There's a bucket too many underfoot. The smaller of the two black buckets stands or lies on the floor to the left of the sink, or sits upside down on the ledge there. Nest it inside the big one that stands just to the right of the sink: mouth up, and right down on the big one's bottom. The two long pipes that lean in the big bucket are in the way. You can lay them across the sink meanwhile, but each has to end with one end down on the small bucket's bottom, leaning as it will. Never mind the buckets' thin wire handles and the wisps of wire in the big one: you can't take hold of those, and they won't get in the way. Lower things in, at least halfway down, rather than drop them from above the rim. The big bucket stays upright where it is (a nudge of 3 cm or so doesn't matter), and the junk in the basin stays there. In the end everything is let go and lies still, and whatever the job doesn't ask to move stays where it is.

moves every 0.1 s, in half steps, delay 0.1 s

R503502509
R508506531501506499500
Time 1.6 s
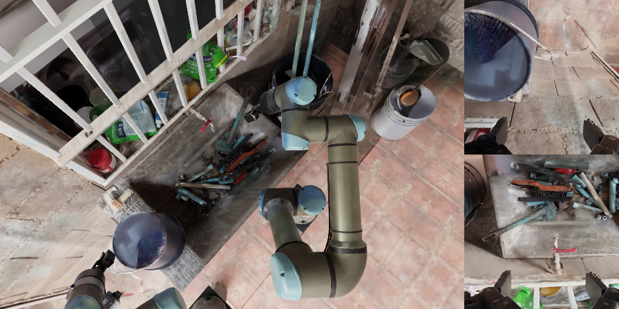C571 R518738372465589530431497427087 L393737238464588530434499425088

R519514565501512499500
R530524599501518496500
R540534628501522496500
R551546654503528494500
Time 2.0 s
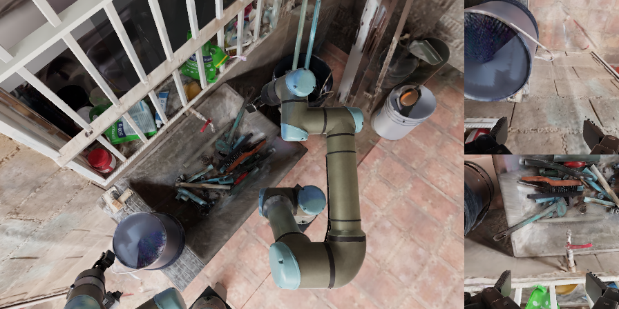C571 R522741388470589534425500434087 L393737238464588530434499425088

R562558671506534494500
R572572684507536493500
R582586688507538493500
R593602685506540494500
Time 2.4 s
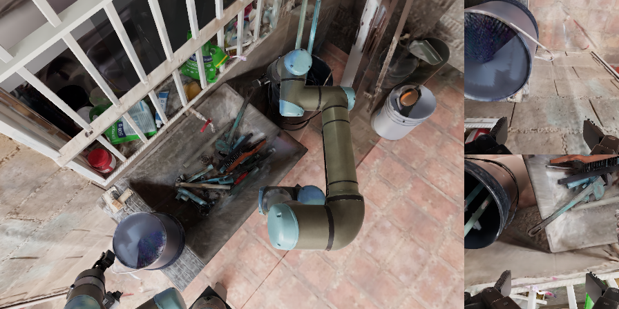C571 R535754421482589543412505453087 L393737238464588530434499425088

R602614680509544494500
R608624669510544496500
R609632653511544497500
R611638635511544497500
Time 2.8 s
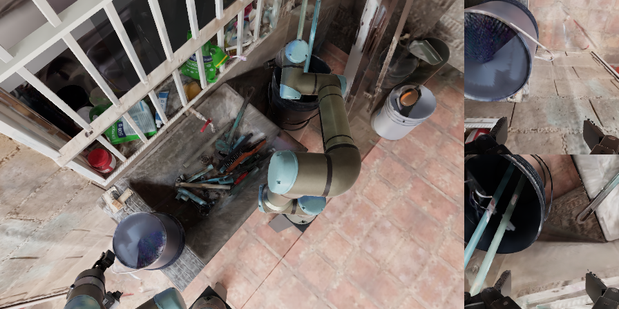C571 R554776453498586551403510479087 L393737238464588530434499425088

R610640613511542497500
R605636594511540497500
R596630574513536499500
R587620555511534497500
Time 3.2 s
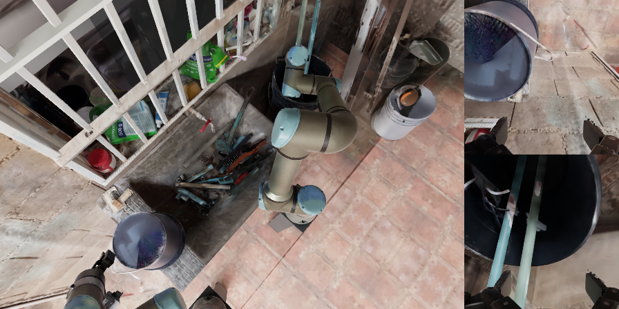C571 R573800471513582556401512506087 L393737238464588530434499425088

R576606538510528499500
R560588525507524499500
R544564516506516500500
R528540509503510500500
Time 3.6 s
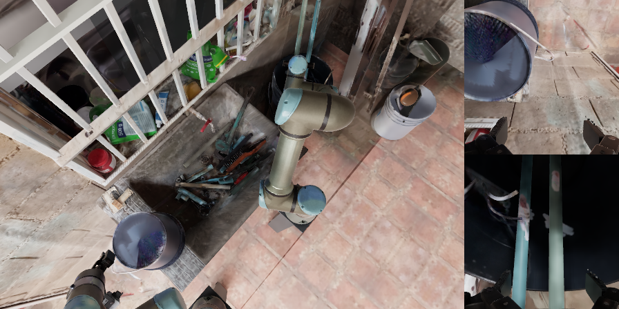C571 R585817477523578558403512522087 L393737238464588530434499425088

R514518503
R504504501
hold
hold
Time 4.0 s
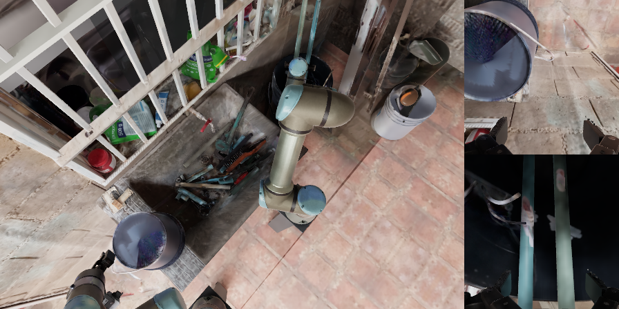C571 R586819477523578558403512523087 L393737238464588530434499425088

hold
R504510507501502499500
R505520514500504497500
R505528520
R504526518499504499500
R505524517
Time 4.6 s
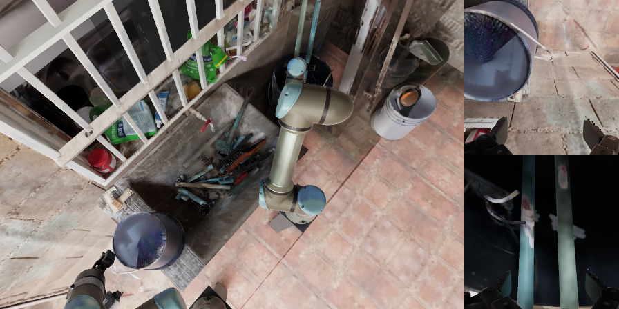C571 R588823480526578557404513525087 L393737238464588530434499425088

R505520517500504497500
R504520516
R503518514500502497500
R500512508
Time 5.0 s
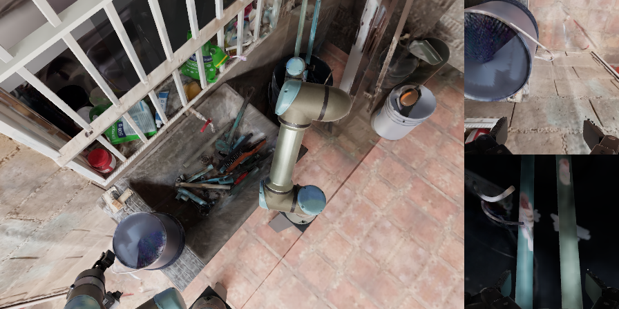C571 R589827483528577557405514527087 L393737238464588530434499425088

R501512507
R504512507
R506514509
R506510509
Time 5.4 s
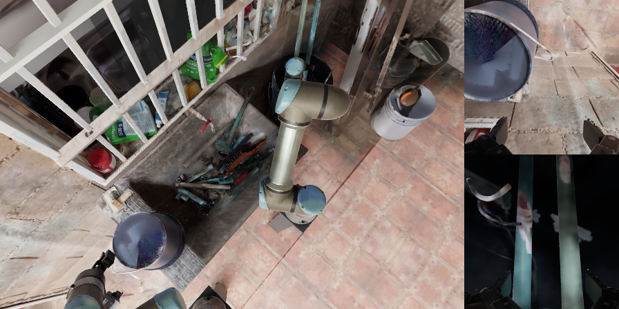C571 R589829484528577557405515527087 L393737238464588530434499425088

R504508507
R506506506500496503500
R508506503500492506500
R508504503500490506500
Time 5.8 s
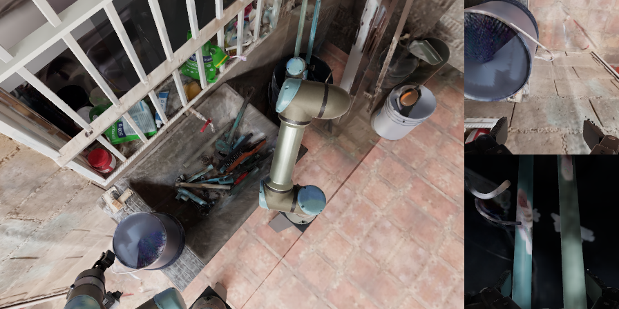C571 R590830485526578557404513525087 L393737238464588530434499425088

R507502502500492506500
R507500502501492504500
R507500502501492504500
R507498502501492504500
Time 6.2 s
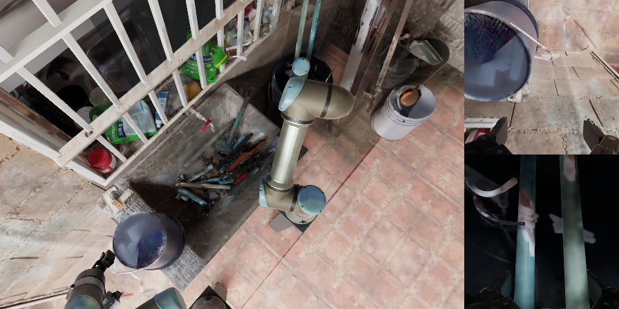C571 R591831486520578559403510520087 L393737238464588530434499425088

R506498503501494504500
R503498503500492506500
R501500504501490507500
R500500503500488508500
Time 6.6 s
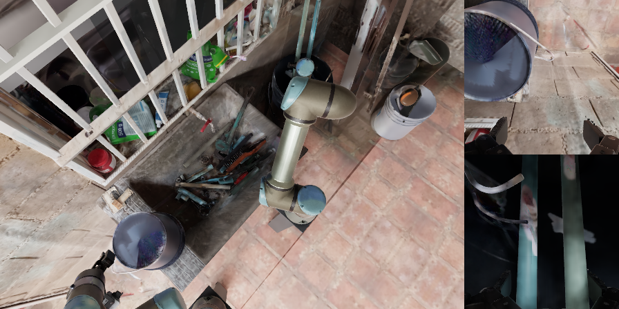C571 R592831486514579559401506515087 L393737238464588530434499425088

R501500504501488507500
R500500503500490506500
R500500506500490506500
R499502504501488507500
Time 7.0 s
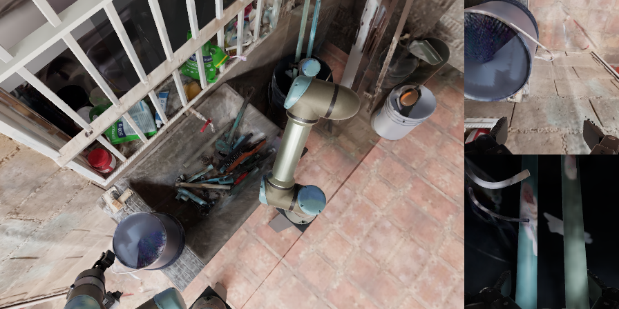C571 R592832487507579560400502509087 L393737238464588530434499425088

R500500506501488507500
R500502503501488507500
R500504503500490506500
R501504501500494503460
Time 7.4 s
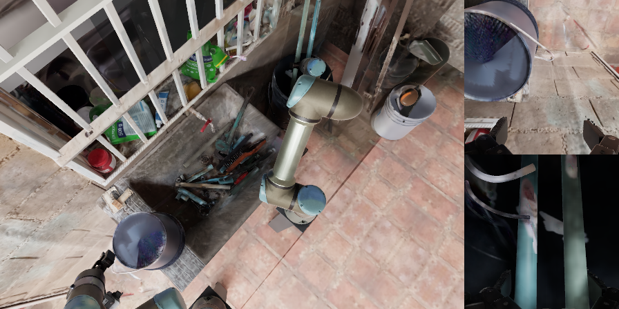C571 R592831488499579561400498501087 L393737238464588530434499425088

R500502500499498501460
R500502500500500500460
R500500500500500500460
R501500501500500500460
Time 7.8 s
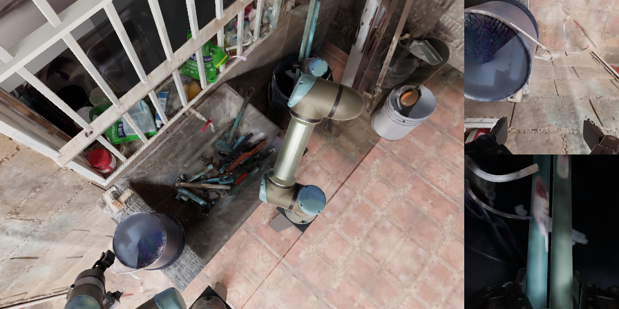C571 R592832488498579561400497500051 L393737238464588530434499425088

R500502500500500500460
R500502500500500500460
R500500500500500500460
R500500500
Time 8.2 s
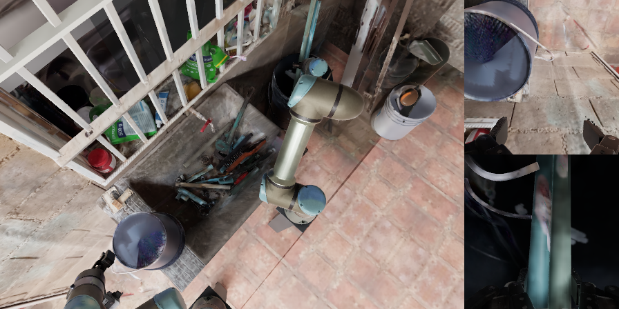C571 R592832488498579561400497500051 L393737238464588530434499425088

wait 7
R499478493503500500490
R497456486506500500490
R499412476514500500490
R499386473520500500490
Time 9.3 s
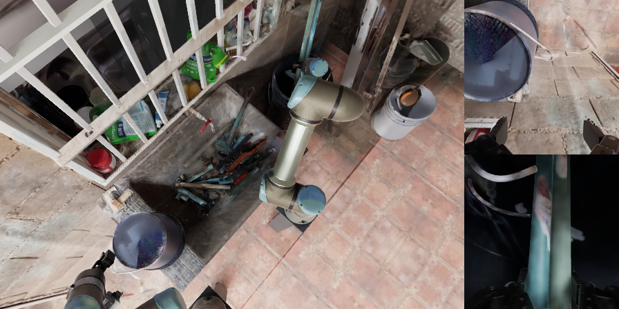C571 R591826486498577563400497500050 L393737238464588530434499425088

R499368470521500499490
R496370470520500497490
R495370474517498497490
R492372477514496497490
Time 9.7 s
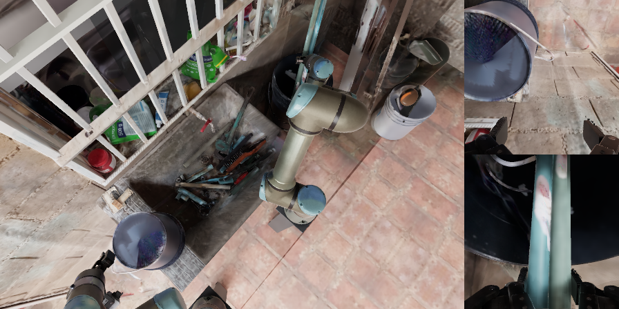C571 R591802480498569572400498500050 L393737238464588530434499425088

R489370483509492497490
R486370486507492496490
R486368488507492496490
R486370488507492496490
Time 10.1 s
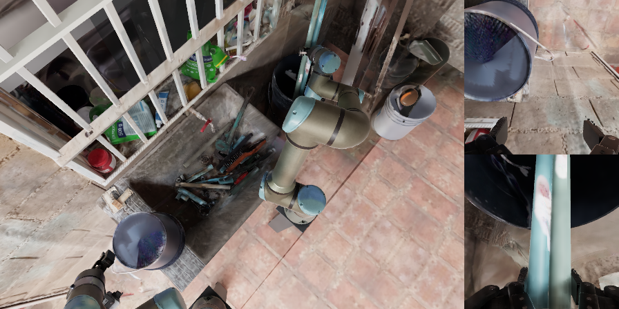C571 R588780477496566575400500495050 L393737238464588530434499425088

R483368488506490497490
R486368488504490496490
R486368488504492496490
R486370488504492496490
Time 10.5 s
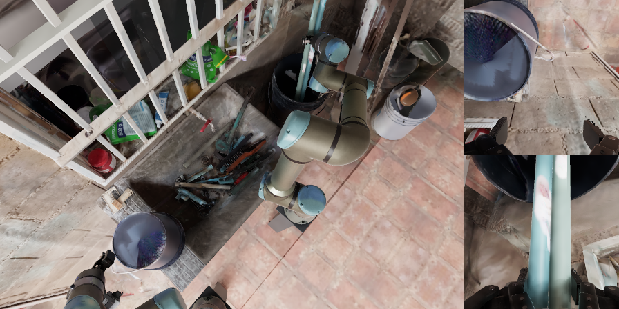C571 R586756475493564577401503489050 L393737238464588530434499425088

R483368488506492497490
R482368487507490496490
R485368487507492496490
R485370487506492494490
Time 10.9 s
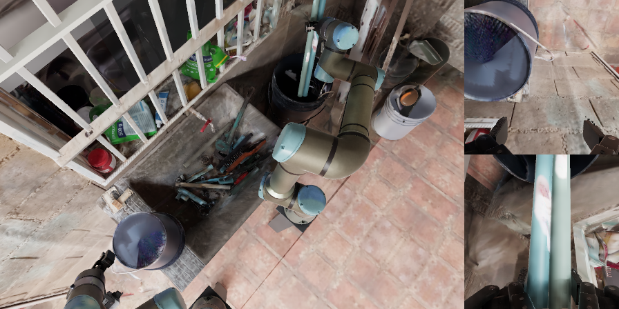C571 R583733473490562578401505484050 L393737238464588530434499425088

R485370487504492496490
R483370486504490496490
R483370486506490497490
R485370487506490497490
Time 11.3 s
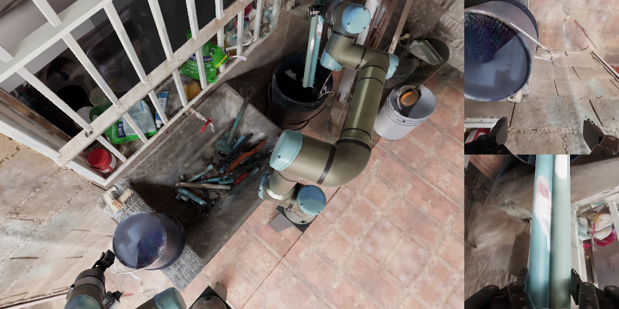C571 R580707470487560579403508478050 L393737238464588530434499425088

R485370487506492497490
R485368487506492494490
R490416490504496496490
R494462494
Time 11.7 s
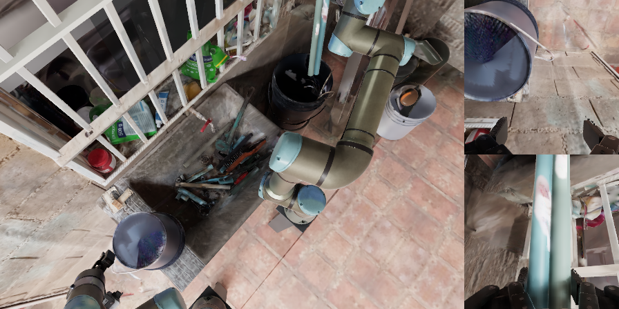C571 R578688468485558580404511474050 L393737238464588530434499425088

hold
R497496500
R497496500
R499496499
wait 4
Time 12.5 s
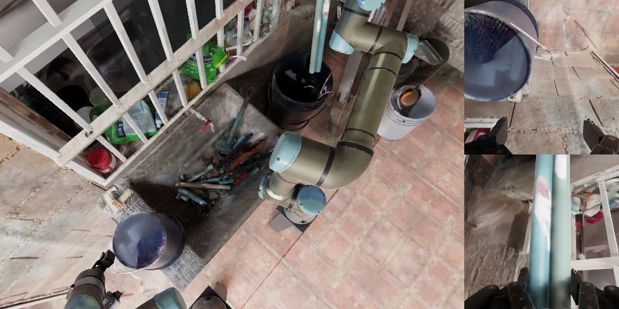C571 R577688468485558580404511474050 L393737238464588530434499425088

R496512499497500503490
R482544493490500507490
R459594481480502514490
R434644464469506519490
R416686442457508522490
R401718415449510522490
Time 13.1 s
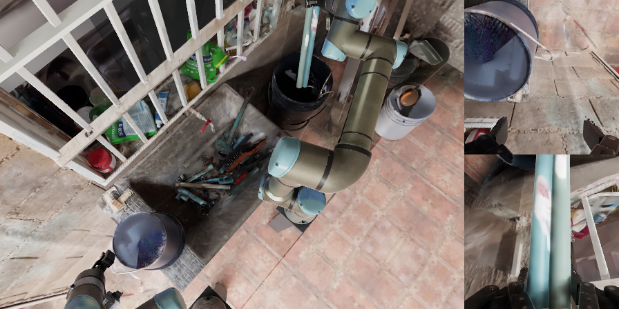C571 R567711463480569570403496477050 L393737238464588530434499425088

R390744384443512522490
R383760351437516519490
R425668397459510512490
R427670376455510508490
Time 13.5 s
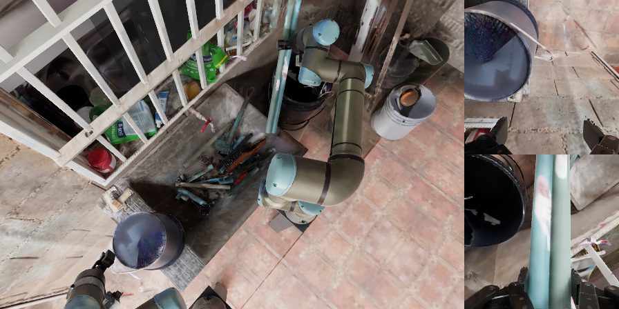C571 R548754440475587543403478490050 L393737238464588530434499425088

R423692335449512505490
R432672349453510504490
R444654339456510498490
R449668304451510495490
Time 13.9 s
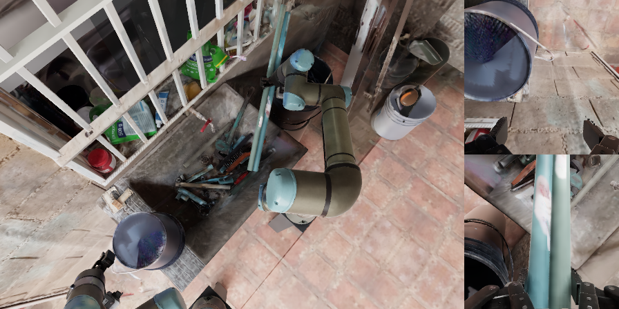C571 R536787410476596516403475504050 L393737238464588530434499425088

R455648324456510495490
R472624327459508492490
R478626304456508487490
R481612326462506490490
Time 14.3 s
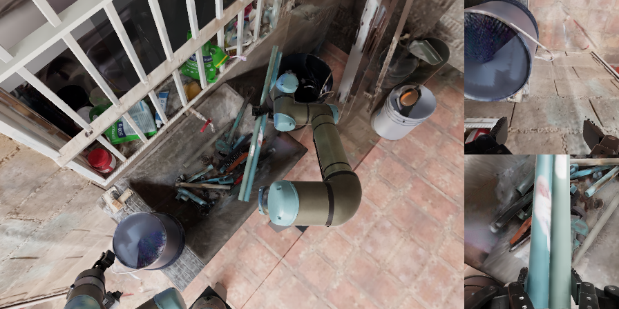C571 R530810379481598492403482515050 L393737238464588530434499425088

R494588344469506488490
R502582339468506487490
R506596299461506482490
R511564353472502485490
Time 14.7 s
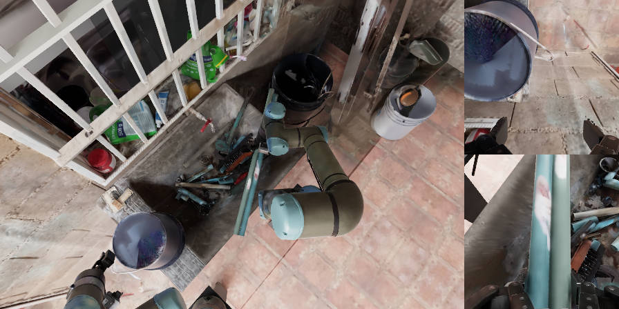C571 R529827348488595472402494521050 L393737238464588530434499425088

R510538410483500491490
R505516459493500496490
R502504487
hold
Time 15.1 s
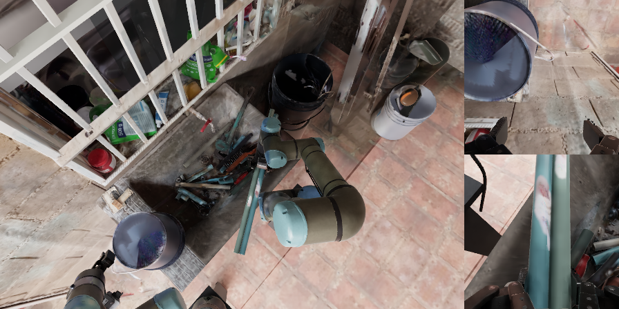C571 R530831337492594466402500522050 L393737238464588530434499425088

hold
R501502496
hold
R501510499
R503516503
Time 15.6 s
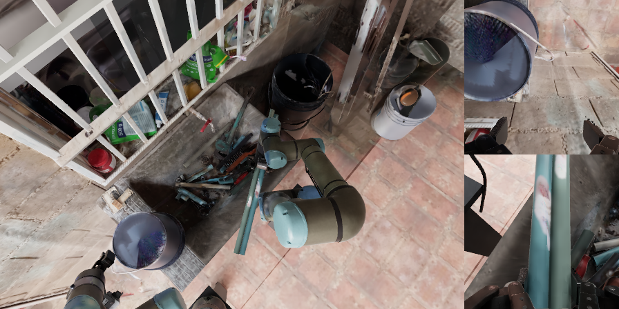C571 R531832336492594466402500522051 L393737238464588530434499425088

R501520504
R503516506
R503516503
R503514503
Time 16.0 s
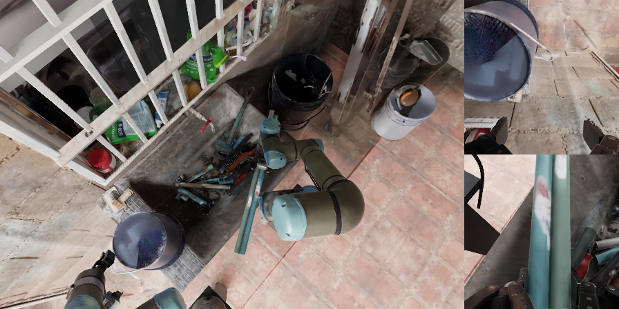C571 R531835337492594466402500522051 L393737238464588530434499425088

R503514503
R501512504
R503512503
R501510501
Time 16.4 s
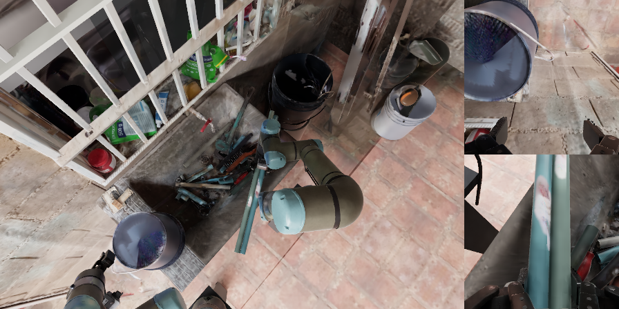C571 R531837338492594466402500522051 L393737238464588530434499425088

R501510501
R500508503
R501508501
R501506501
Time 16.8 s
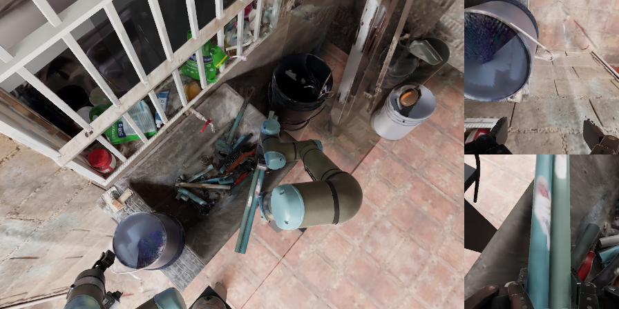C571 R531839338492594466402500522051 L393737238464588530434499425088

R501506501
R501506501
R501506501
R501506501
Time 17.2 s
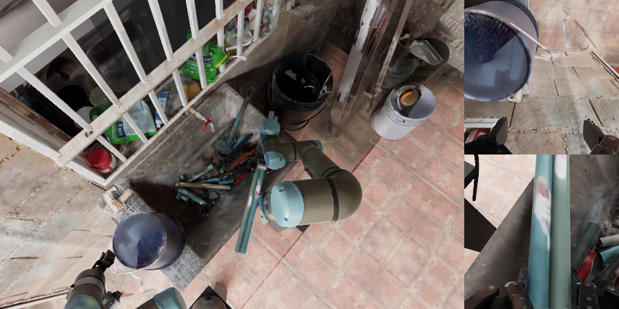C571 R531840338492594466402500522051 L393737238464588530434499425088

R501506501
R501506501
R501506501
R503506503
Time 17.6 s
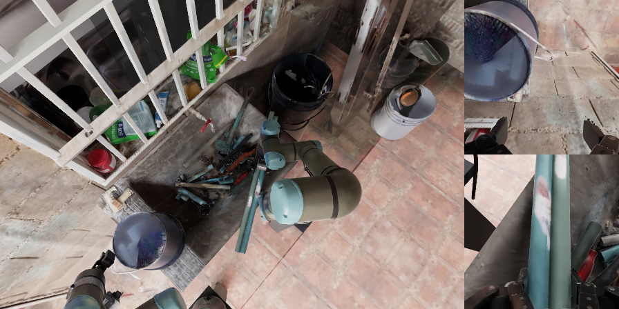C571 R531841338492594466402500522051 L393737238464588530434499425088

R501506501
R501506501
R500504500500500500514
R500502500499500499513
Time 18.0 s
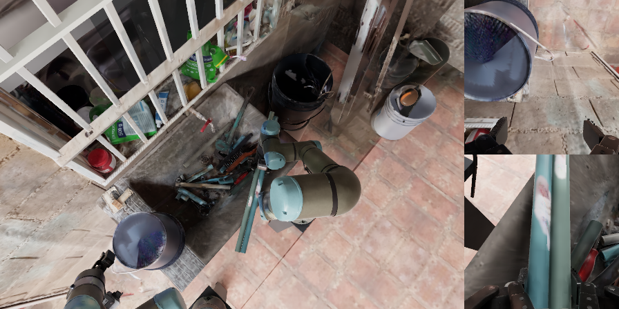C571 R532842338492594465402500522053 L393737238464588530434499425088

R500500500500500500513
R501500501500500500508
hold
hold
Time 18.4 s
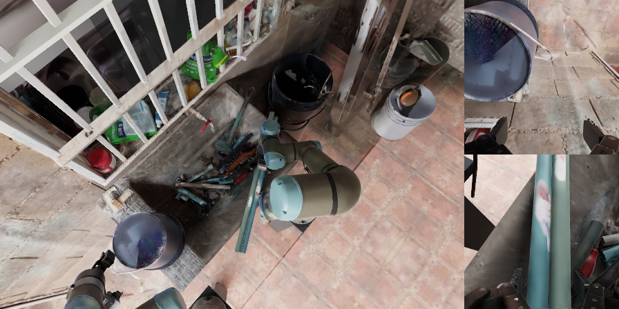C571 R532842338492594465402500522063 L393737238464588530434499425088

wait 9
R499478501
R499456501
R499418501
R497398500
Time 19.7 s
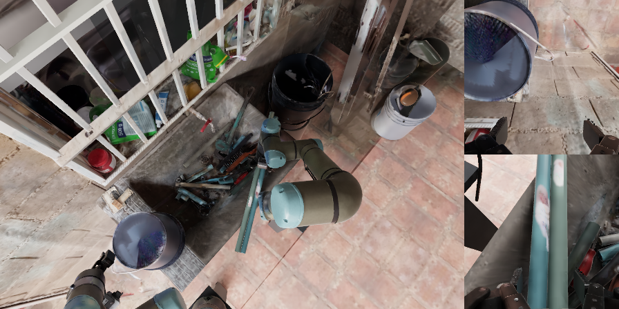C571 R532835339492593465402500522063 L393737238464588530434499425088

R499382501
R497384500
R499384499
R499384499
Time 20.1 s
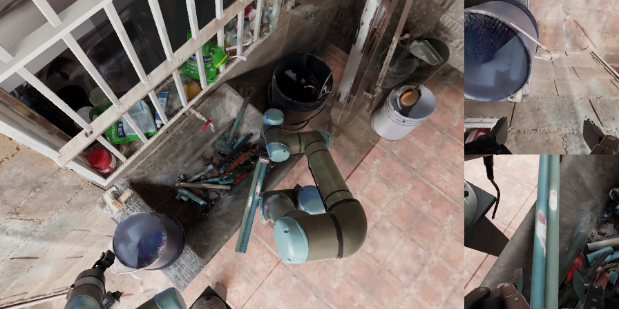C571 R532813339492593465402500522063 L393737238464588530434499425088

R500426500
R500470500
hold
hold
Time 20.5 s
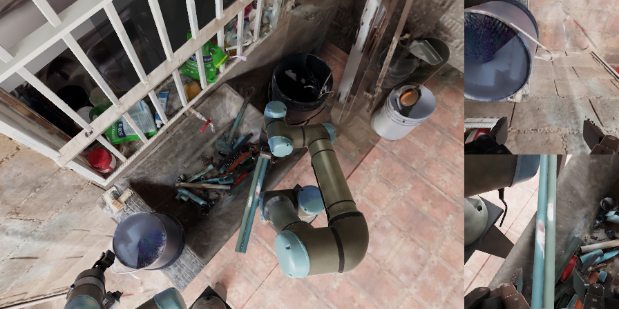C571 R532804339492594466402500522063 L393737238465589529435499424088

L500502500500498497500
L504512499502492490500
L509524497502482479500
L513536496501470466500
L517542495501458455500
L518546493501448446500
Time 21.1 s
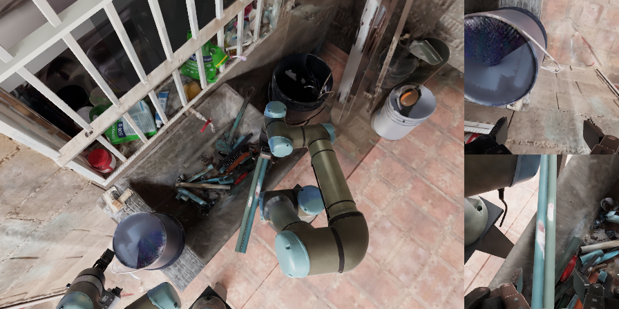C571 R532804339492594465402500522063 L395743237477594525449510415088

L523548492502440439500
L524546493500432434500
L526540495500422428500
L521532499496416424500
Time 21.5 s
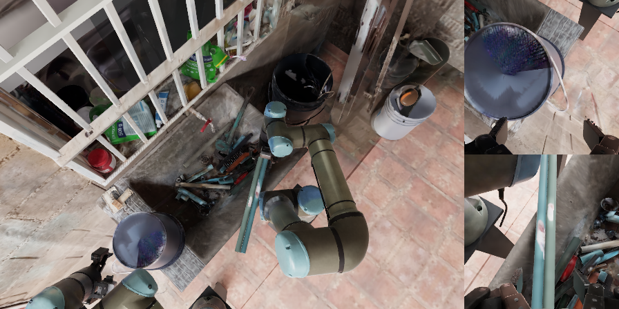C571 R532804339492594465402500522063 L400751236508597522496522403088

L516522502494412422500
L506512506491410419500
L496500510490410421500
L483494511489412419500
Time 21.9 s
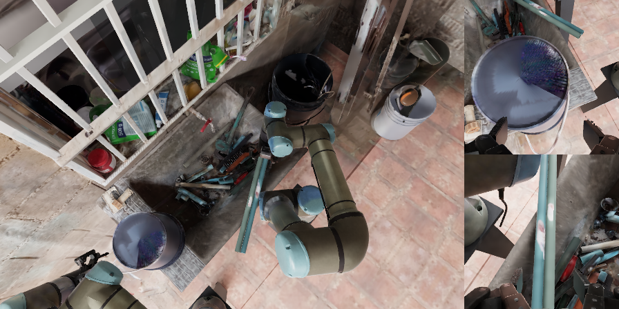C571 R532804339492594465402500522063 L402754237541585532558503419088

L472488511488416422500
L460486508490422426500
L455482508491430433500
L452484505492442440500
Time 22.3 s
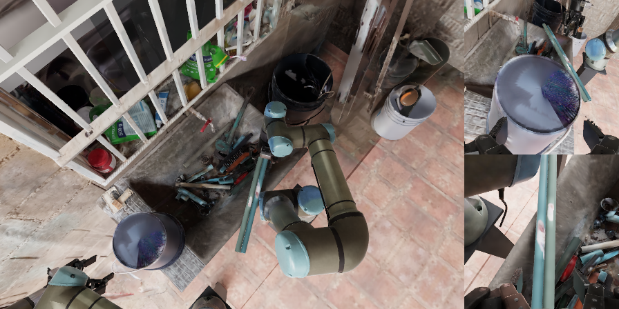C571 R532804339492594465402500522063 L395752239556565552583464457088

L455486502494452450500
L463492499495464463500
L477494500498478477500
L489498500499492490500
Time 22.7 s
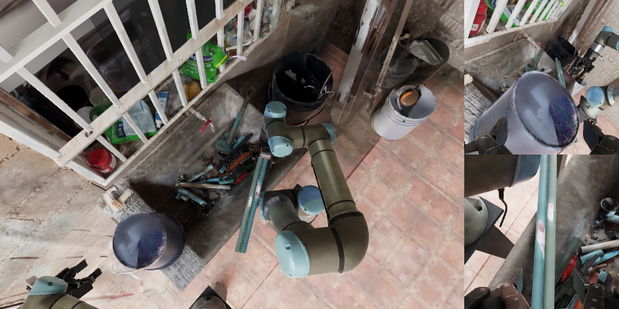C571 R532804339492594465402500522063 L389750239556552565578441479088

L496498501
hold
hold
hold
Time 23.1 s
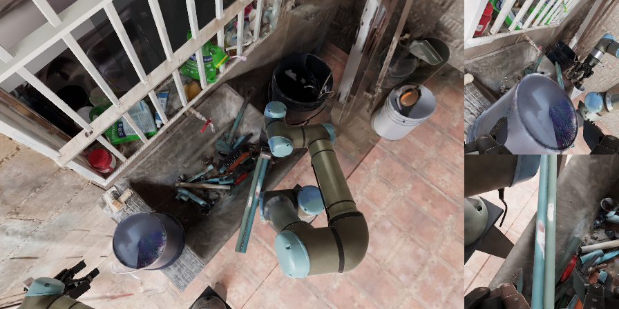C571 R532804339492594465402500522063 L388749239556551565578441480088

L500504500497498497500
L500510500495494489500
L500522500489490477500
L501534499484484466500
L500546497475480454500
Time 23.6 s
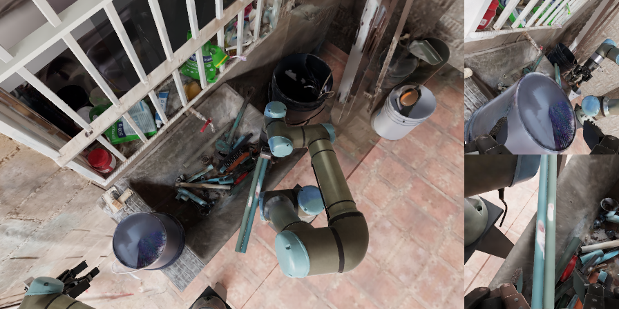C571 R532804339492594465402500522063 L388754239559548565568428490088

L501554496470476446500
L503560497464474437500
L504564496459472431500
L504566496454470424500
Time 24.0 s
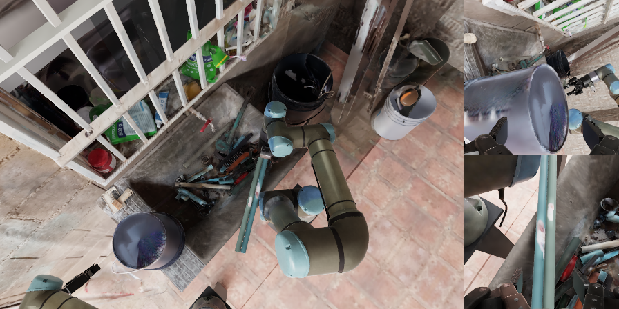C571 R532804339492594465402500522063 L388763238565539565540409515088

L507568496452470421500
L509568494450472417500
L511568495449474416500
L510566493449476416500
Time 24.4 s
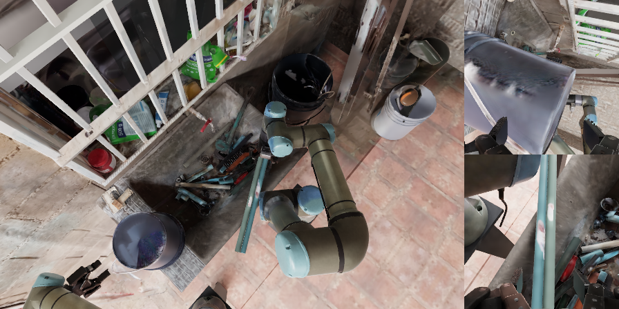C571 R532804339492594465402500522063 L390775237570525567486413547088

L511564495449478419500
L511560495449482421500
L513556493452484424500
L511550495457486430500
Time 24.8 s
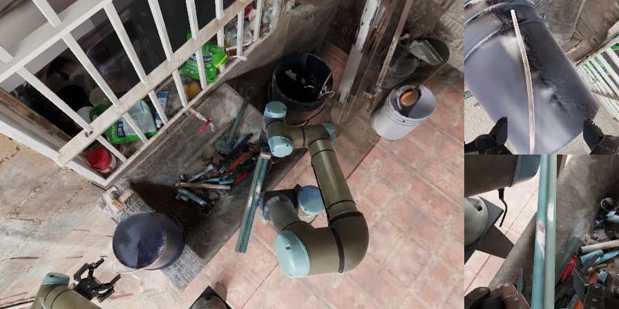C571 R532804339492594465402500522063 L392787236570511570443451565088

L511544495461488437500
L510538496465492444500
L509530494472494454500
L506522497479496467500
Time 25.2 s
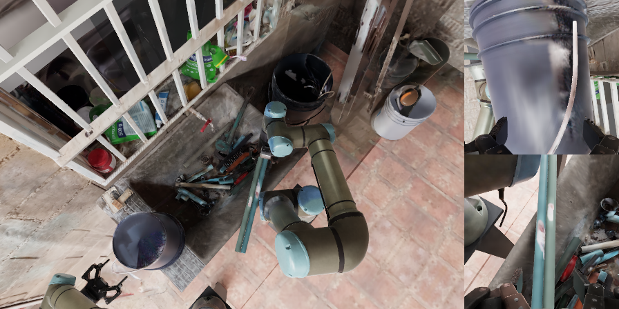C571 R532804339492594465402500522063 L394794236568502573428490568088

L504514499488498481500
L503506500494498491500
hold
hold
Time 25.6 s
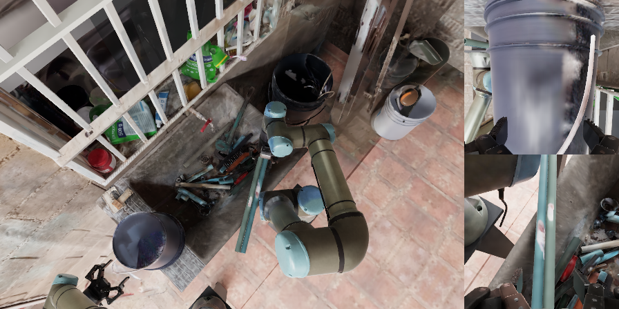C571 R532804339492594465402500522063 L394795235568500574426500568088

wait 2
R493502498499498501500
R477506494496494507500
R455514488491486517500
R431522483488480528500
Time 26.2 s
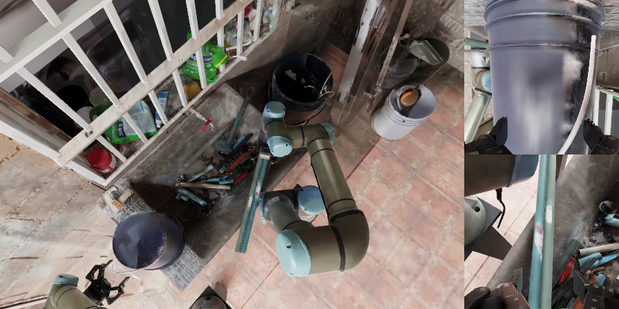C571 R528805338490592463402496518063 L394795235567500574426500567088

R408528475484474538500
R389530463482472545500
R376528453481468552500
R367528443478468558500
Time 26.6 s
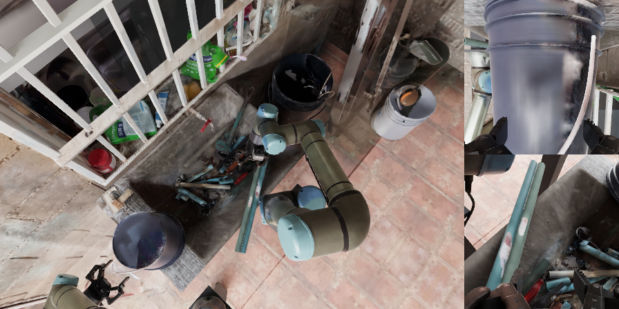C571 R509810332473582450405470503063 L394795235567500574426500567088

R361524434478468563500
R357522424478472566500
R358516420479476568500
R364514417478482569500
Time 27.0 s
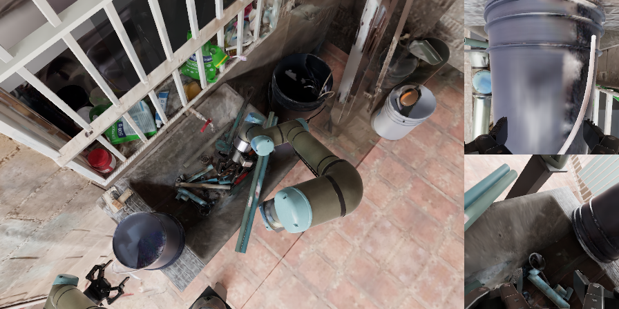C571 R483814319454559433425434493063 L394795235567500574426500567088

R373514417481488569500
R382514419483494566500
R392516421485500562500
R406518426486506555500
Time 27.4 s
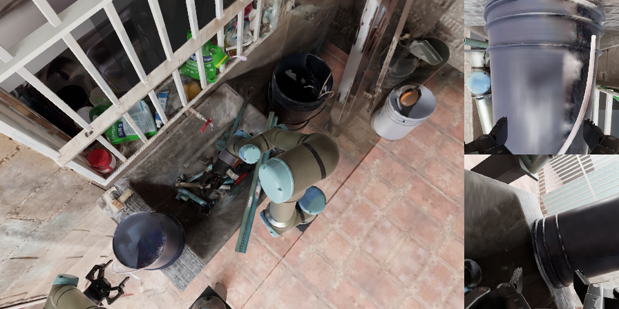C571 R460816304439527425460408499063 L394795235567500574426500567088

R418524432489512549500
R432528441492516544500
R443534447495520538500
R455536457497520531500
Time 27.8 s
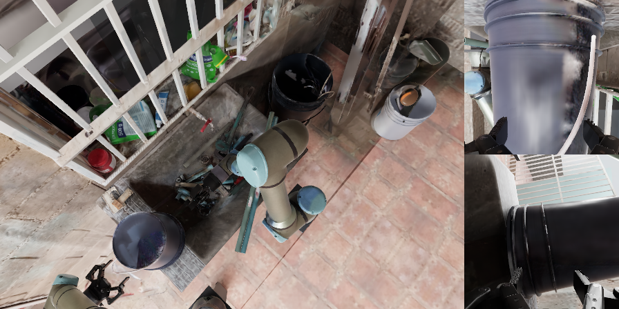C571 R447821292428503431489401507063 L394795235567500574426500567088

R465536461498520524500
R475536468501518518500
R483532474503516514500
R489526483503512509500
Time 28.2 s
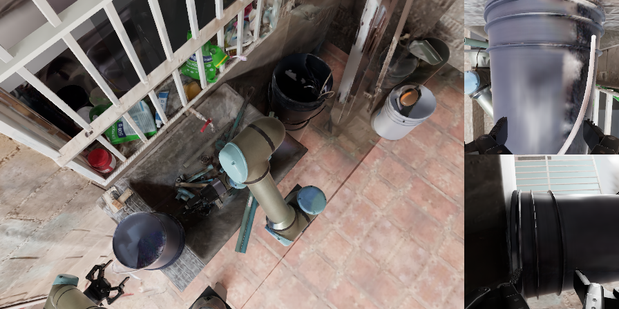C571 R441827286420493441504400507063 L394795235567500574426500567088

R493516490500506506500
R497508497
hold
hold
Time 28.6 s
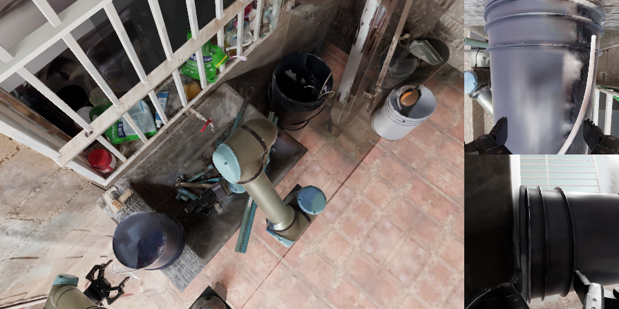C571 R440829285419491442506400507063 L394795235567500574426500567088

hold
hold
R492500491501500499524 L507498507
R480498486501500499524 L515496516
R472492480501502501521 L522496523
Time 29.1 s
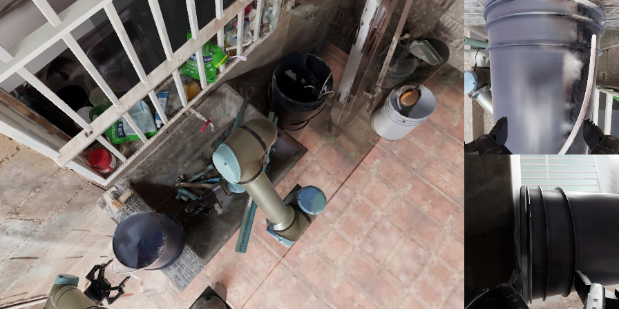C571 R439829284419492442505400506078 L396795236567500574426500567088

R473492481500502500509 L524496524500502500500
R473492481 L524496524
R482494490 L515498516
R482494487 L514500514
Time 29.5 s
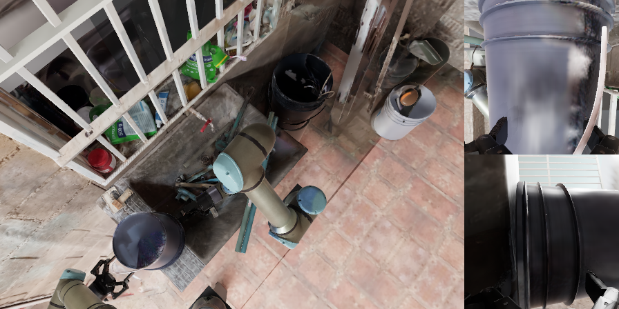C571 R435828280418492443505400507087 L400794241568500573427500568088

R480494486 L515500519
R482494487 L514500517
R489484494500500503500 L500502500
R493472496497500506500 L486504486
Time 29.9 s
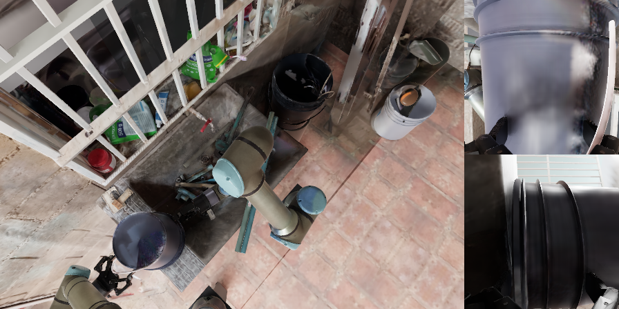C571 R432827279418492443505400507087 L401794243568500573427500568088

R493464493496500507500 L479506478
R493464493494500506500 L479506478
R496476496 L486506486
R494476494499498504500 L487506487
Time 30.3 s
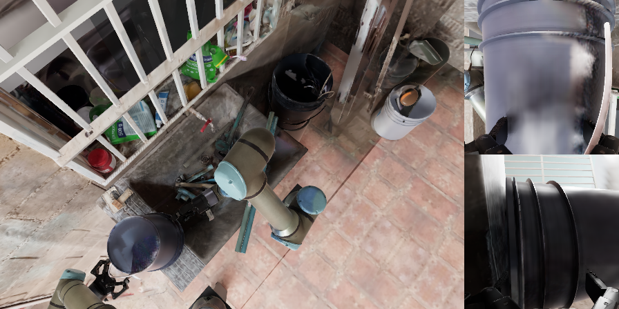C571 R431822278419488443508401510087 L398795239568500574426500568088

R493474493499498504500 L486508486
R490466490497500506500 L481510480
R490466490494500506500 L481510480
R492470491496498507480 L479512478
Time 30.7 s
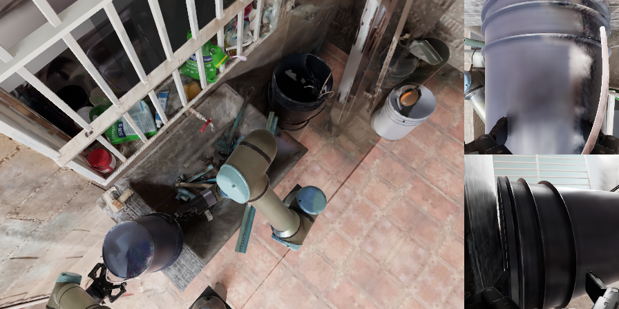C571 R430817276419484443511401512087 L395796236568500573427500568088

R493474493496496507480 L481514477
R494476494496496507482 L479514478
R494480494494498506500 L483512483
R494480491494498506489 L483514483
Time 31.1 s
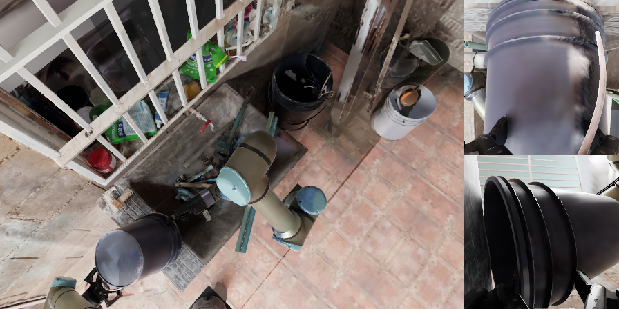C571 R429813275421479442515402515067 L392798232568500573427500568088

R493478490494496506489 L483516480
R492474489494496508490 L479518478
R490478490496496507500 L483516483
R492480489496496507490 L485518484
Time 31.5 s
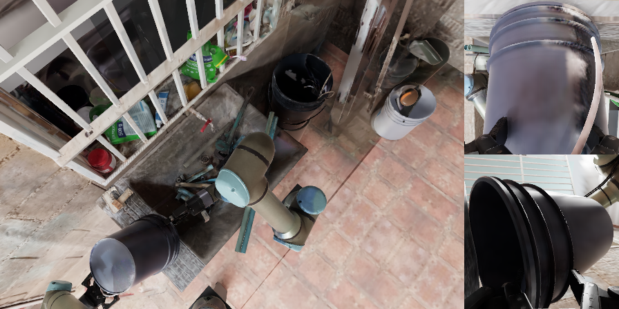C571 R427809273423474441519404519056 L388801229568500574426500568088

R489478489496494507490 L483520483
R487476487494494508492 L481522480
R489478489496494507500 L485518484
R490480487494494506493 L486518486
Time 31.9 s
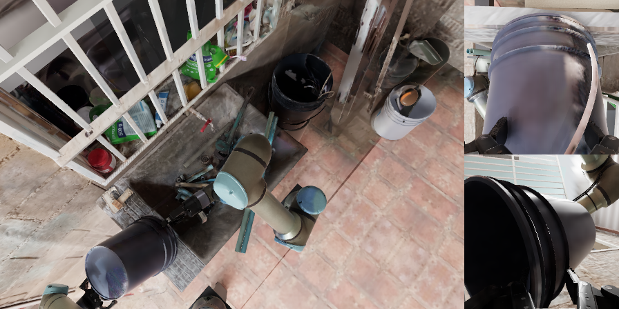C571 R425804271427468439522405523046 L385805225568500573427500568088

R489478486494494508493 L485520484
R488476484494494508494 L482524481
R487478487496494507500 L486522486
R486480486497494506494 L487522487
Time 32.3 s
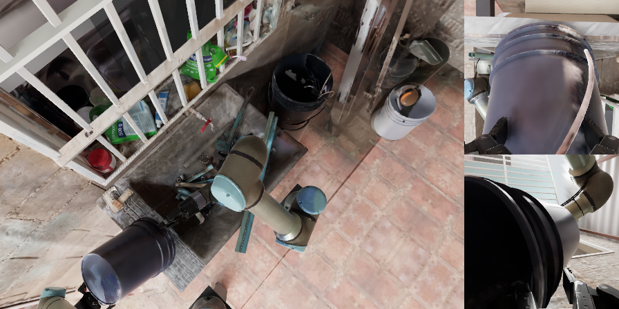C571 R424801269431464438525407526039 L383808223568500574426500568088

R486478483496494507494 L487524487
R486478483496494507495 L486526483
R488480484497496506500 L489524486
R486484486499496504494 L489522489
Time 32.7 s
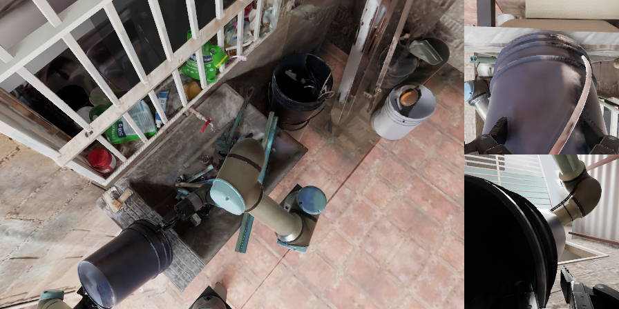C571 R421797266435460436528409529033 L381812220568500574426500568088

R488486484499496504494 L492520491
R487484487497496506495 L492520491
R489486489 L494518491
R490488490497498503500 L493516493
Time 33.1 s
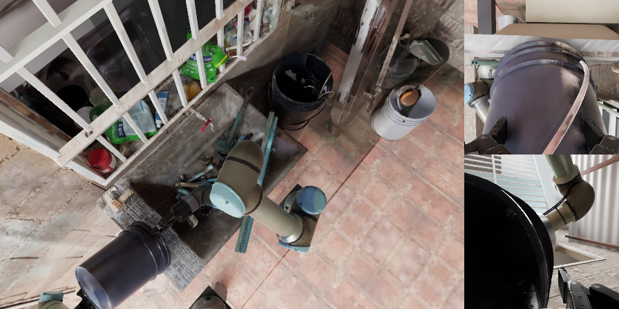C571 R419795264437457435529410531028 L379815218568500574426500568088

R492490489499496501500 L493514493
R493488493 L494512494
R493492493500498503495 L496512496
R493494493500498503495 L497510497
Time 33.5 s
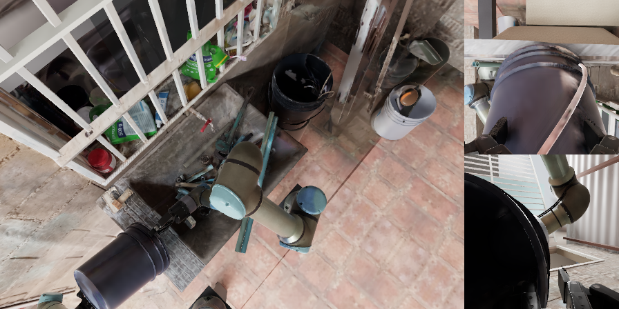C571 R418793262438456435529410532027 L378817218568500574426500568088

R493492493499498504495 L497510497
R494492494 L497510497
R494494494 L497510497
R494494494 L497510497
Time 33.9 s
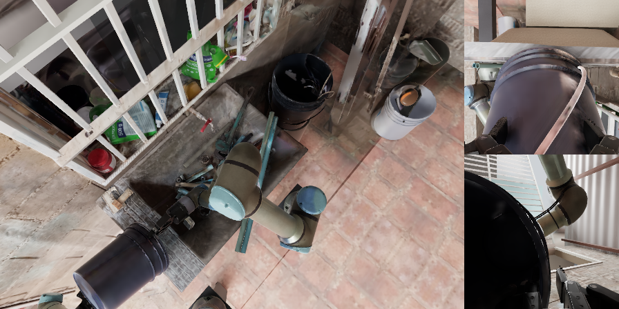C571 R417793261439455434530411533023 L378819217568500574426500568088

R494492494 L497508497
R497492494500498503500 L497508497
R496492496 L497508497
R496494496 L497508497
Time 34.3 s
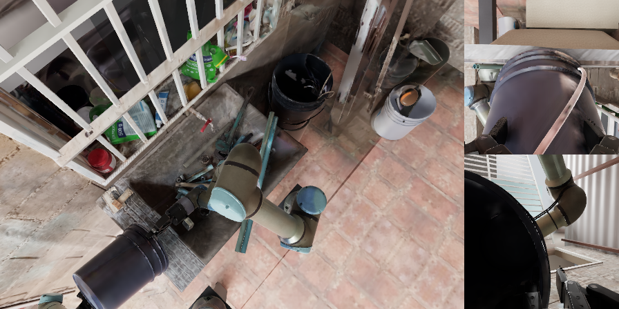C571 R416792260440454434531411533023 L377820217568500573427500568088

R496496496 L497506497
R497496494 L499506499
R496494496500498503500 L499506499
R496492496 L499508499
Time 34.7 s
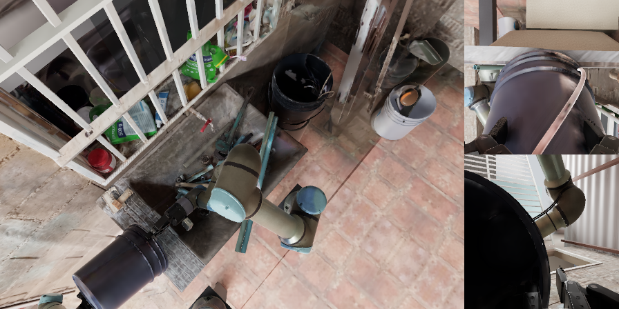C571 R415792260441454434531411534023 L377820216568500573427500568088

R496494496 L497508497
R499496496 L497508497
R496494496 L497506497
R497494497 L499506499
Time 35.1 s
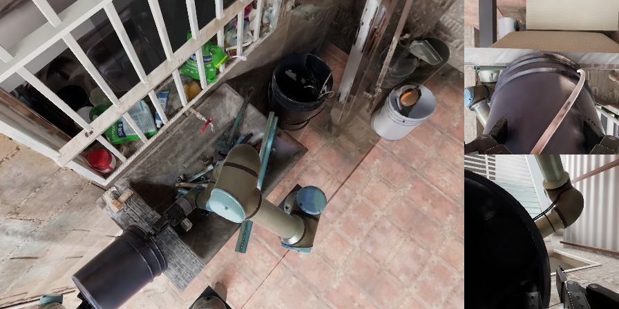C571 R415791259441454433531411534023 L377821216568500573427500568088

R497494497 L499504499
R499494499
R499494499
R500494500
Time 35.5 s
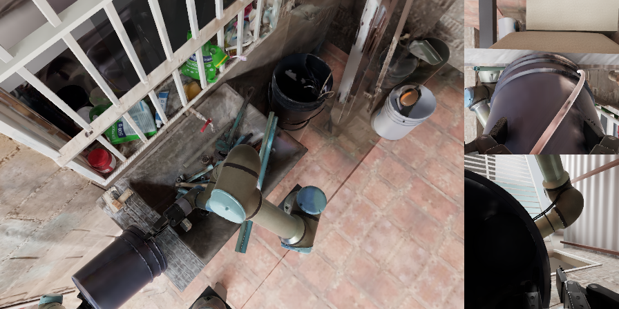C571 R415791259441454433531411534023 L376822216568500573427500568088

R500494500
R500496500
hold
hold
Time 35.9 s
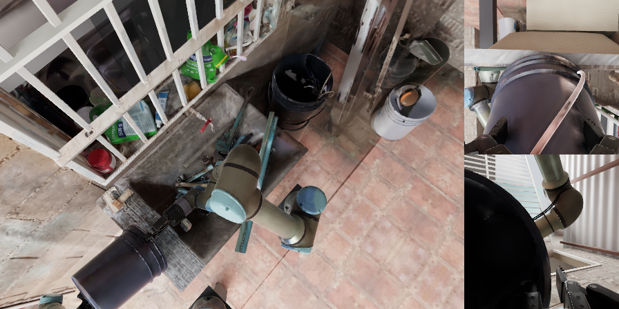C571 R415791259441454433531411534023 L376822216568500573427500568088

hold
R500498500499500501477
R500498500499500501477
R500500500499500501479
R500502500500500500492
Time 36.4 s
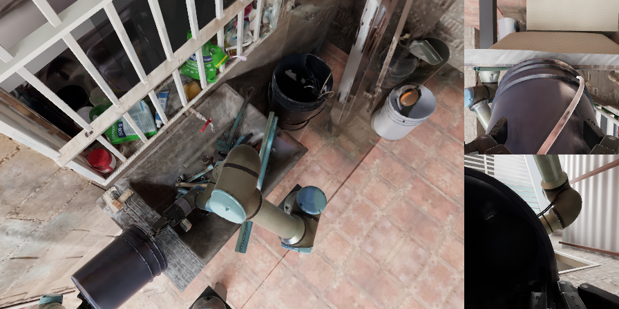C571 R415790259442453434532412534008 L376822216568500573427500568088

R500502500500500500492
R500500500500500500492
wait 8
R503478506
R507458510
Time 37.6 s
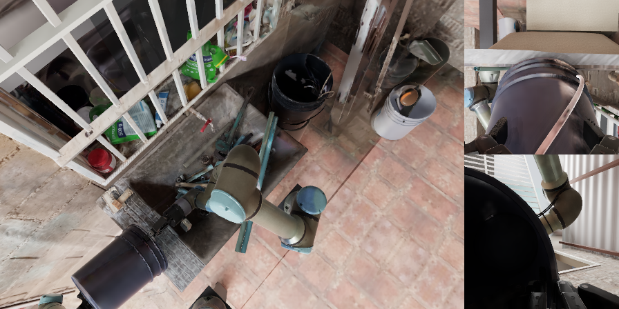C571 R415790259442453434532412534008 L376822216568500573427500568088

R514420517504496496492
R518400519510492493492
R522382523514490489492
R522386523516488488492
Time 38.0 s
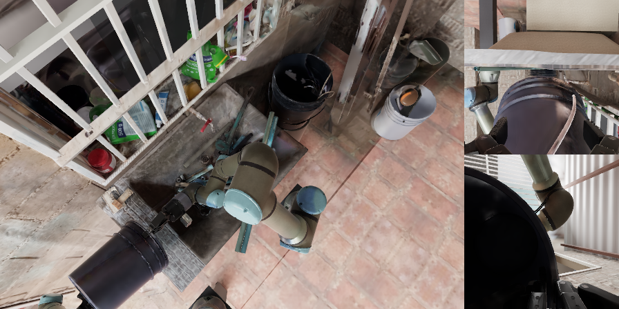C571 R417773262443459429527409531008 L376822216568500573427500568088

R522386523517488486492
R522386523519486485492
R522384523520486486492
R524386524519486485492
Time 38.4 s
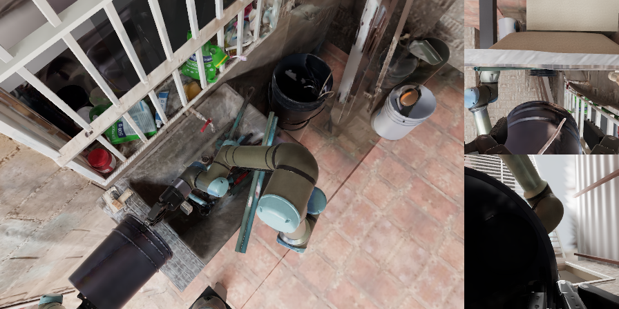C571 R422752266446473420516404522008 L376822216568500573427500568088

R515428516511492492492
R507470507504498496492
hold
hold
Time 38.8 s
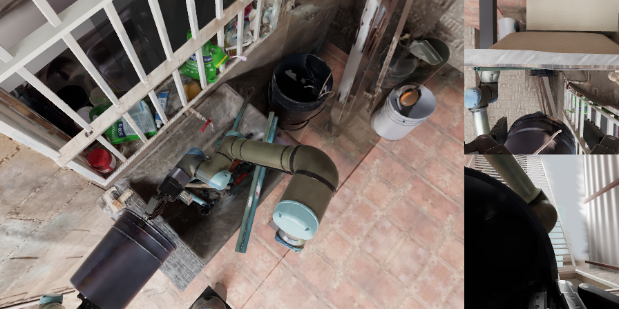C571 R423744268448479417512402518008 L376822216568500573427500568088

hold
hold
R500498500501500499492
R499500501506500497492
R497504506513498493492
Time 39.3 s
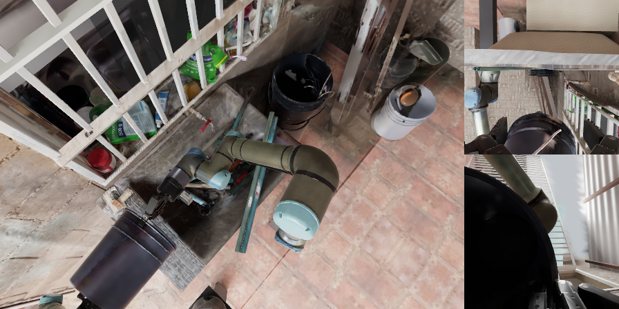C571 R423744268448480417511402517008 L376822216568500573427500568088

R494506511519498490492
R496510515524500485492
R498510521530500482492
R505510528534502478492
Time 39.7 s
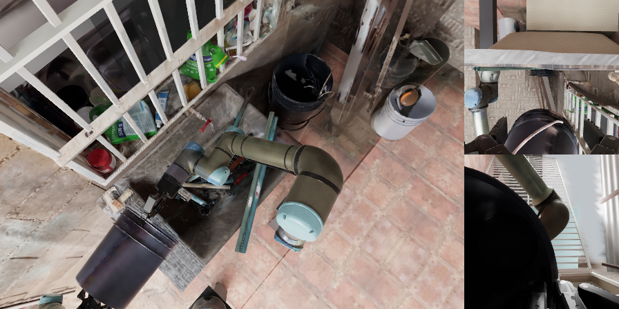C571 R423745270448497415502400503008 L376822216568500573427500568088

R512510536537502475492
R523510544540502472492
R535508553544502471492
R546504562547504468492
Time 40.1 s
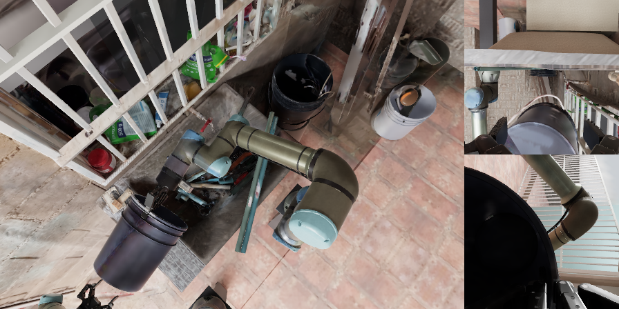C571 R426747277449527418485404478008 L376822216568500573427500568088

R560500570549504467492
R575494578549506464492
R591486582549506464492
R605478582549508464492
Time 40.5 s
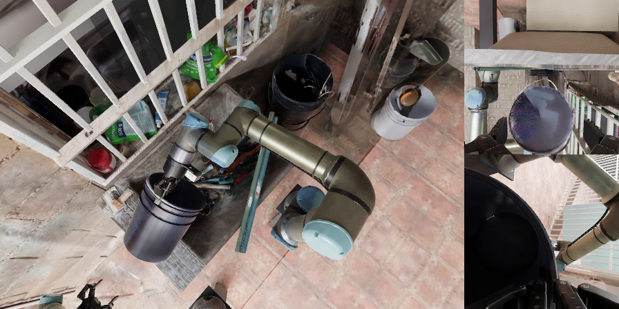C571 R442746293458565437462424448007 L376822216568500573427500568088

R618470584549510464492
R627464583547510463492
R636456580546512464493
R639452574544510465493
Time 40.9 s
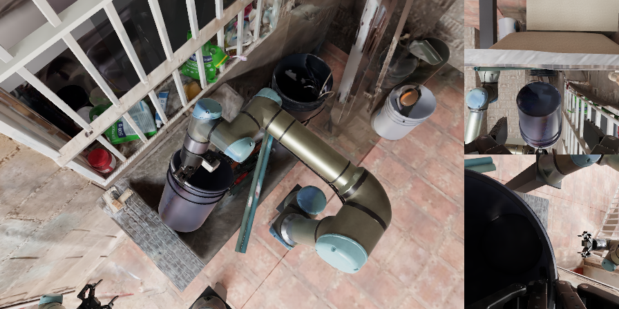C571 R462740306471586459445449433007 L376822216568500573427500568088

R640446567543512467493
R636444557539510468493
R631444549533510471493
R620448540529510475493
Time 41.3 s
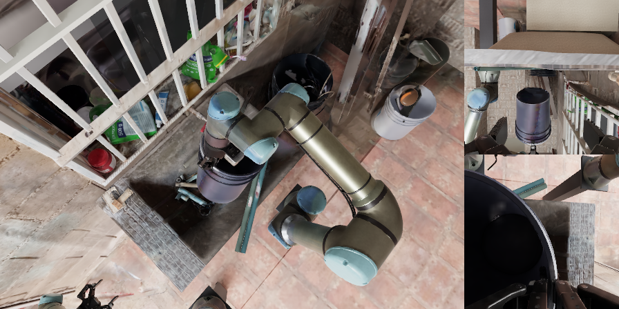C571 R487730316487598484434479428007 L376822216568500573427500568088

R604452533526508478493
R587460524521506482493
R563470517516504488493
R541482511510504493493
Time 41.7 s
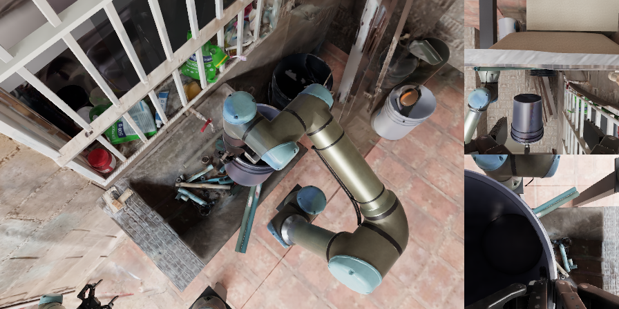C571 R504722321499600498429498430007 L376822216568500573427500568088

R517492506504502496493
R507498504
hold
hold
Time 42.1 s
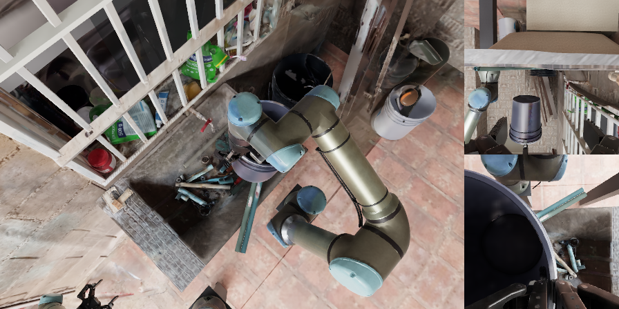C571 R506721321499600500429499430007 L376822216568500573427500568088

hold
R501502510
R497504531
R493506562503496500493
R491510597503494500493
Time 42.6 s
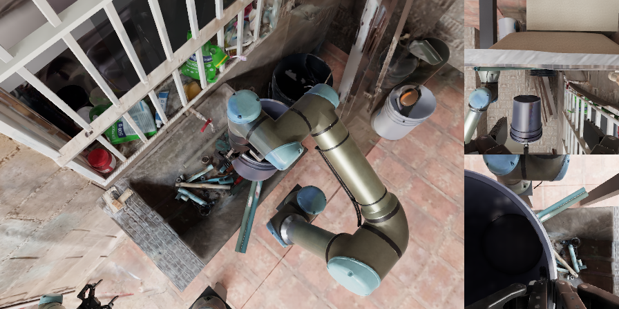C571 R505721326500600500429500430007 L376822216568500573427500568088

R498516627504490501493
R509522656503490500493
R526524676503488500493
R544530692504488499493
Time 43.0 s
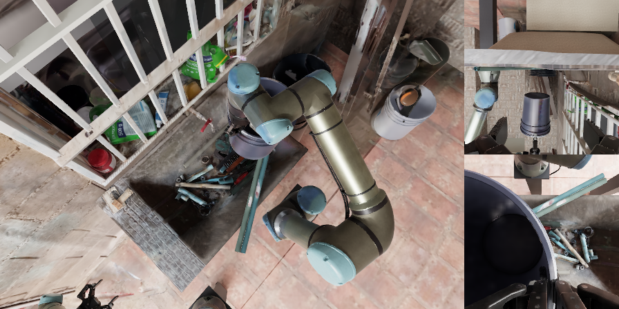C571 R506725353500600502434501425007 L376822216568500573427500568088

R569532700504488499493
R595538701506488497493
R620542696504488496493
R637544685504486496493
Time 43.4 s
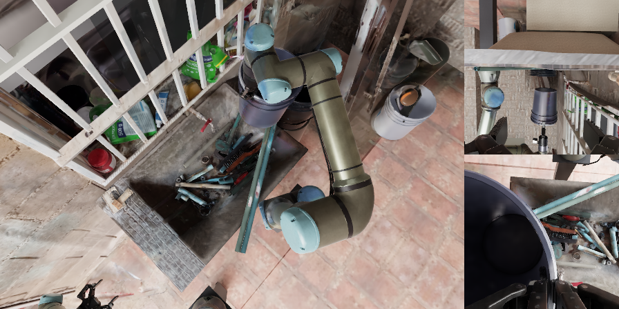C571 R525732393501600505441505420007 L376822216568500573427500568088

R653546666503486494493
R660544648503488494493
R661540623503490494493
R648538598501492496493
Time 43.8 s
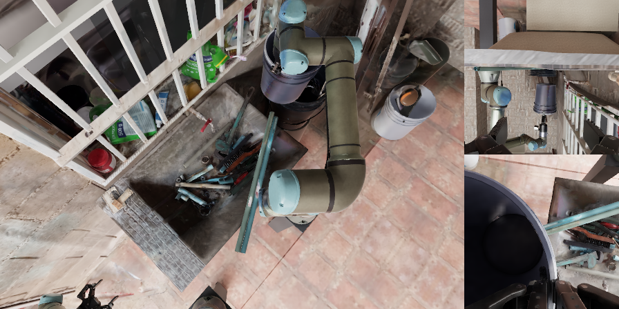C571 R551740417503600507447508416007 L376822216568500573427500568088

R629532573501492496493
R600524551500494497493
R563514531
R527506513
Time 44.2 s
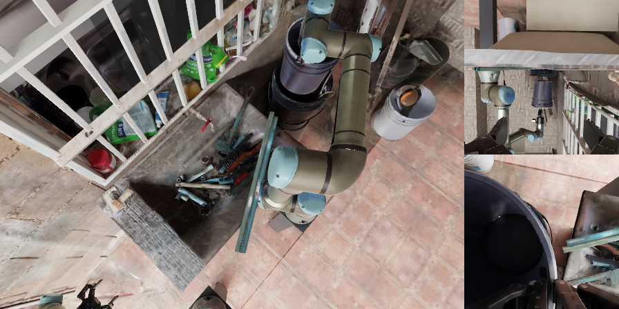C571 R570744428505600507450509414007 L376822216568500573427500568088

R507502504
hold
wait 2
R501510507
R507542518501498499493
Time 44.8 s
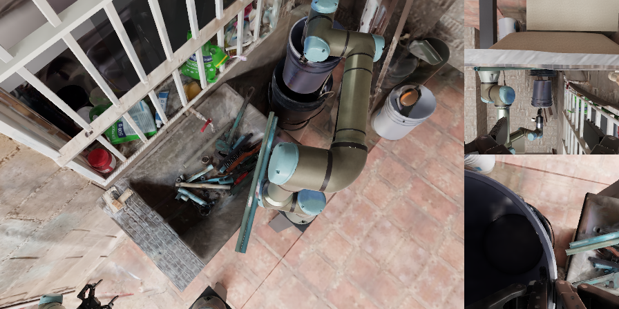C571 R571745428505600507450509414007 L376822216568500573427500568088

R514590534
R519634543500496500493
R522666543499496501493
R522686534499494501493
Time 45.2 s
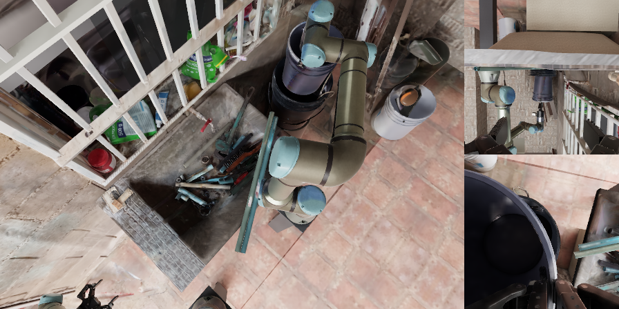C571 R574770436505600508452509413007 L376822216568500573427500568088

R519694520
R517688506499496499493
R513674490499496499493
R509648480499494499493
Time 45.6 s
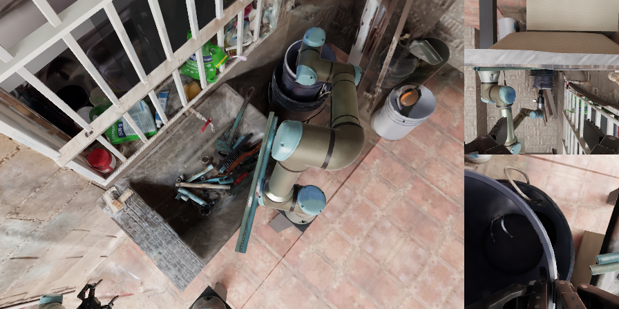C571 R577800438505600508455509411007 L376822216568500573427500568088

R506614477
R502570484
R502532493
R500508497
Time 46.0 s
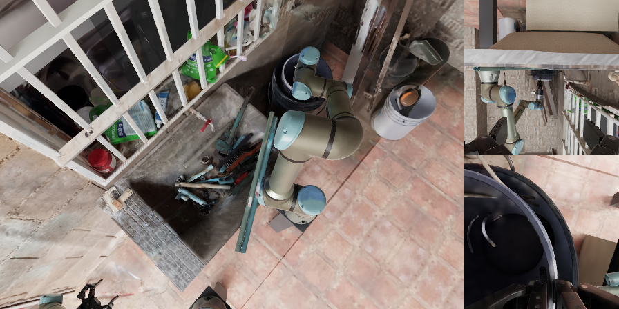C571 R578816435505600508456509411007 L376822216568500573427500568088

hold
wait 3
R501512501497500503493
R503524506494500503493
R503532509493500504493
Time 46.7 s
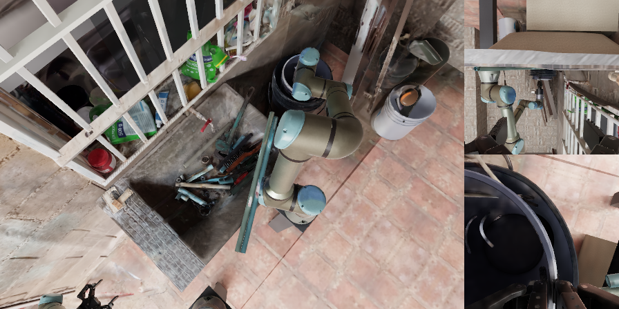C571 R578818435504600506456507410007 L376822216568500573427500568088

R501528510
R501524507497500503493
R501522507496500501493
R501520507
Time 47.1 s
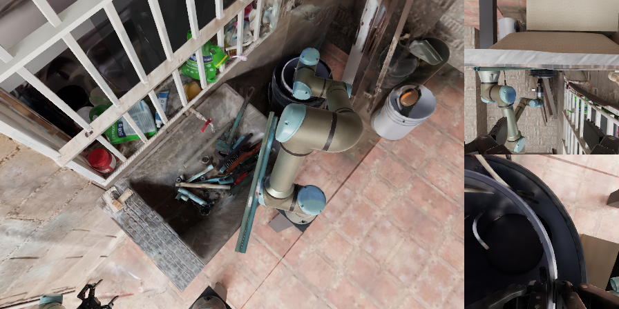C571 R578822436502600503456504410007 L376822216568500573427500568088

R501518507496500501493
R500516506
R500514506497500503493
R500514503
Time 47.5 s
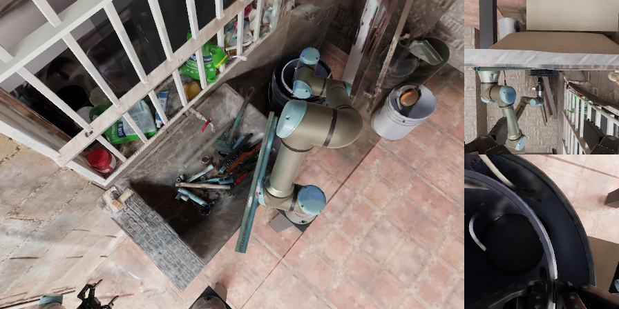C571 R578825437502600501456502410007 L376822216568500573427500568088

R501512504
R500512503497500500493
R500510503
R500510503
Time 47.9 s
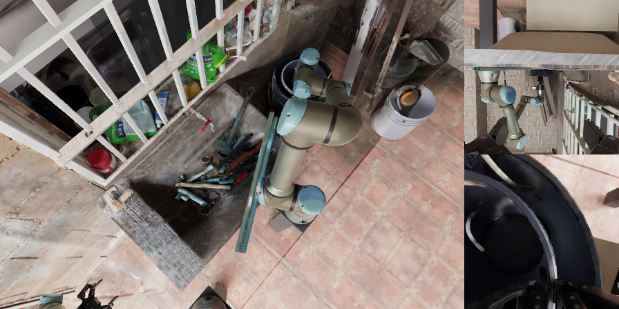C571 R579828438501600500456500410007 L376822216568500573427500568088

R500508503499500501493
R500508503
R500506503
R501506501
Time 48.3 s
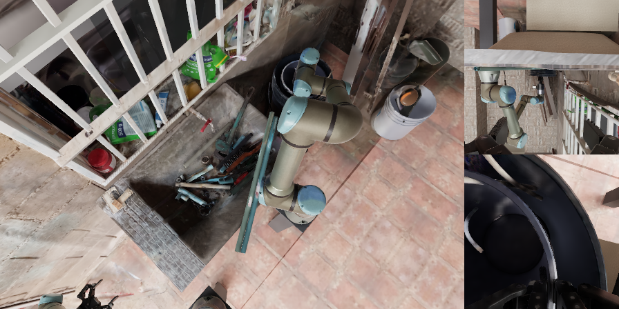C571 R579829438500600499456499410007 L376822216568500573427500568088

R500506503
R500506503499500501493
R500506503
R500506503
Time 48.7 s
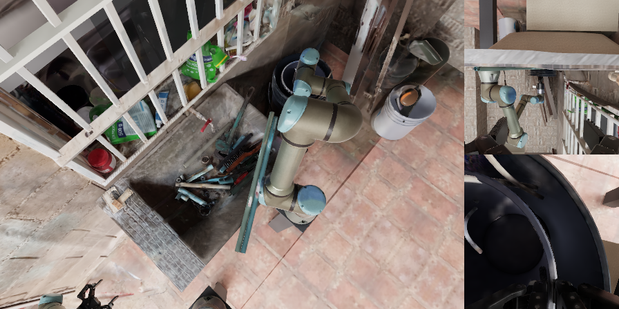C571 R579830438500600499456499410007 L376822216568500573427500568088

R501506501
R500506503
R500504503499500501493
R500506503
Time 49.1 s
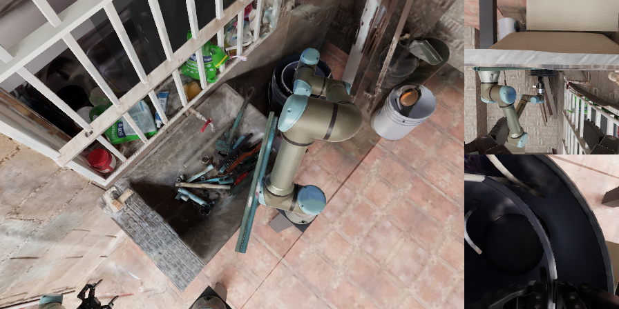C571 R579831438500600498456498410007 L376822216568500573427500568088

R501506501
R500504500497500500515
R500502500500500500515
R500502500500500500515
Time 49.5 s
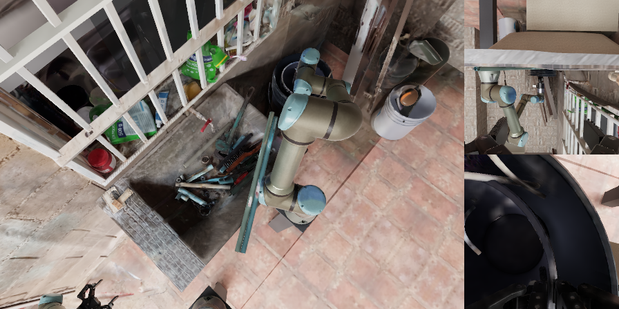C571 R579831439499600497456497410017 L376822216568500573427500568088

hold
hold
hold
hold
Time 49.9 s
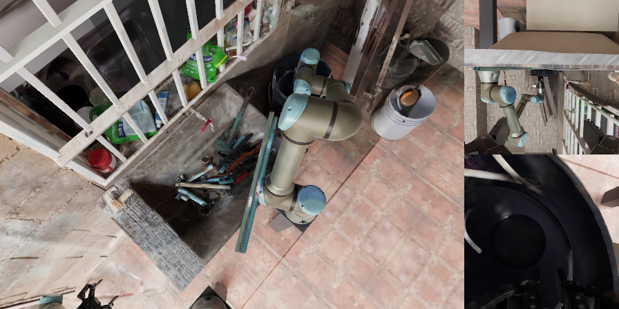C571 R579832439499600498456498410022 L376822216568500573427500568088

hold
hold
hold
hold
hold
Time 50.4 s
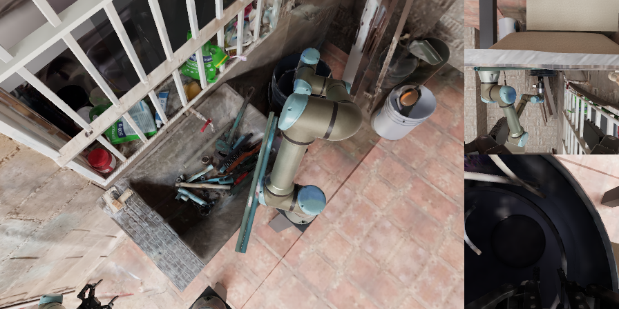C571 R579831439499600498456498410022 L376822216568500573427500568088

hold
hold
hold
R500476500
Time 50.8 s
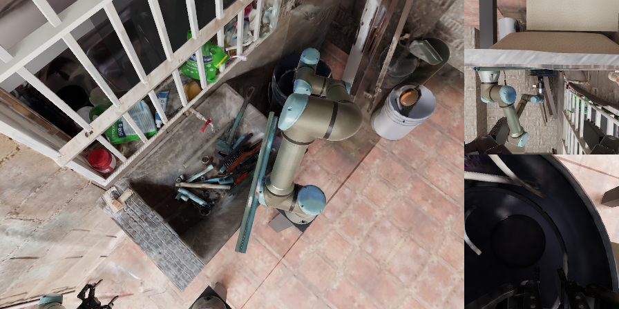C571 R579831439499600498456497410022 L376822216568500573427500568088

R499450501
R499404501500500500540
R499380504500500500540
R497364503500500500540
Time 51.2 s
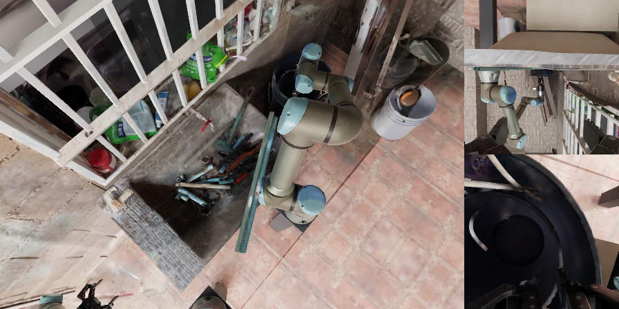C571 R579818439499600497456497410036 L376822216568500573427500568088

R497364503500500500540
R499364501501500499539
R499364501501500499527
R499414501501500499515
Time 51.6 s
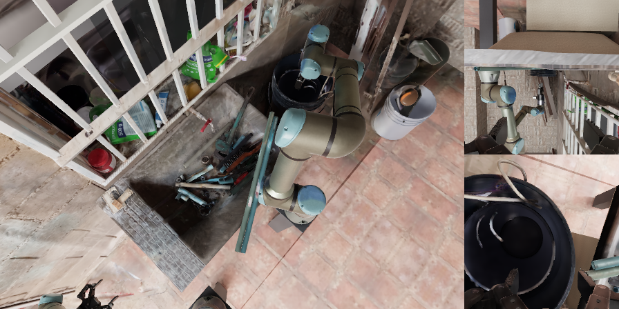C571 R579794439499600497456497410084 L376822216568500573427500568088

R499460501
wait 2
R497500497
R489502489499504501500
R476510476499512501500
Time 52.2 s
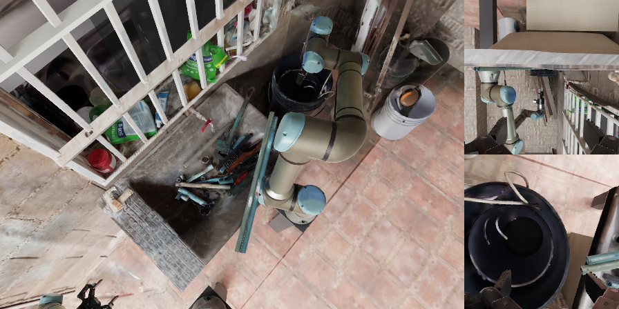C571 R578790439499600497455497411087 L376822216568500573427500568088

R465514461496520501500
R454522450494526503500
R447526437491530503500
R439532426491534503500
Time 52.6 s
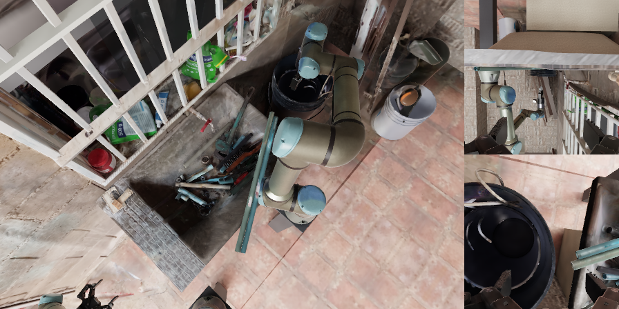C571 R571794430497600493442493419087 L376822216568500573427500568088

R436534414492538500500
R432538407489542500500
R431540397487546498500
R431544389487548498500
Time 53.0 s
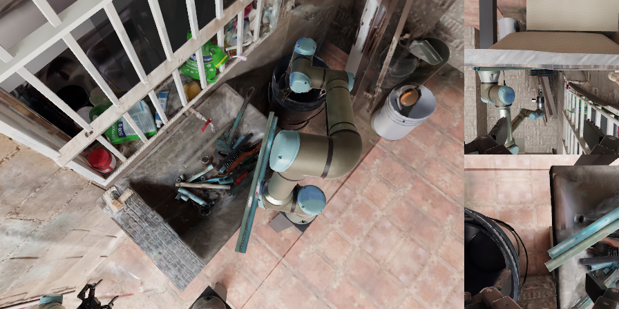C571 R559801413494599487423488437087 L376822216568500573427500568088

R433546382486550497500
R435548379485550496500
R440548375485550493500
R445548372486548491500
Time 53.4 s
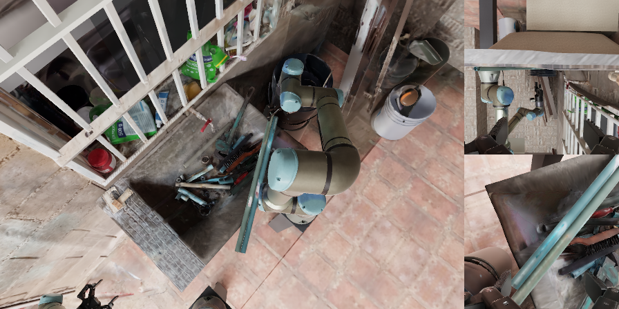C571 R547810391492598480407485466087 L376822216568500573427500568088

R450548373486548491500
R455548376486546491500
R461546379485544490500
R468542386486540488500
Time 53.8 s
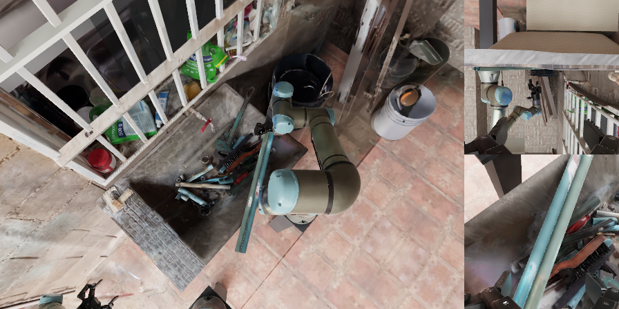C571 R539819368491596473401490496087 L376822216568500573427500568088

R473538398487538490500
R477534408490534490500
R481530421492528491500
R487524435492522491500
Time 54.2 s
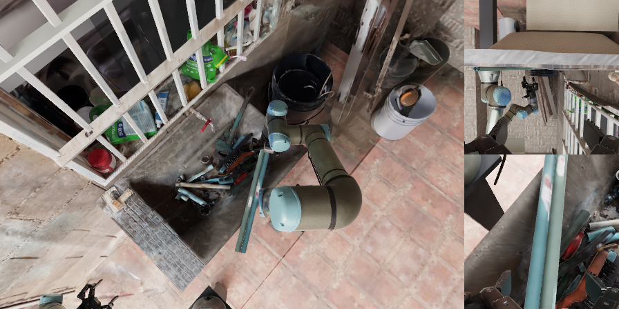C571 R534826350491594468402497519087 L376822216568500573427500568088

R492516452494516494500
R495510472497510497500
R496504487
hold
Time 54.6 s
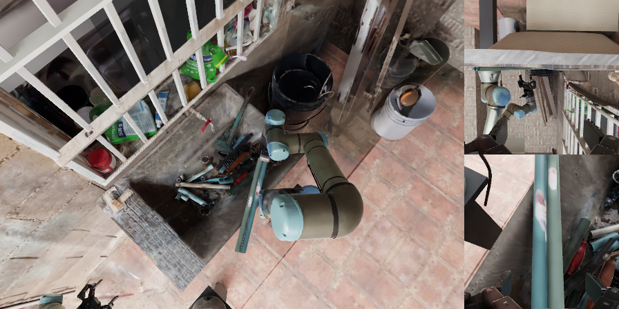C571 R533828344491594466404500526087 L376822216568500573427500568088

hold
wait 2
R499510493
R497518489
R496524484
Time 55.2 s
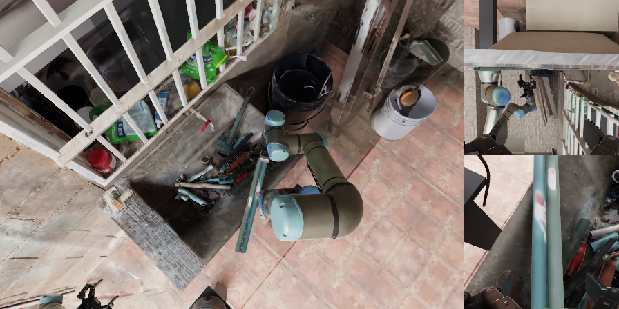C571 R533830343491594467404500526087 L376822216568500573427500568088

R496522487
R497520489
R499518490
R499516490
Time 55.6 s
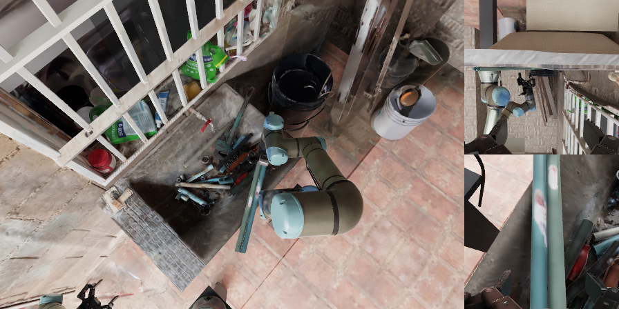C571 R533833341491594467404500526087 L376822216568500573427500568088

R496516490
R497514491497500500500
R497514491
R499512493
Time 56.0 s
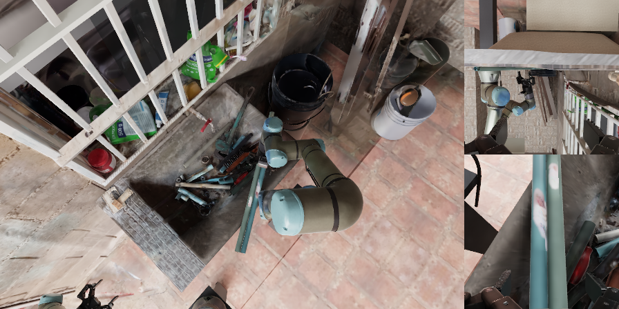C571 R532836339491593466404500526087 L376822216568500573427500568088

R497510494
R499508496
R499508496
R500508494
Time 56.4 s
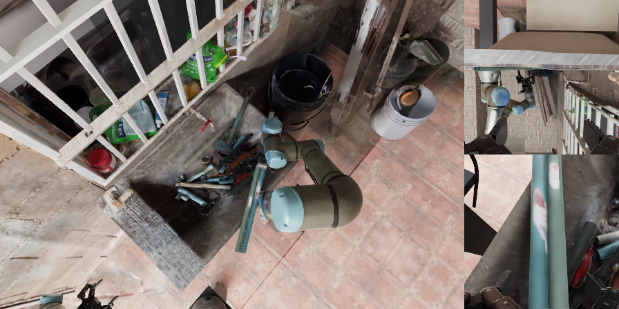C571 R532837338491593466404500526087 L376822216568500573427500568088

R500508494
R499506496
R499506496
R499506496
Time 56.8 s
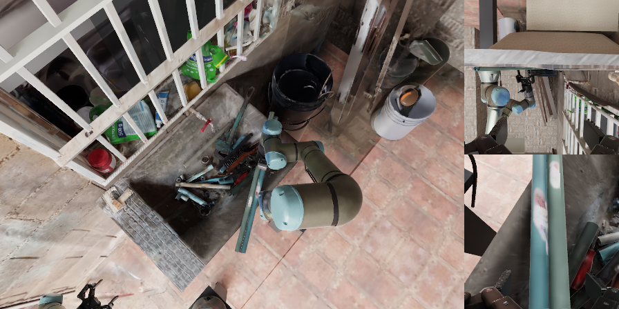C571 R532838337491593466404500526087 L376822216568500573427500568088

R499506496
R500506497
R500506497
R500506497
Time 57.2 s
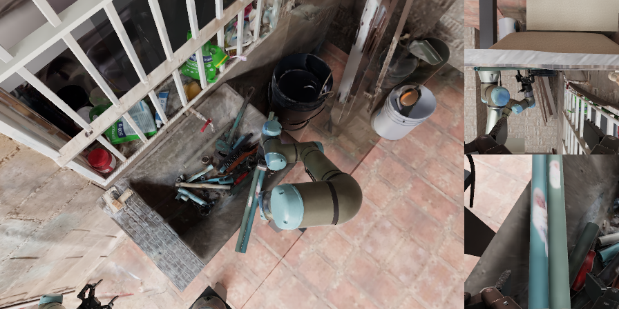C571 R532839337491593466404500526087 L376822216568500573427500568088

R500504497
R499504496
R499506496
R499506496
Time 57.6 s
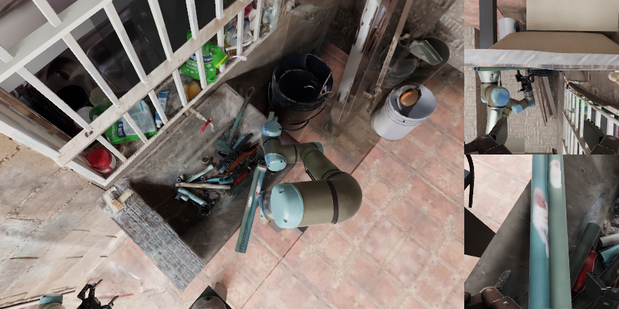C571 R531840336491593466404500526087 L376822216568500573427500568088

R500504497
R499502499500500500460
R500500500500500500460
R500500500500500500460
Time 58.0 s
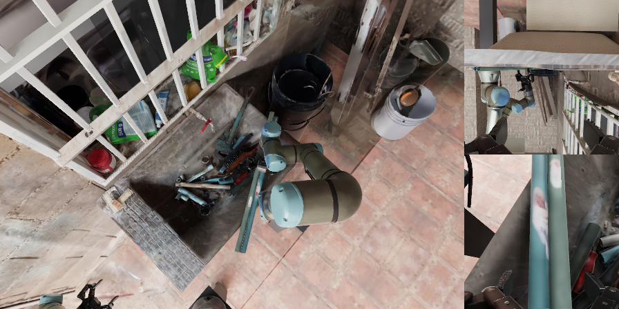C571 R531841336491593466404500526069 L376822216568500573427500568088

R500500500500500500460
R500500500500500500460
R500500500500500500460
R500500500500500500460
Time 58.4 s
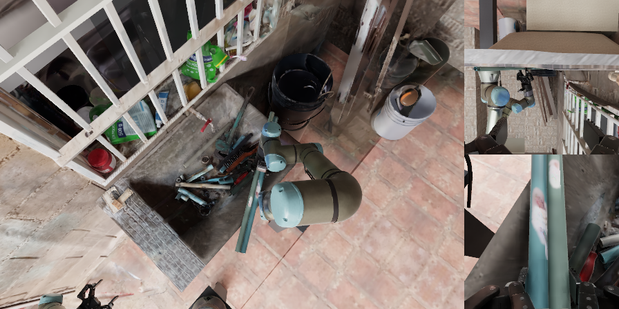C571 R531841336491593465404500526049 L376822216568500573427500568088

R500500500500500500460
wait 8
R500480503503498497490
R501462504506496497490
R503424509511490497490
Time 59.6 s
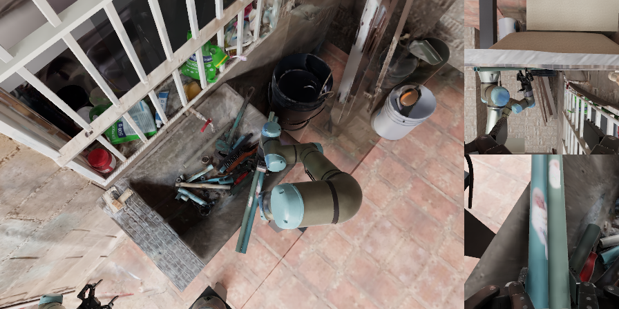C571 R531838336492594467403501525049 L376822216568500573427500568088

R503404509514486497490
R500428508510488499490
R500470503504496499490
hold
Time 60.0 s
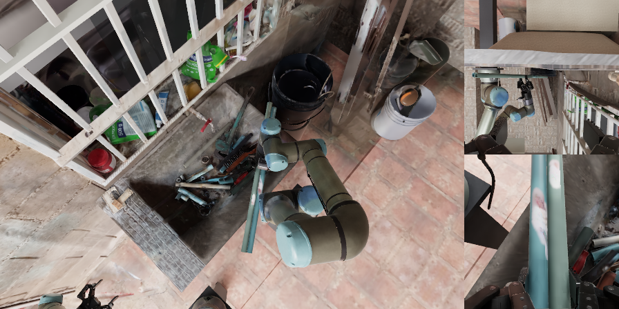C571 R532826337495596472402500519049 L376822216568500573427500568088

hold
hold
hold
R500494514501500501490
R499478548507500502490
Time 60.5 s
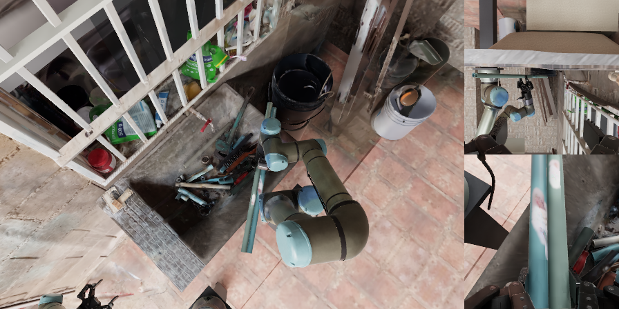C571 R532825338495596472402500520049 L376822216568500573427500568088

R501454602517500503490
R505428654528502503490
R514404701535502505490
R526378734542502503490
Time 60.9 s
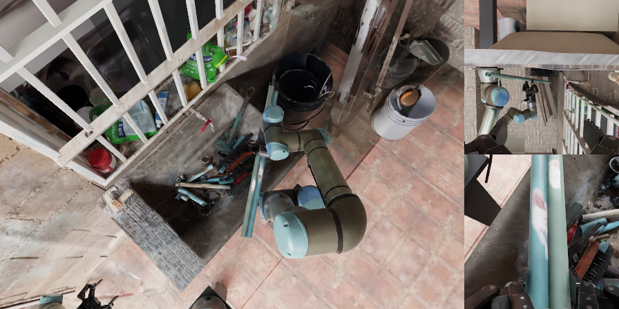C571 R532814362492599487402495520049 L376822216568500573427500568088

R544354758547502502490
R562330771551504498490
R547388675534502498490
R558376672534502495490
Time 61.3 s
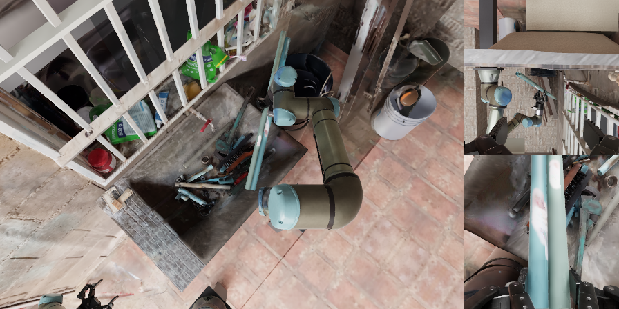C571 R542786408493598516402490520049 L376822216568500573427500568088

R580350692540502492490
R572362672537504492490
R581366653536502491490
R598340661540504489490
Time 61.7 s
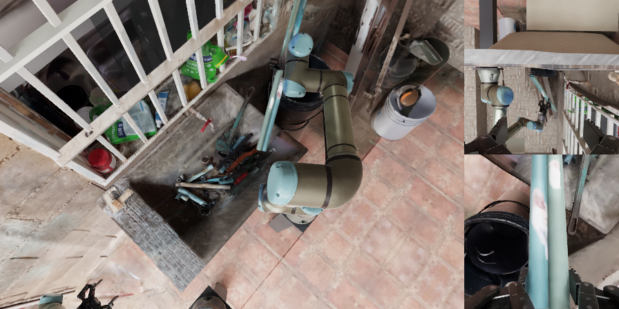C571 R553765434497594535402490519049 L376822216568500573427500568088

R588354643536502491490
R587368619531504489490
R599354616534504486490
R634302646546506481490
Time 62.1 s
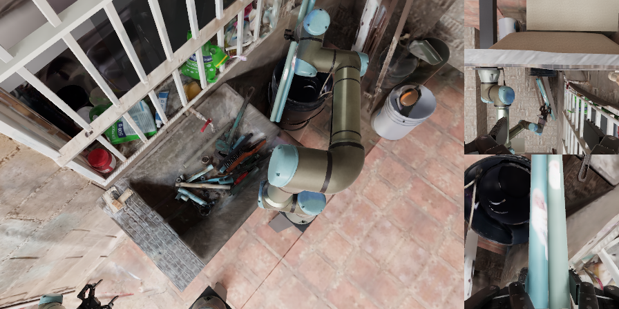C571 R572734463505581558402493519049 L376822216568500573427500568088

R617332609536506482490
R599362582529506483490
R577396556521504488490
R548438532514502492490
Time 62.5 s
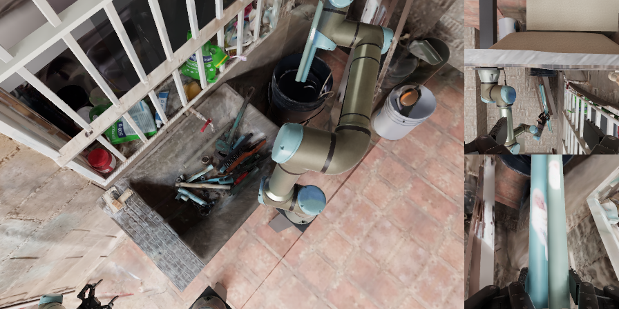C571 R591707479516567572402499522049 L376822216568500573427500568088

R520472514506500497490
R504494504
hold
hold
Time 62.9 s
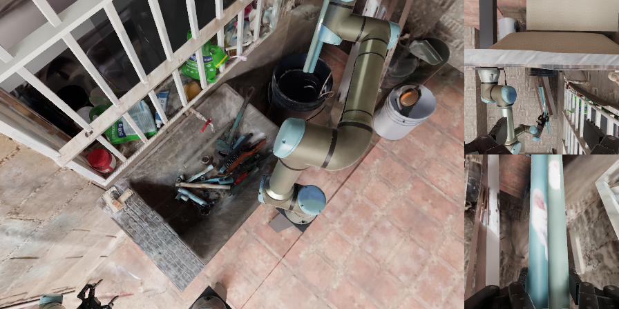C571 R594704481516565574402500522049 L376822216568500573427500568088

hold
R503510506
R505540520
R511586537
R515632550
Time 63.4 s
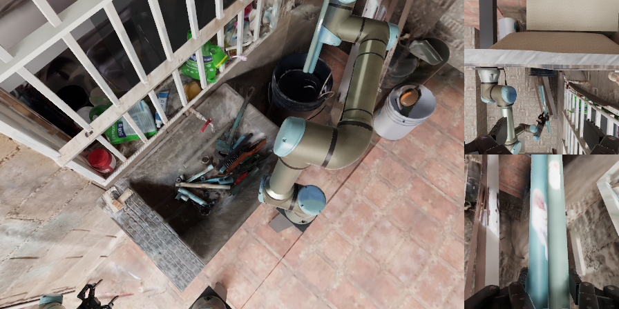C571 R595710484516565574402500522049 L376822216568500573427500568088

R516668554497500500490
R516696551
R512716541496500501490
R507726524
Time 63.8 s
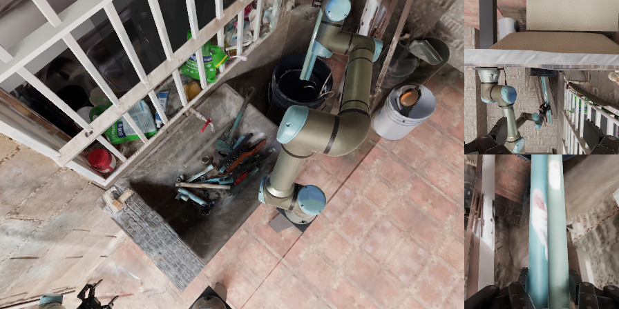C571 R598744493516566573402500522049 L376822216568500573427500568088

R501726507496500501490
R496718490
R493698476
R491672467497500500490
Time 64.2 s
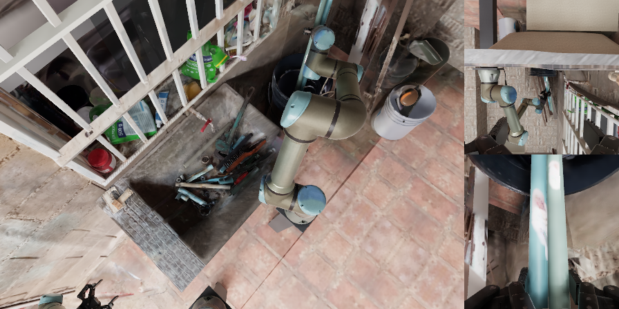C571 R597785493516568572402500522049 L376822216568500573427500568088

R489642463
R491606467
R493564479
R497526491
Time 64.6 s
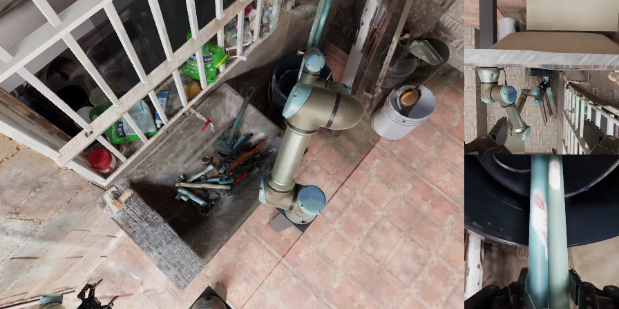C571 R596806487516568571402500522049 L376822216568500573427500568088

R499506499
hold
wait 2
R501512501499502501490
R501524504496502501490
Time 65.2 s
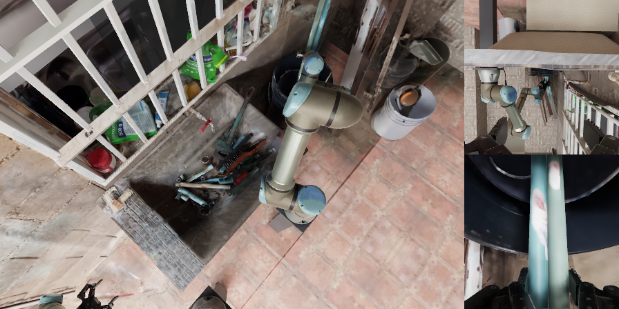C571 R596807486516569571402500522049 L376822216568500573427500568088

R503532506
R501530507496500501490
R501518504
R501516504
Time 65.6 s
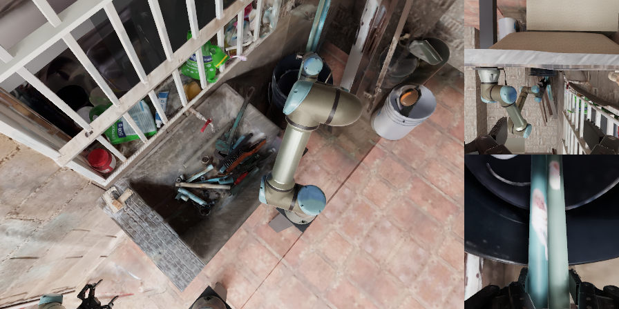C571 R596812487516571569403500522049 L376822216568500573427500568088

R501516504497502500490
R503522506
R503518506
R501518504
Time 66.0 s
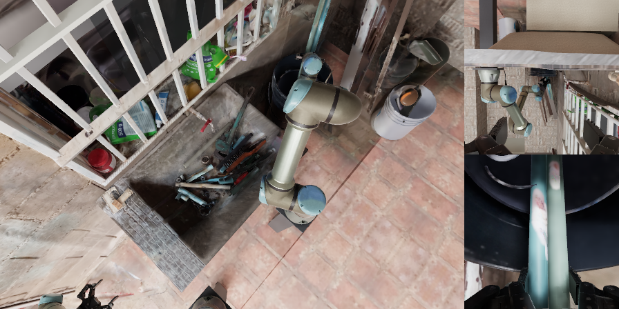C571 R597816488516572568403500523049 L376822216568500573427500568088

R501514504499500501490
R501514504
R501512504
R503512503499500501490
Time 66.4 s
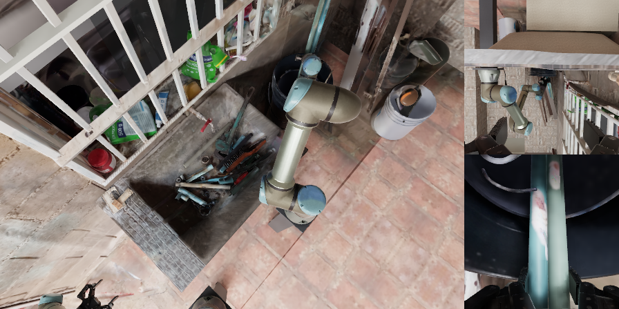C571 R597819489516572567403500523049 L376822216568500573427500568088

R503508503
R503510503
R501508501497502500490
R503508503
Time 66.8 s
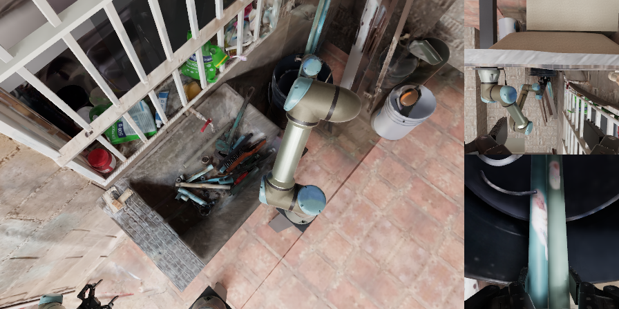C571 R597820489516573567403500523049 L376822216568500573427500568088

R501506501
R500504503
R500504503
R500506503
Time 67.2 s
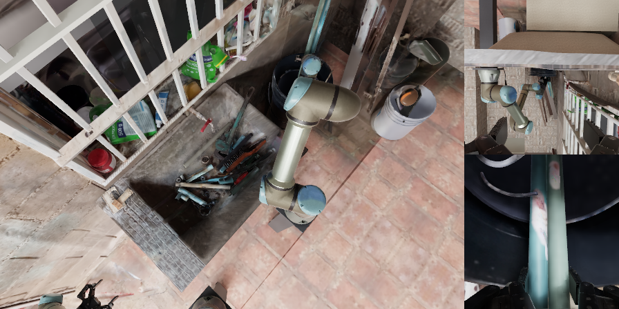C571 R597821489516573566403500524049 L376822216568500573427500568088

R500506503
R500504503
R500504503
R500504503
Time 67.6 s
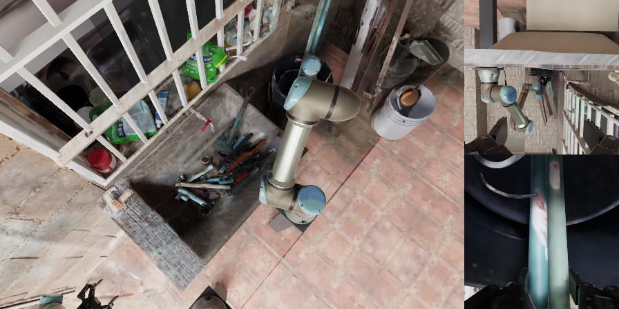C571 R597822489516573566403500524049 L376822216568500573427500568088

R500504503
R500504503
R500504503499500501490
hold
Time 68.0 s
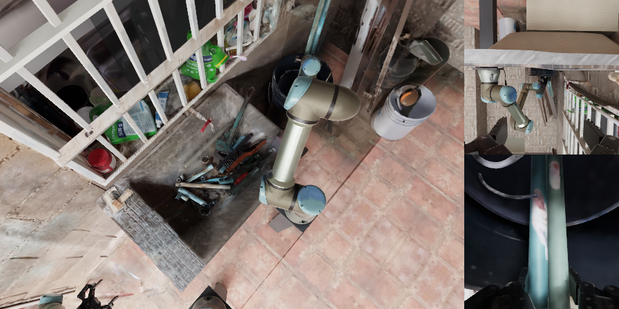C571 R597823490516574566403500524049 L376822216568500573427500568088

R500502500499500501514
R500500500500500500513
R500500500500500500513
R500500500500500500507
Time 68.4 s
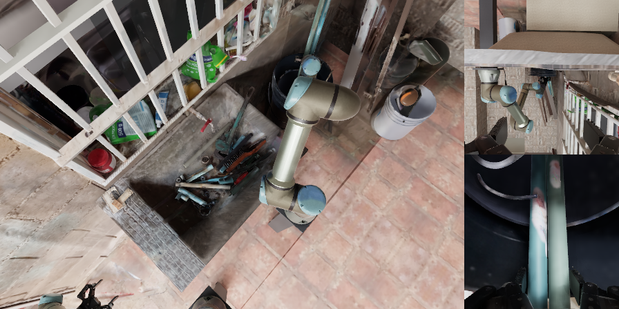C571 R597823490516574566403500524062 L376822216568500573427500568088

hold
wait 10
R499482490
R496464482
R493428473
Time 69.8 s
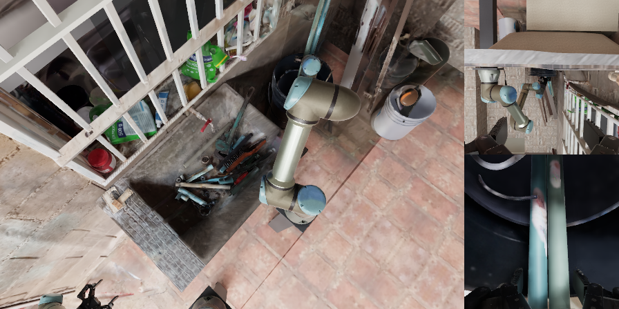C571 R597821488516574565403500524062 L376822216568500573427500568088

R493408470
R495390474
R497390480
R497388489
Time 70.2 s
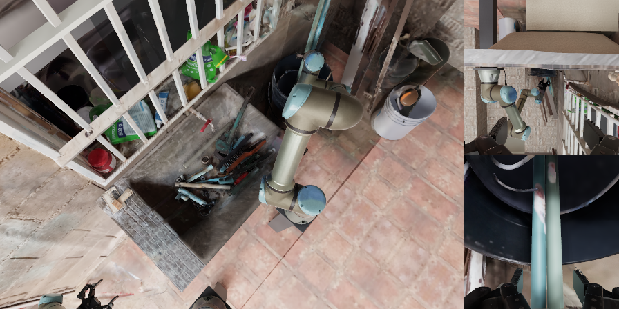C571 R596804483516574565403500524062 L376822216568500573427500568088

R499386490
R499384493
R499384493
R499424496
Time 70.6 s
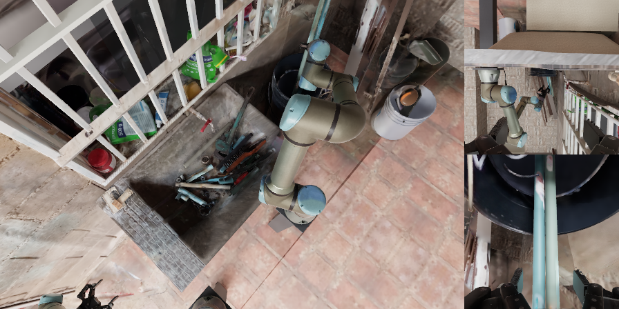C571 R595783482516574565403500524062 L376822216568500573427500568088

R500466497
hold
hold
hold
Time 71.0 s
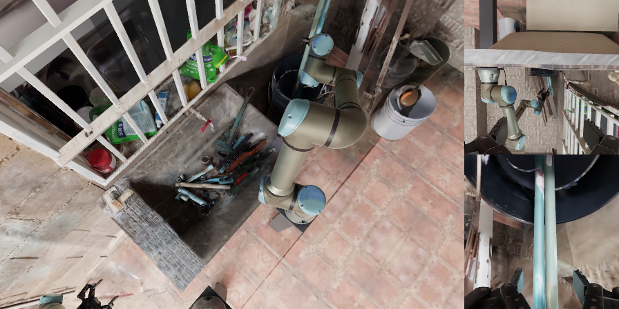C571 R595779481516574565403500524062 L376822216568500573427500568088

hold
hold
hold
hold
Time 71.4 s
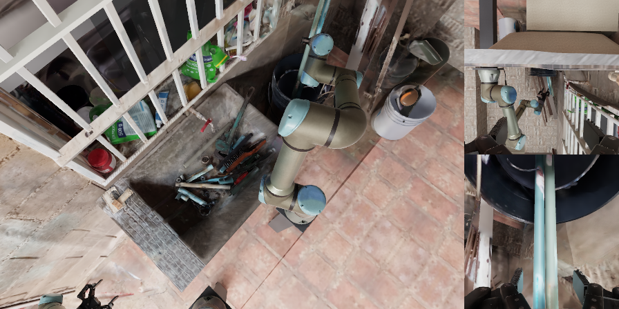C571 R595779481516574565403500524062 L376822216568500573427500568088

hold
hold
hold
hold
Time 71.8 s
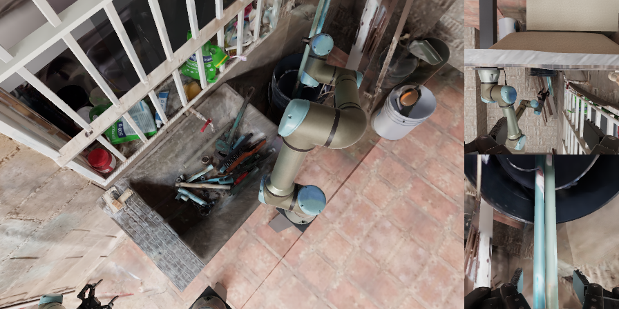C571 R595779481516574565403500524062 L376822216568500573427500568088

hold
hold
hold
hold
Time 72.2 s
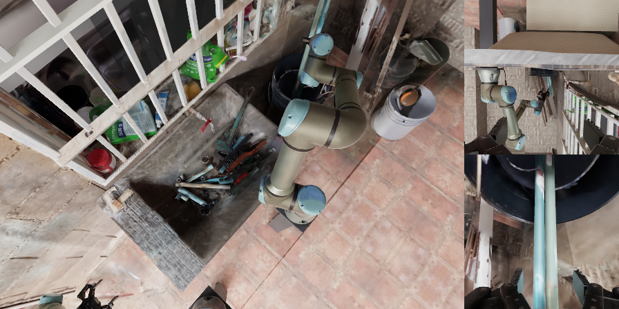C571 R595779481516574565403500524062 L376822216568500573427500568088

done
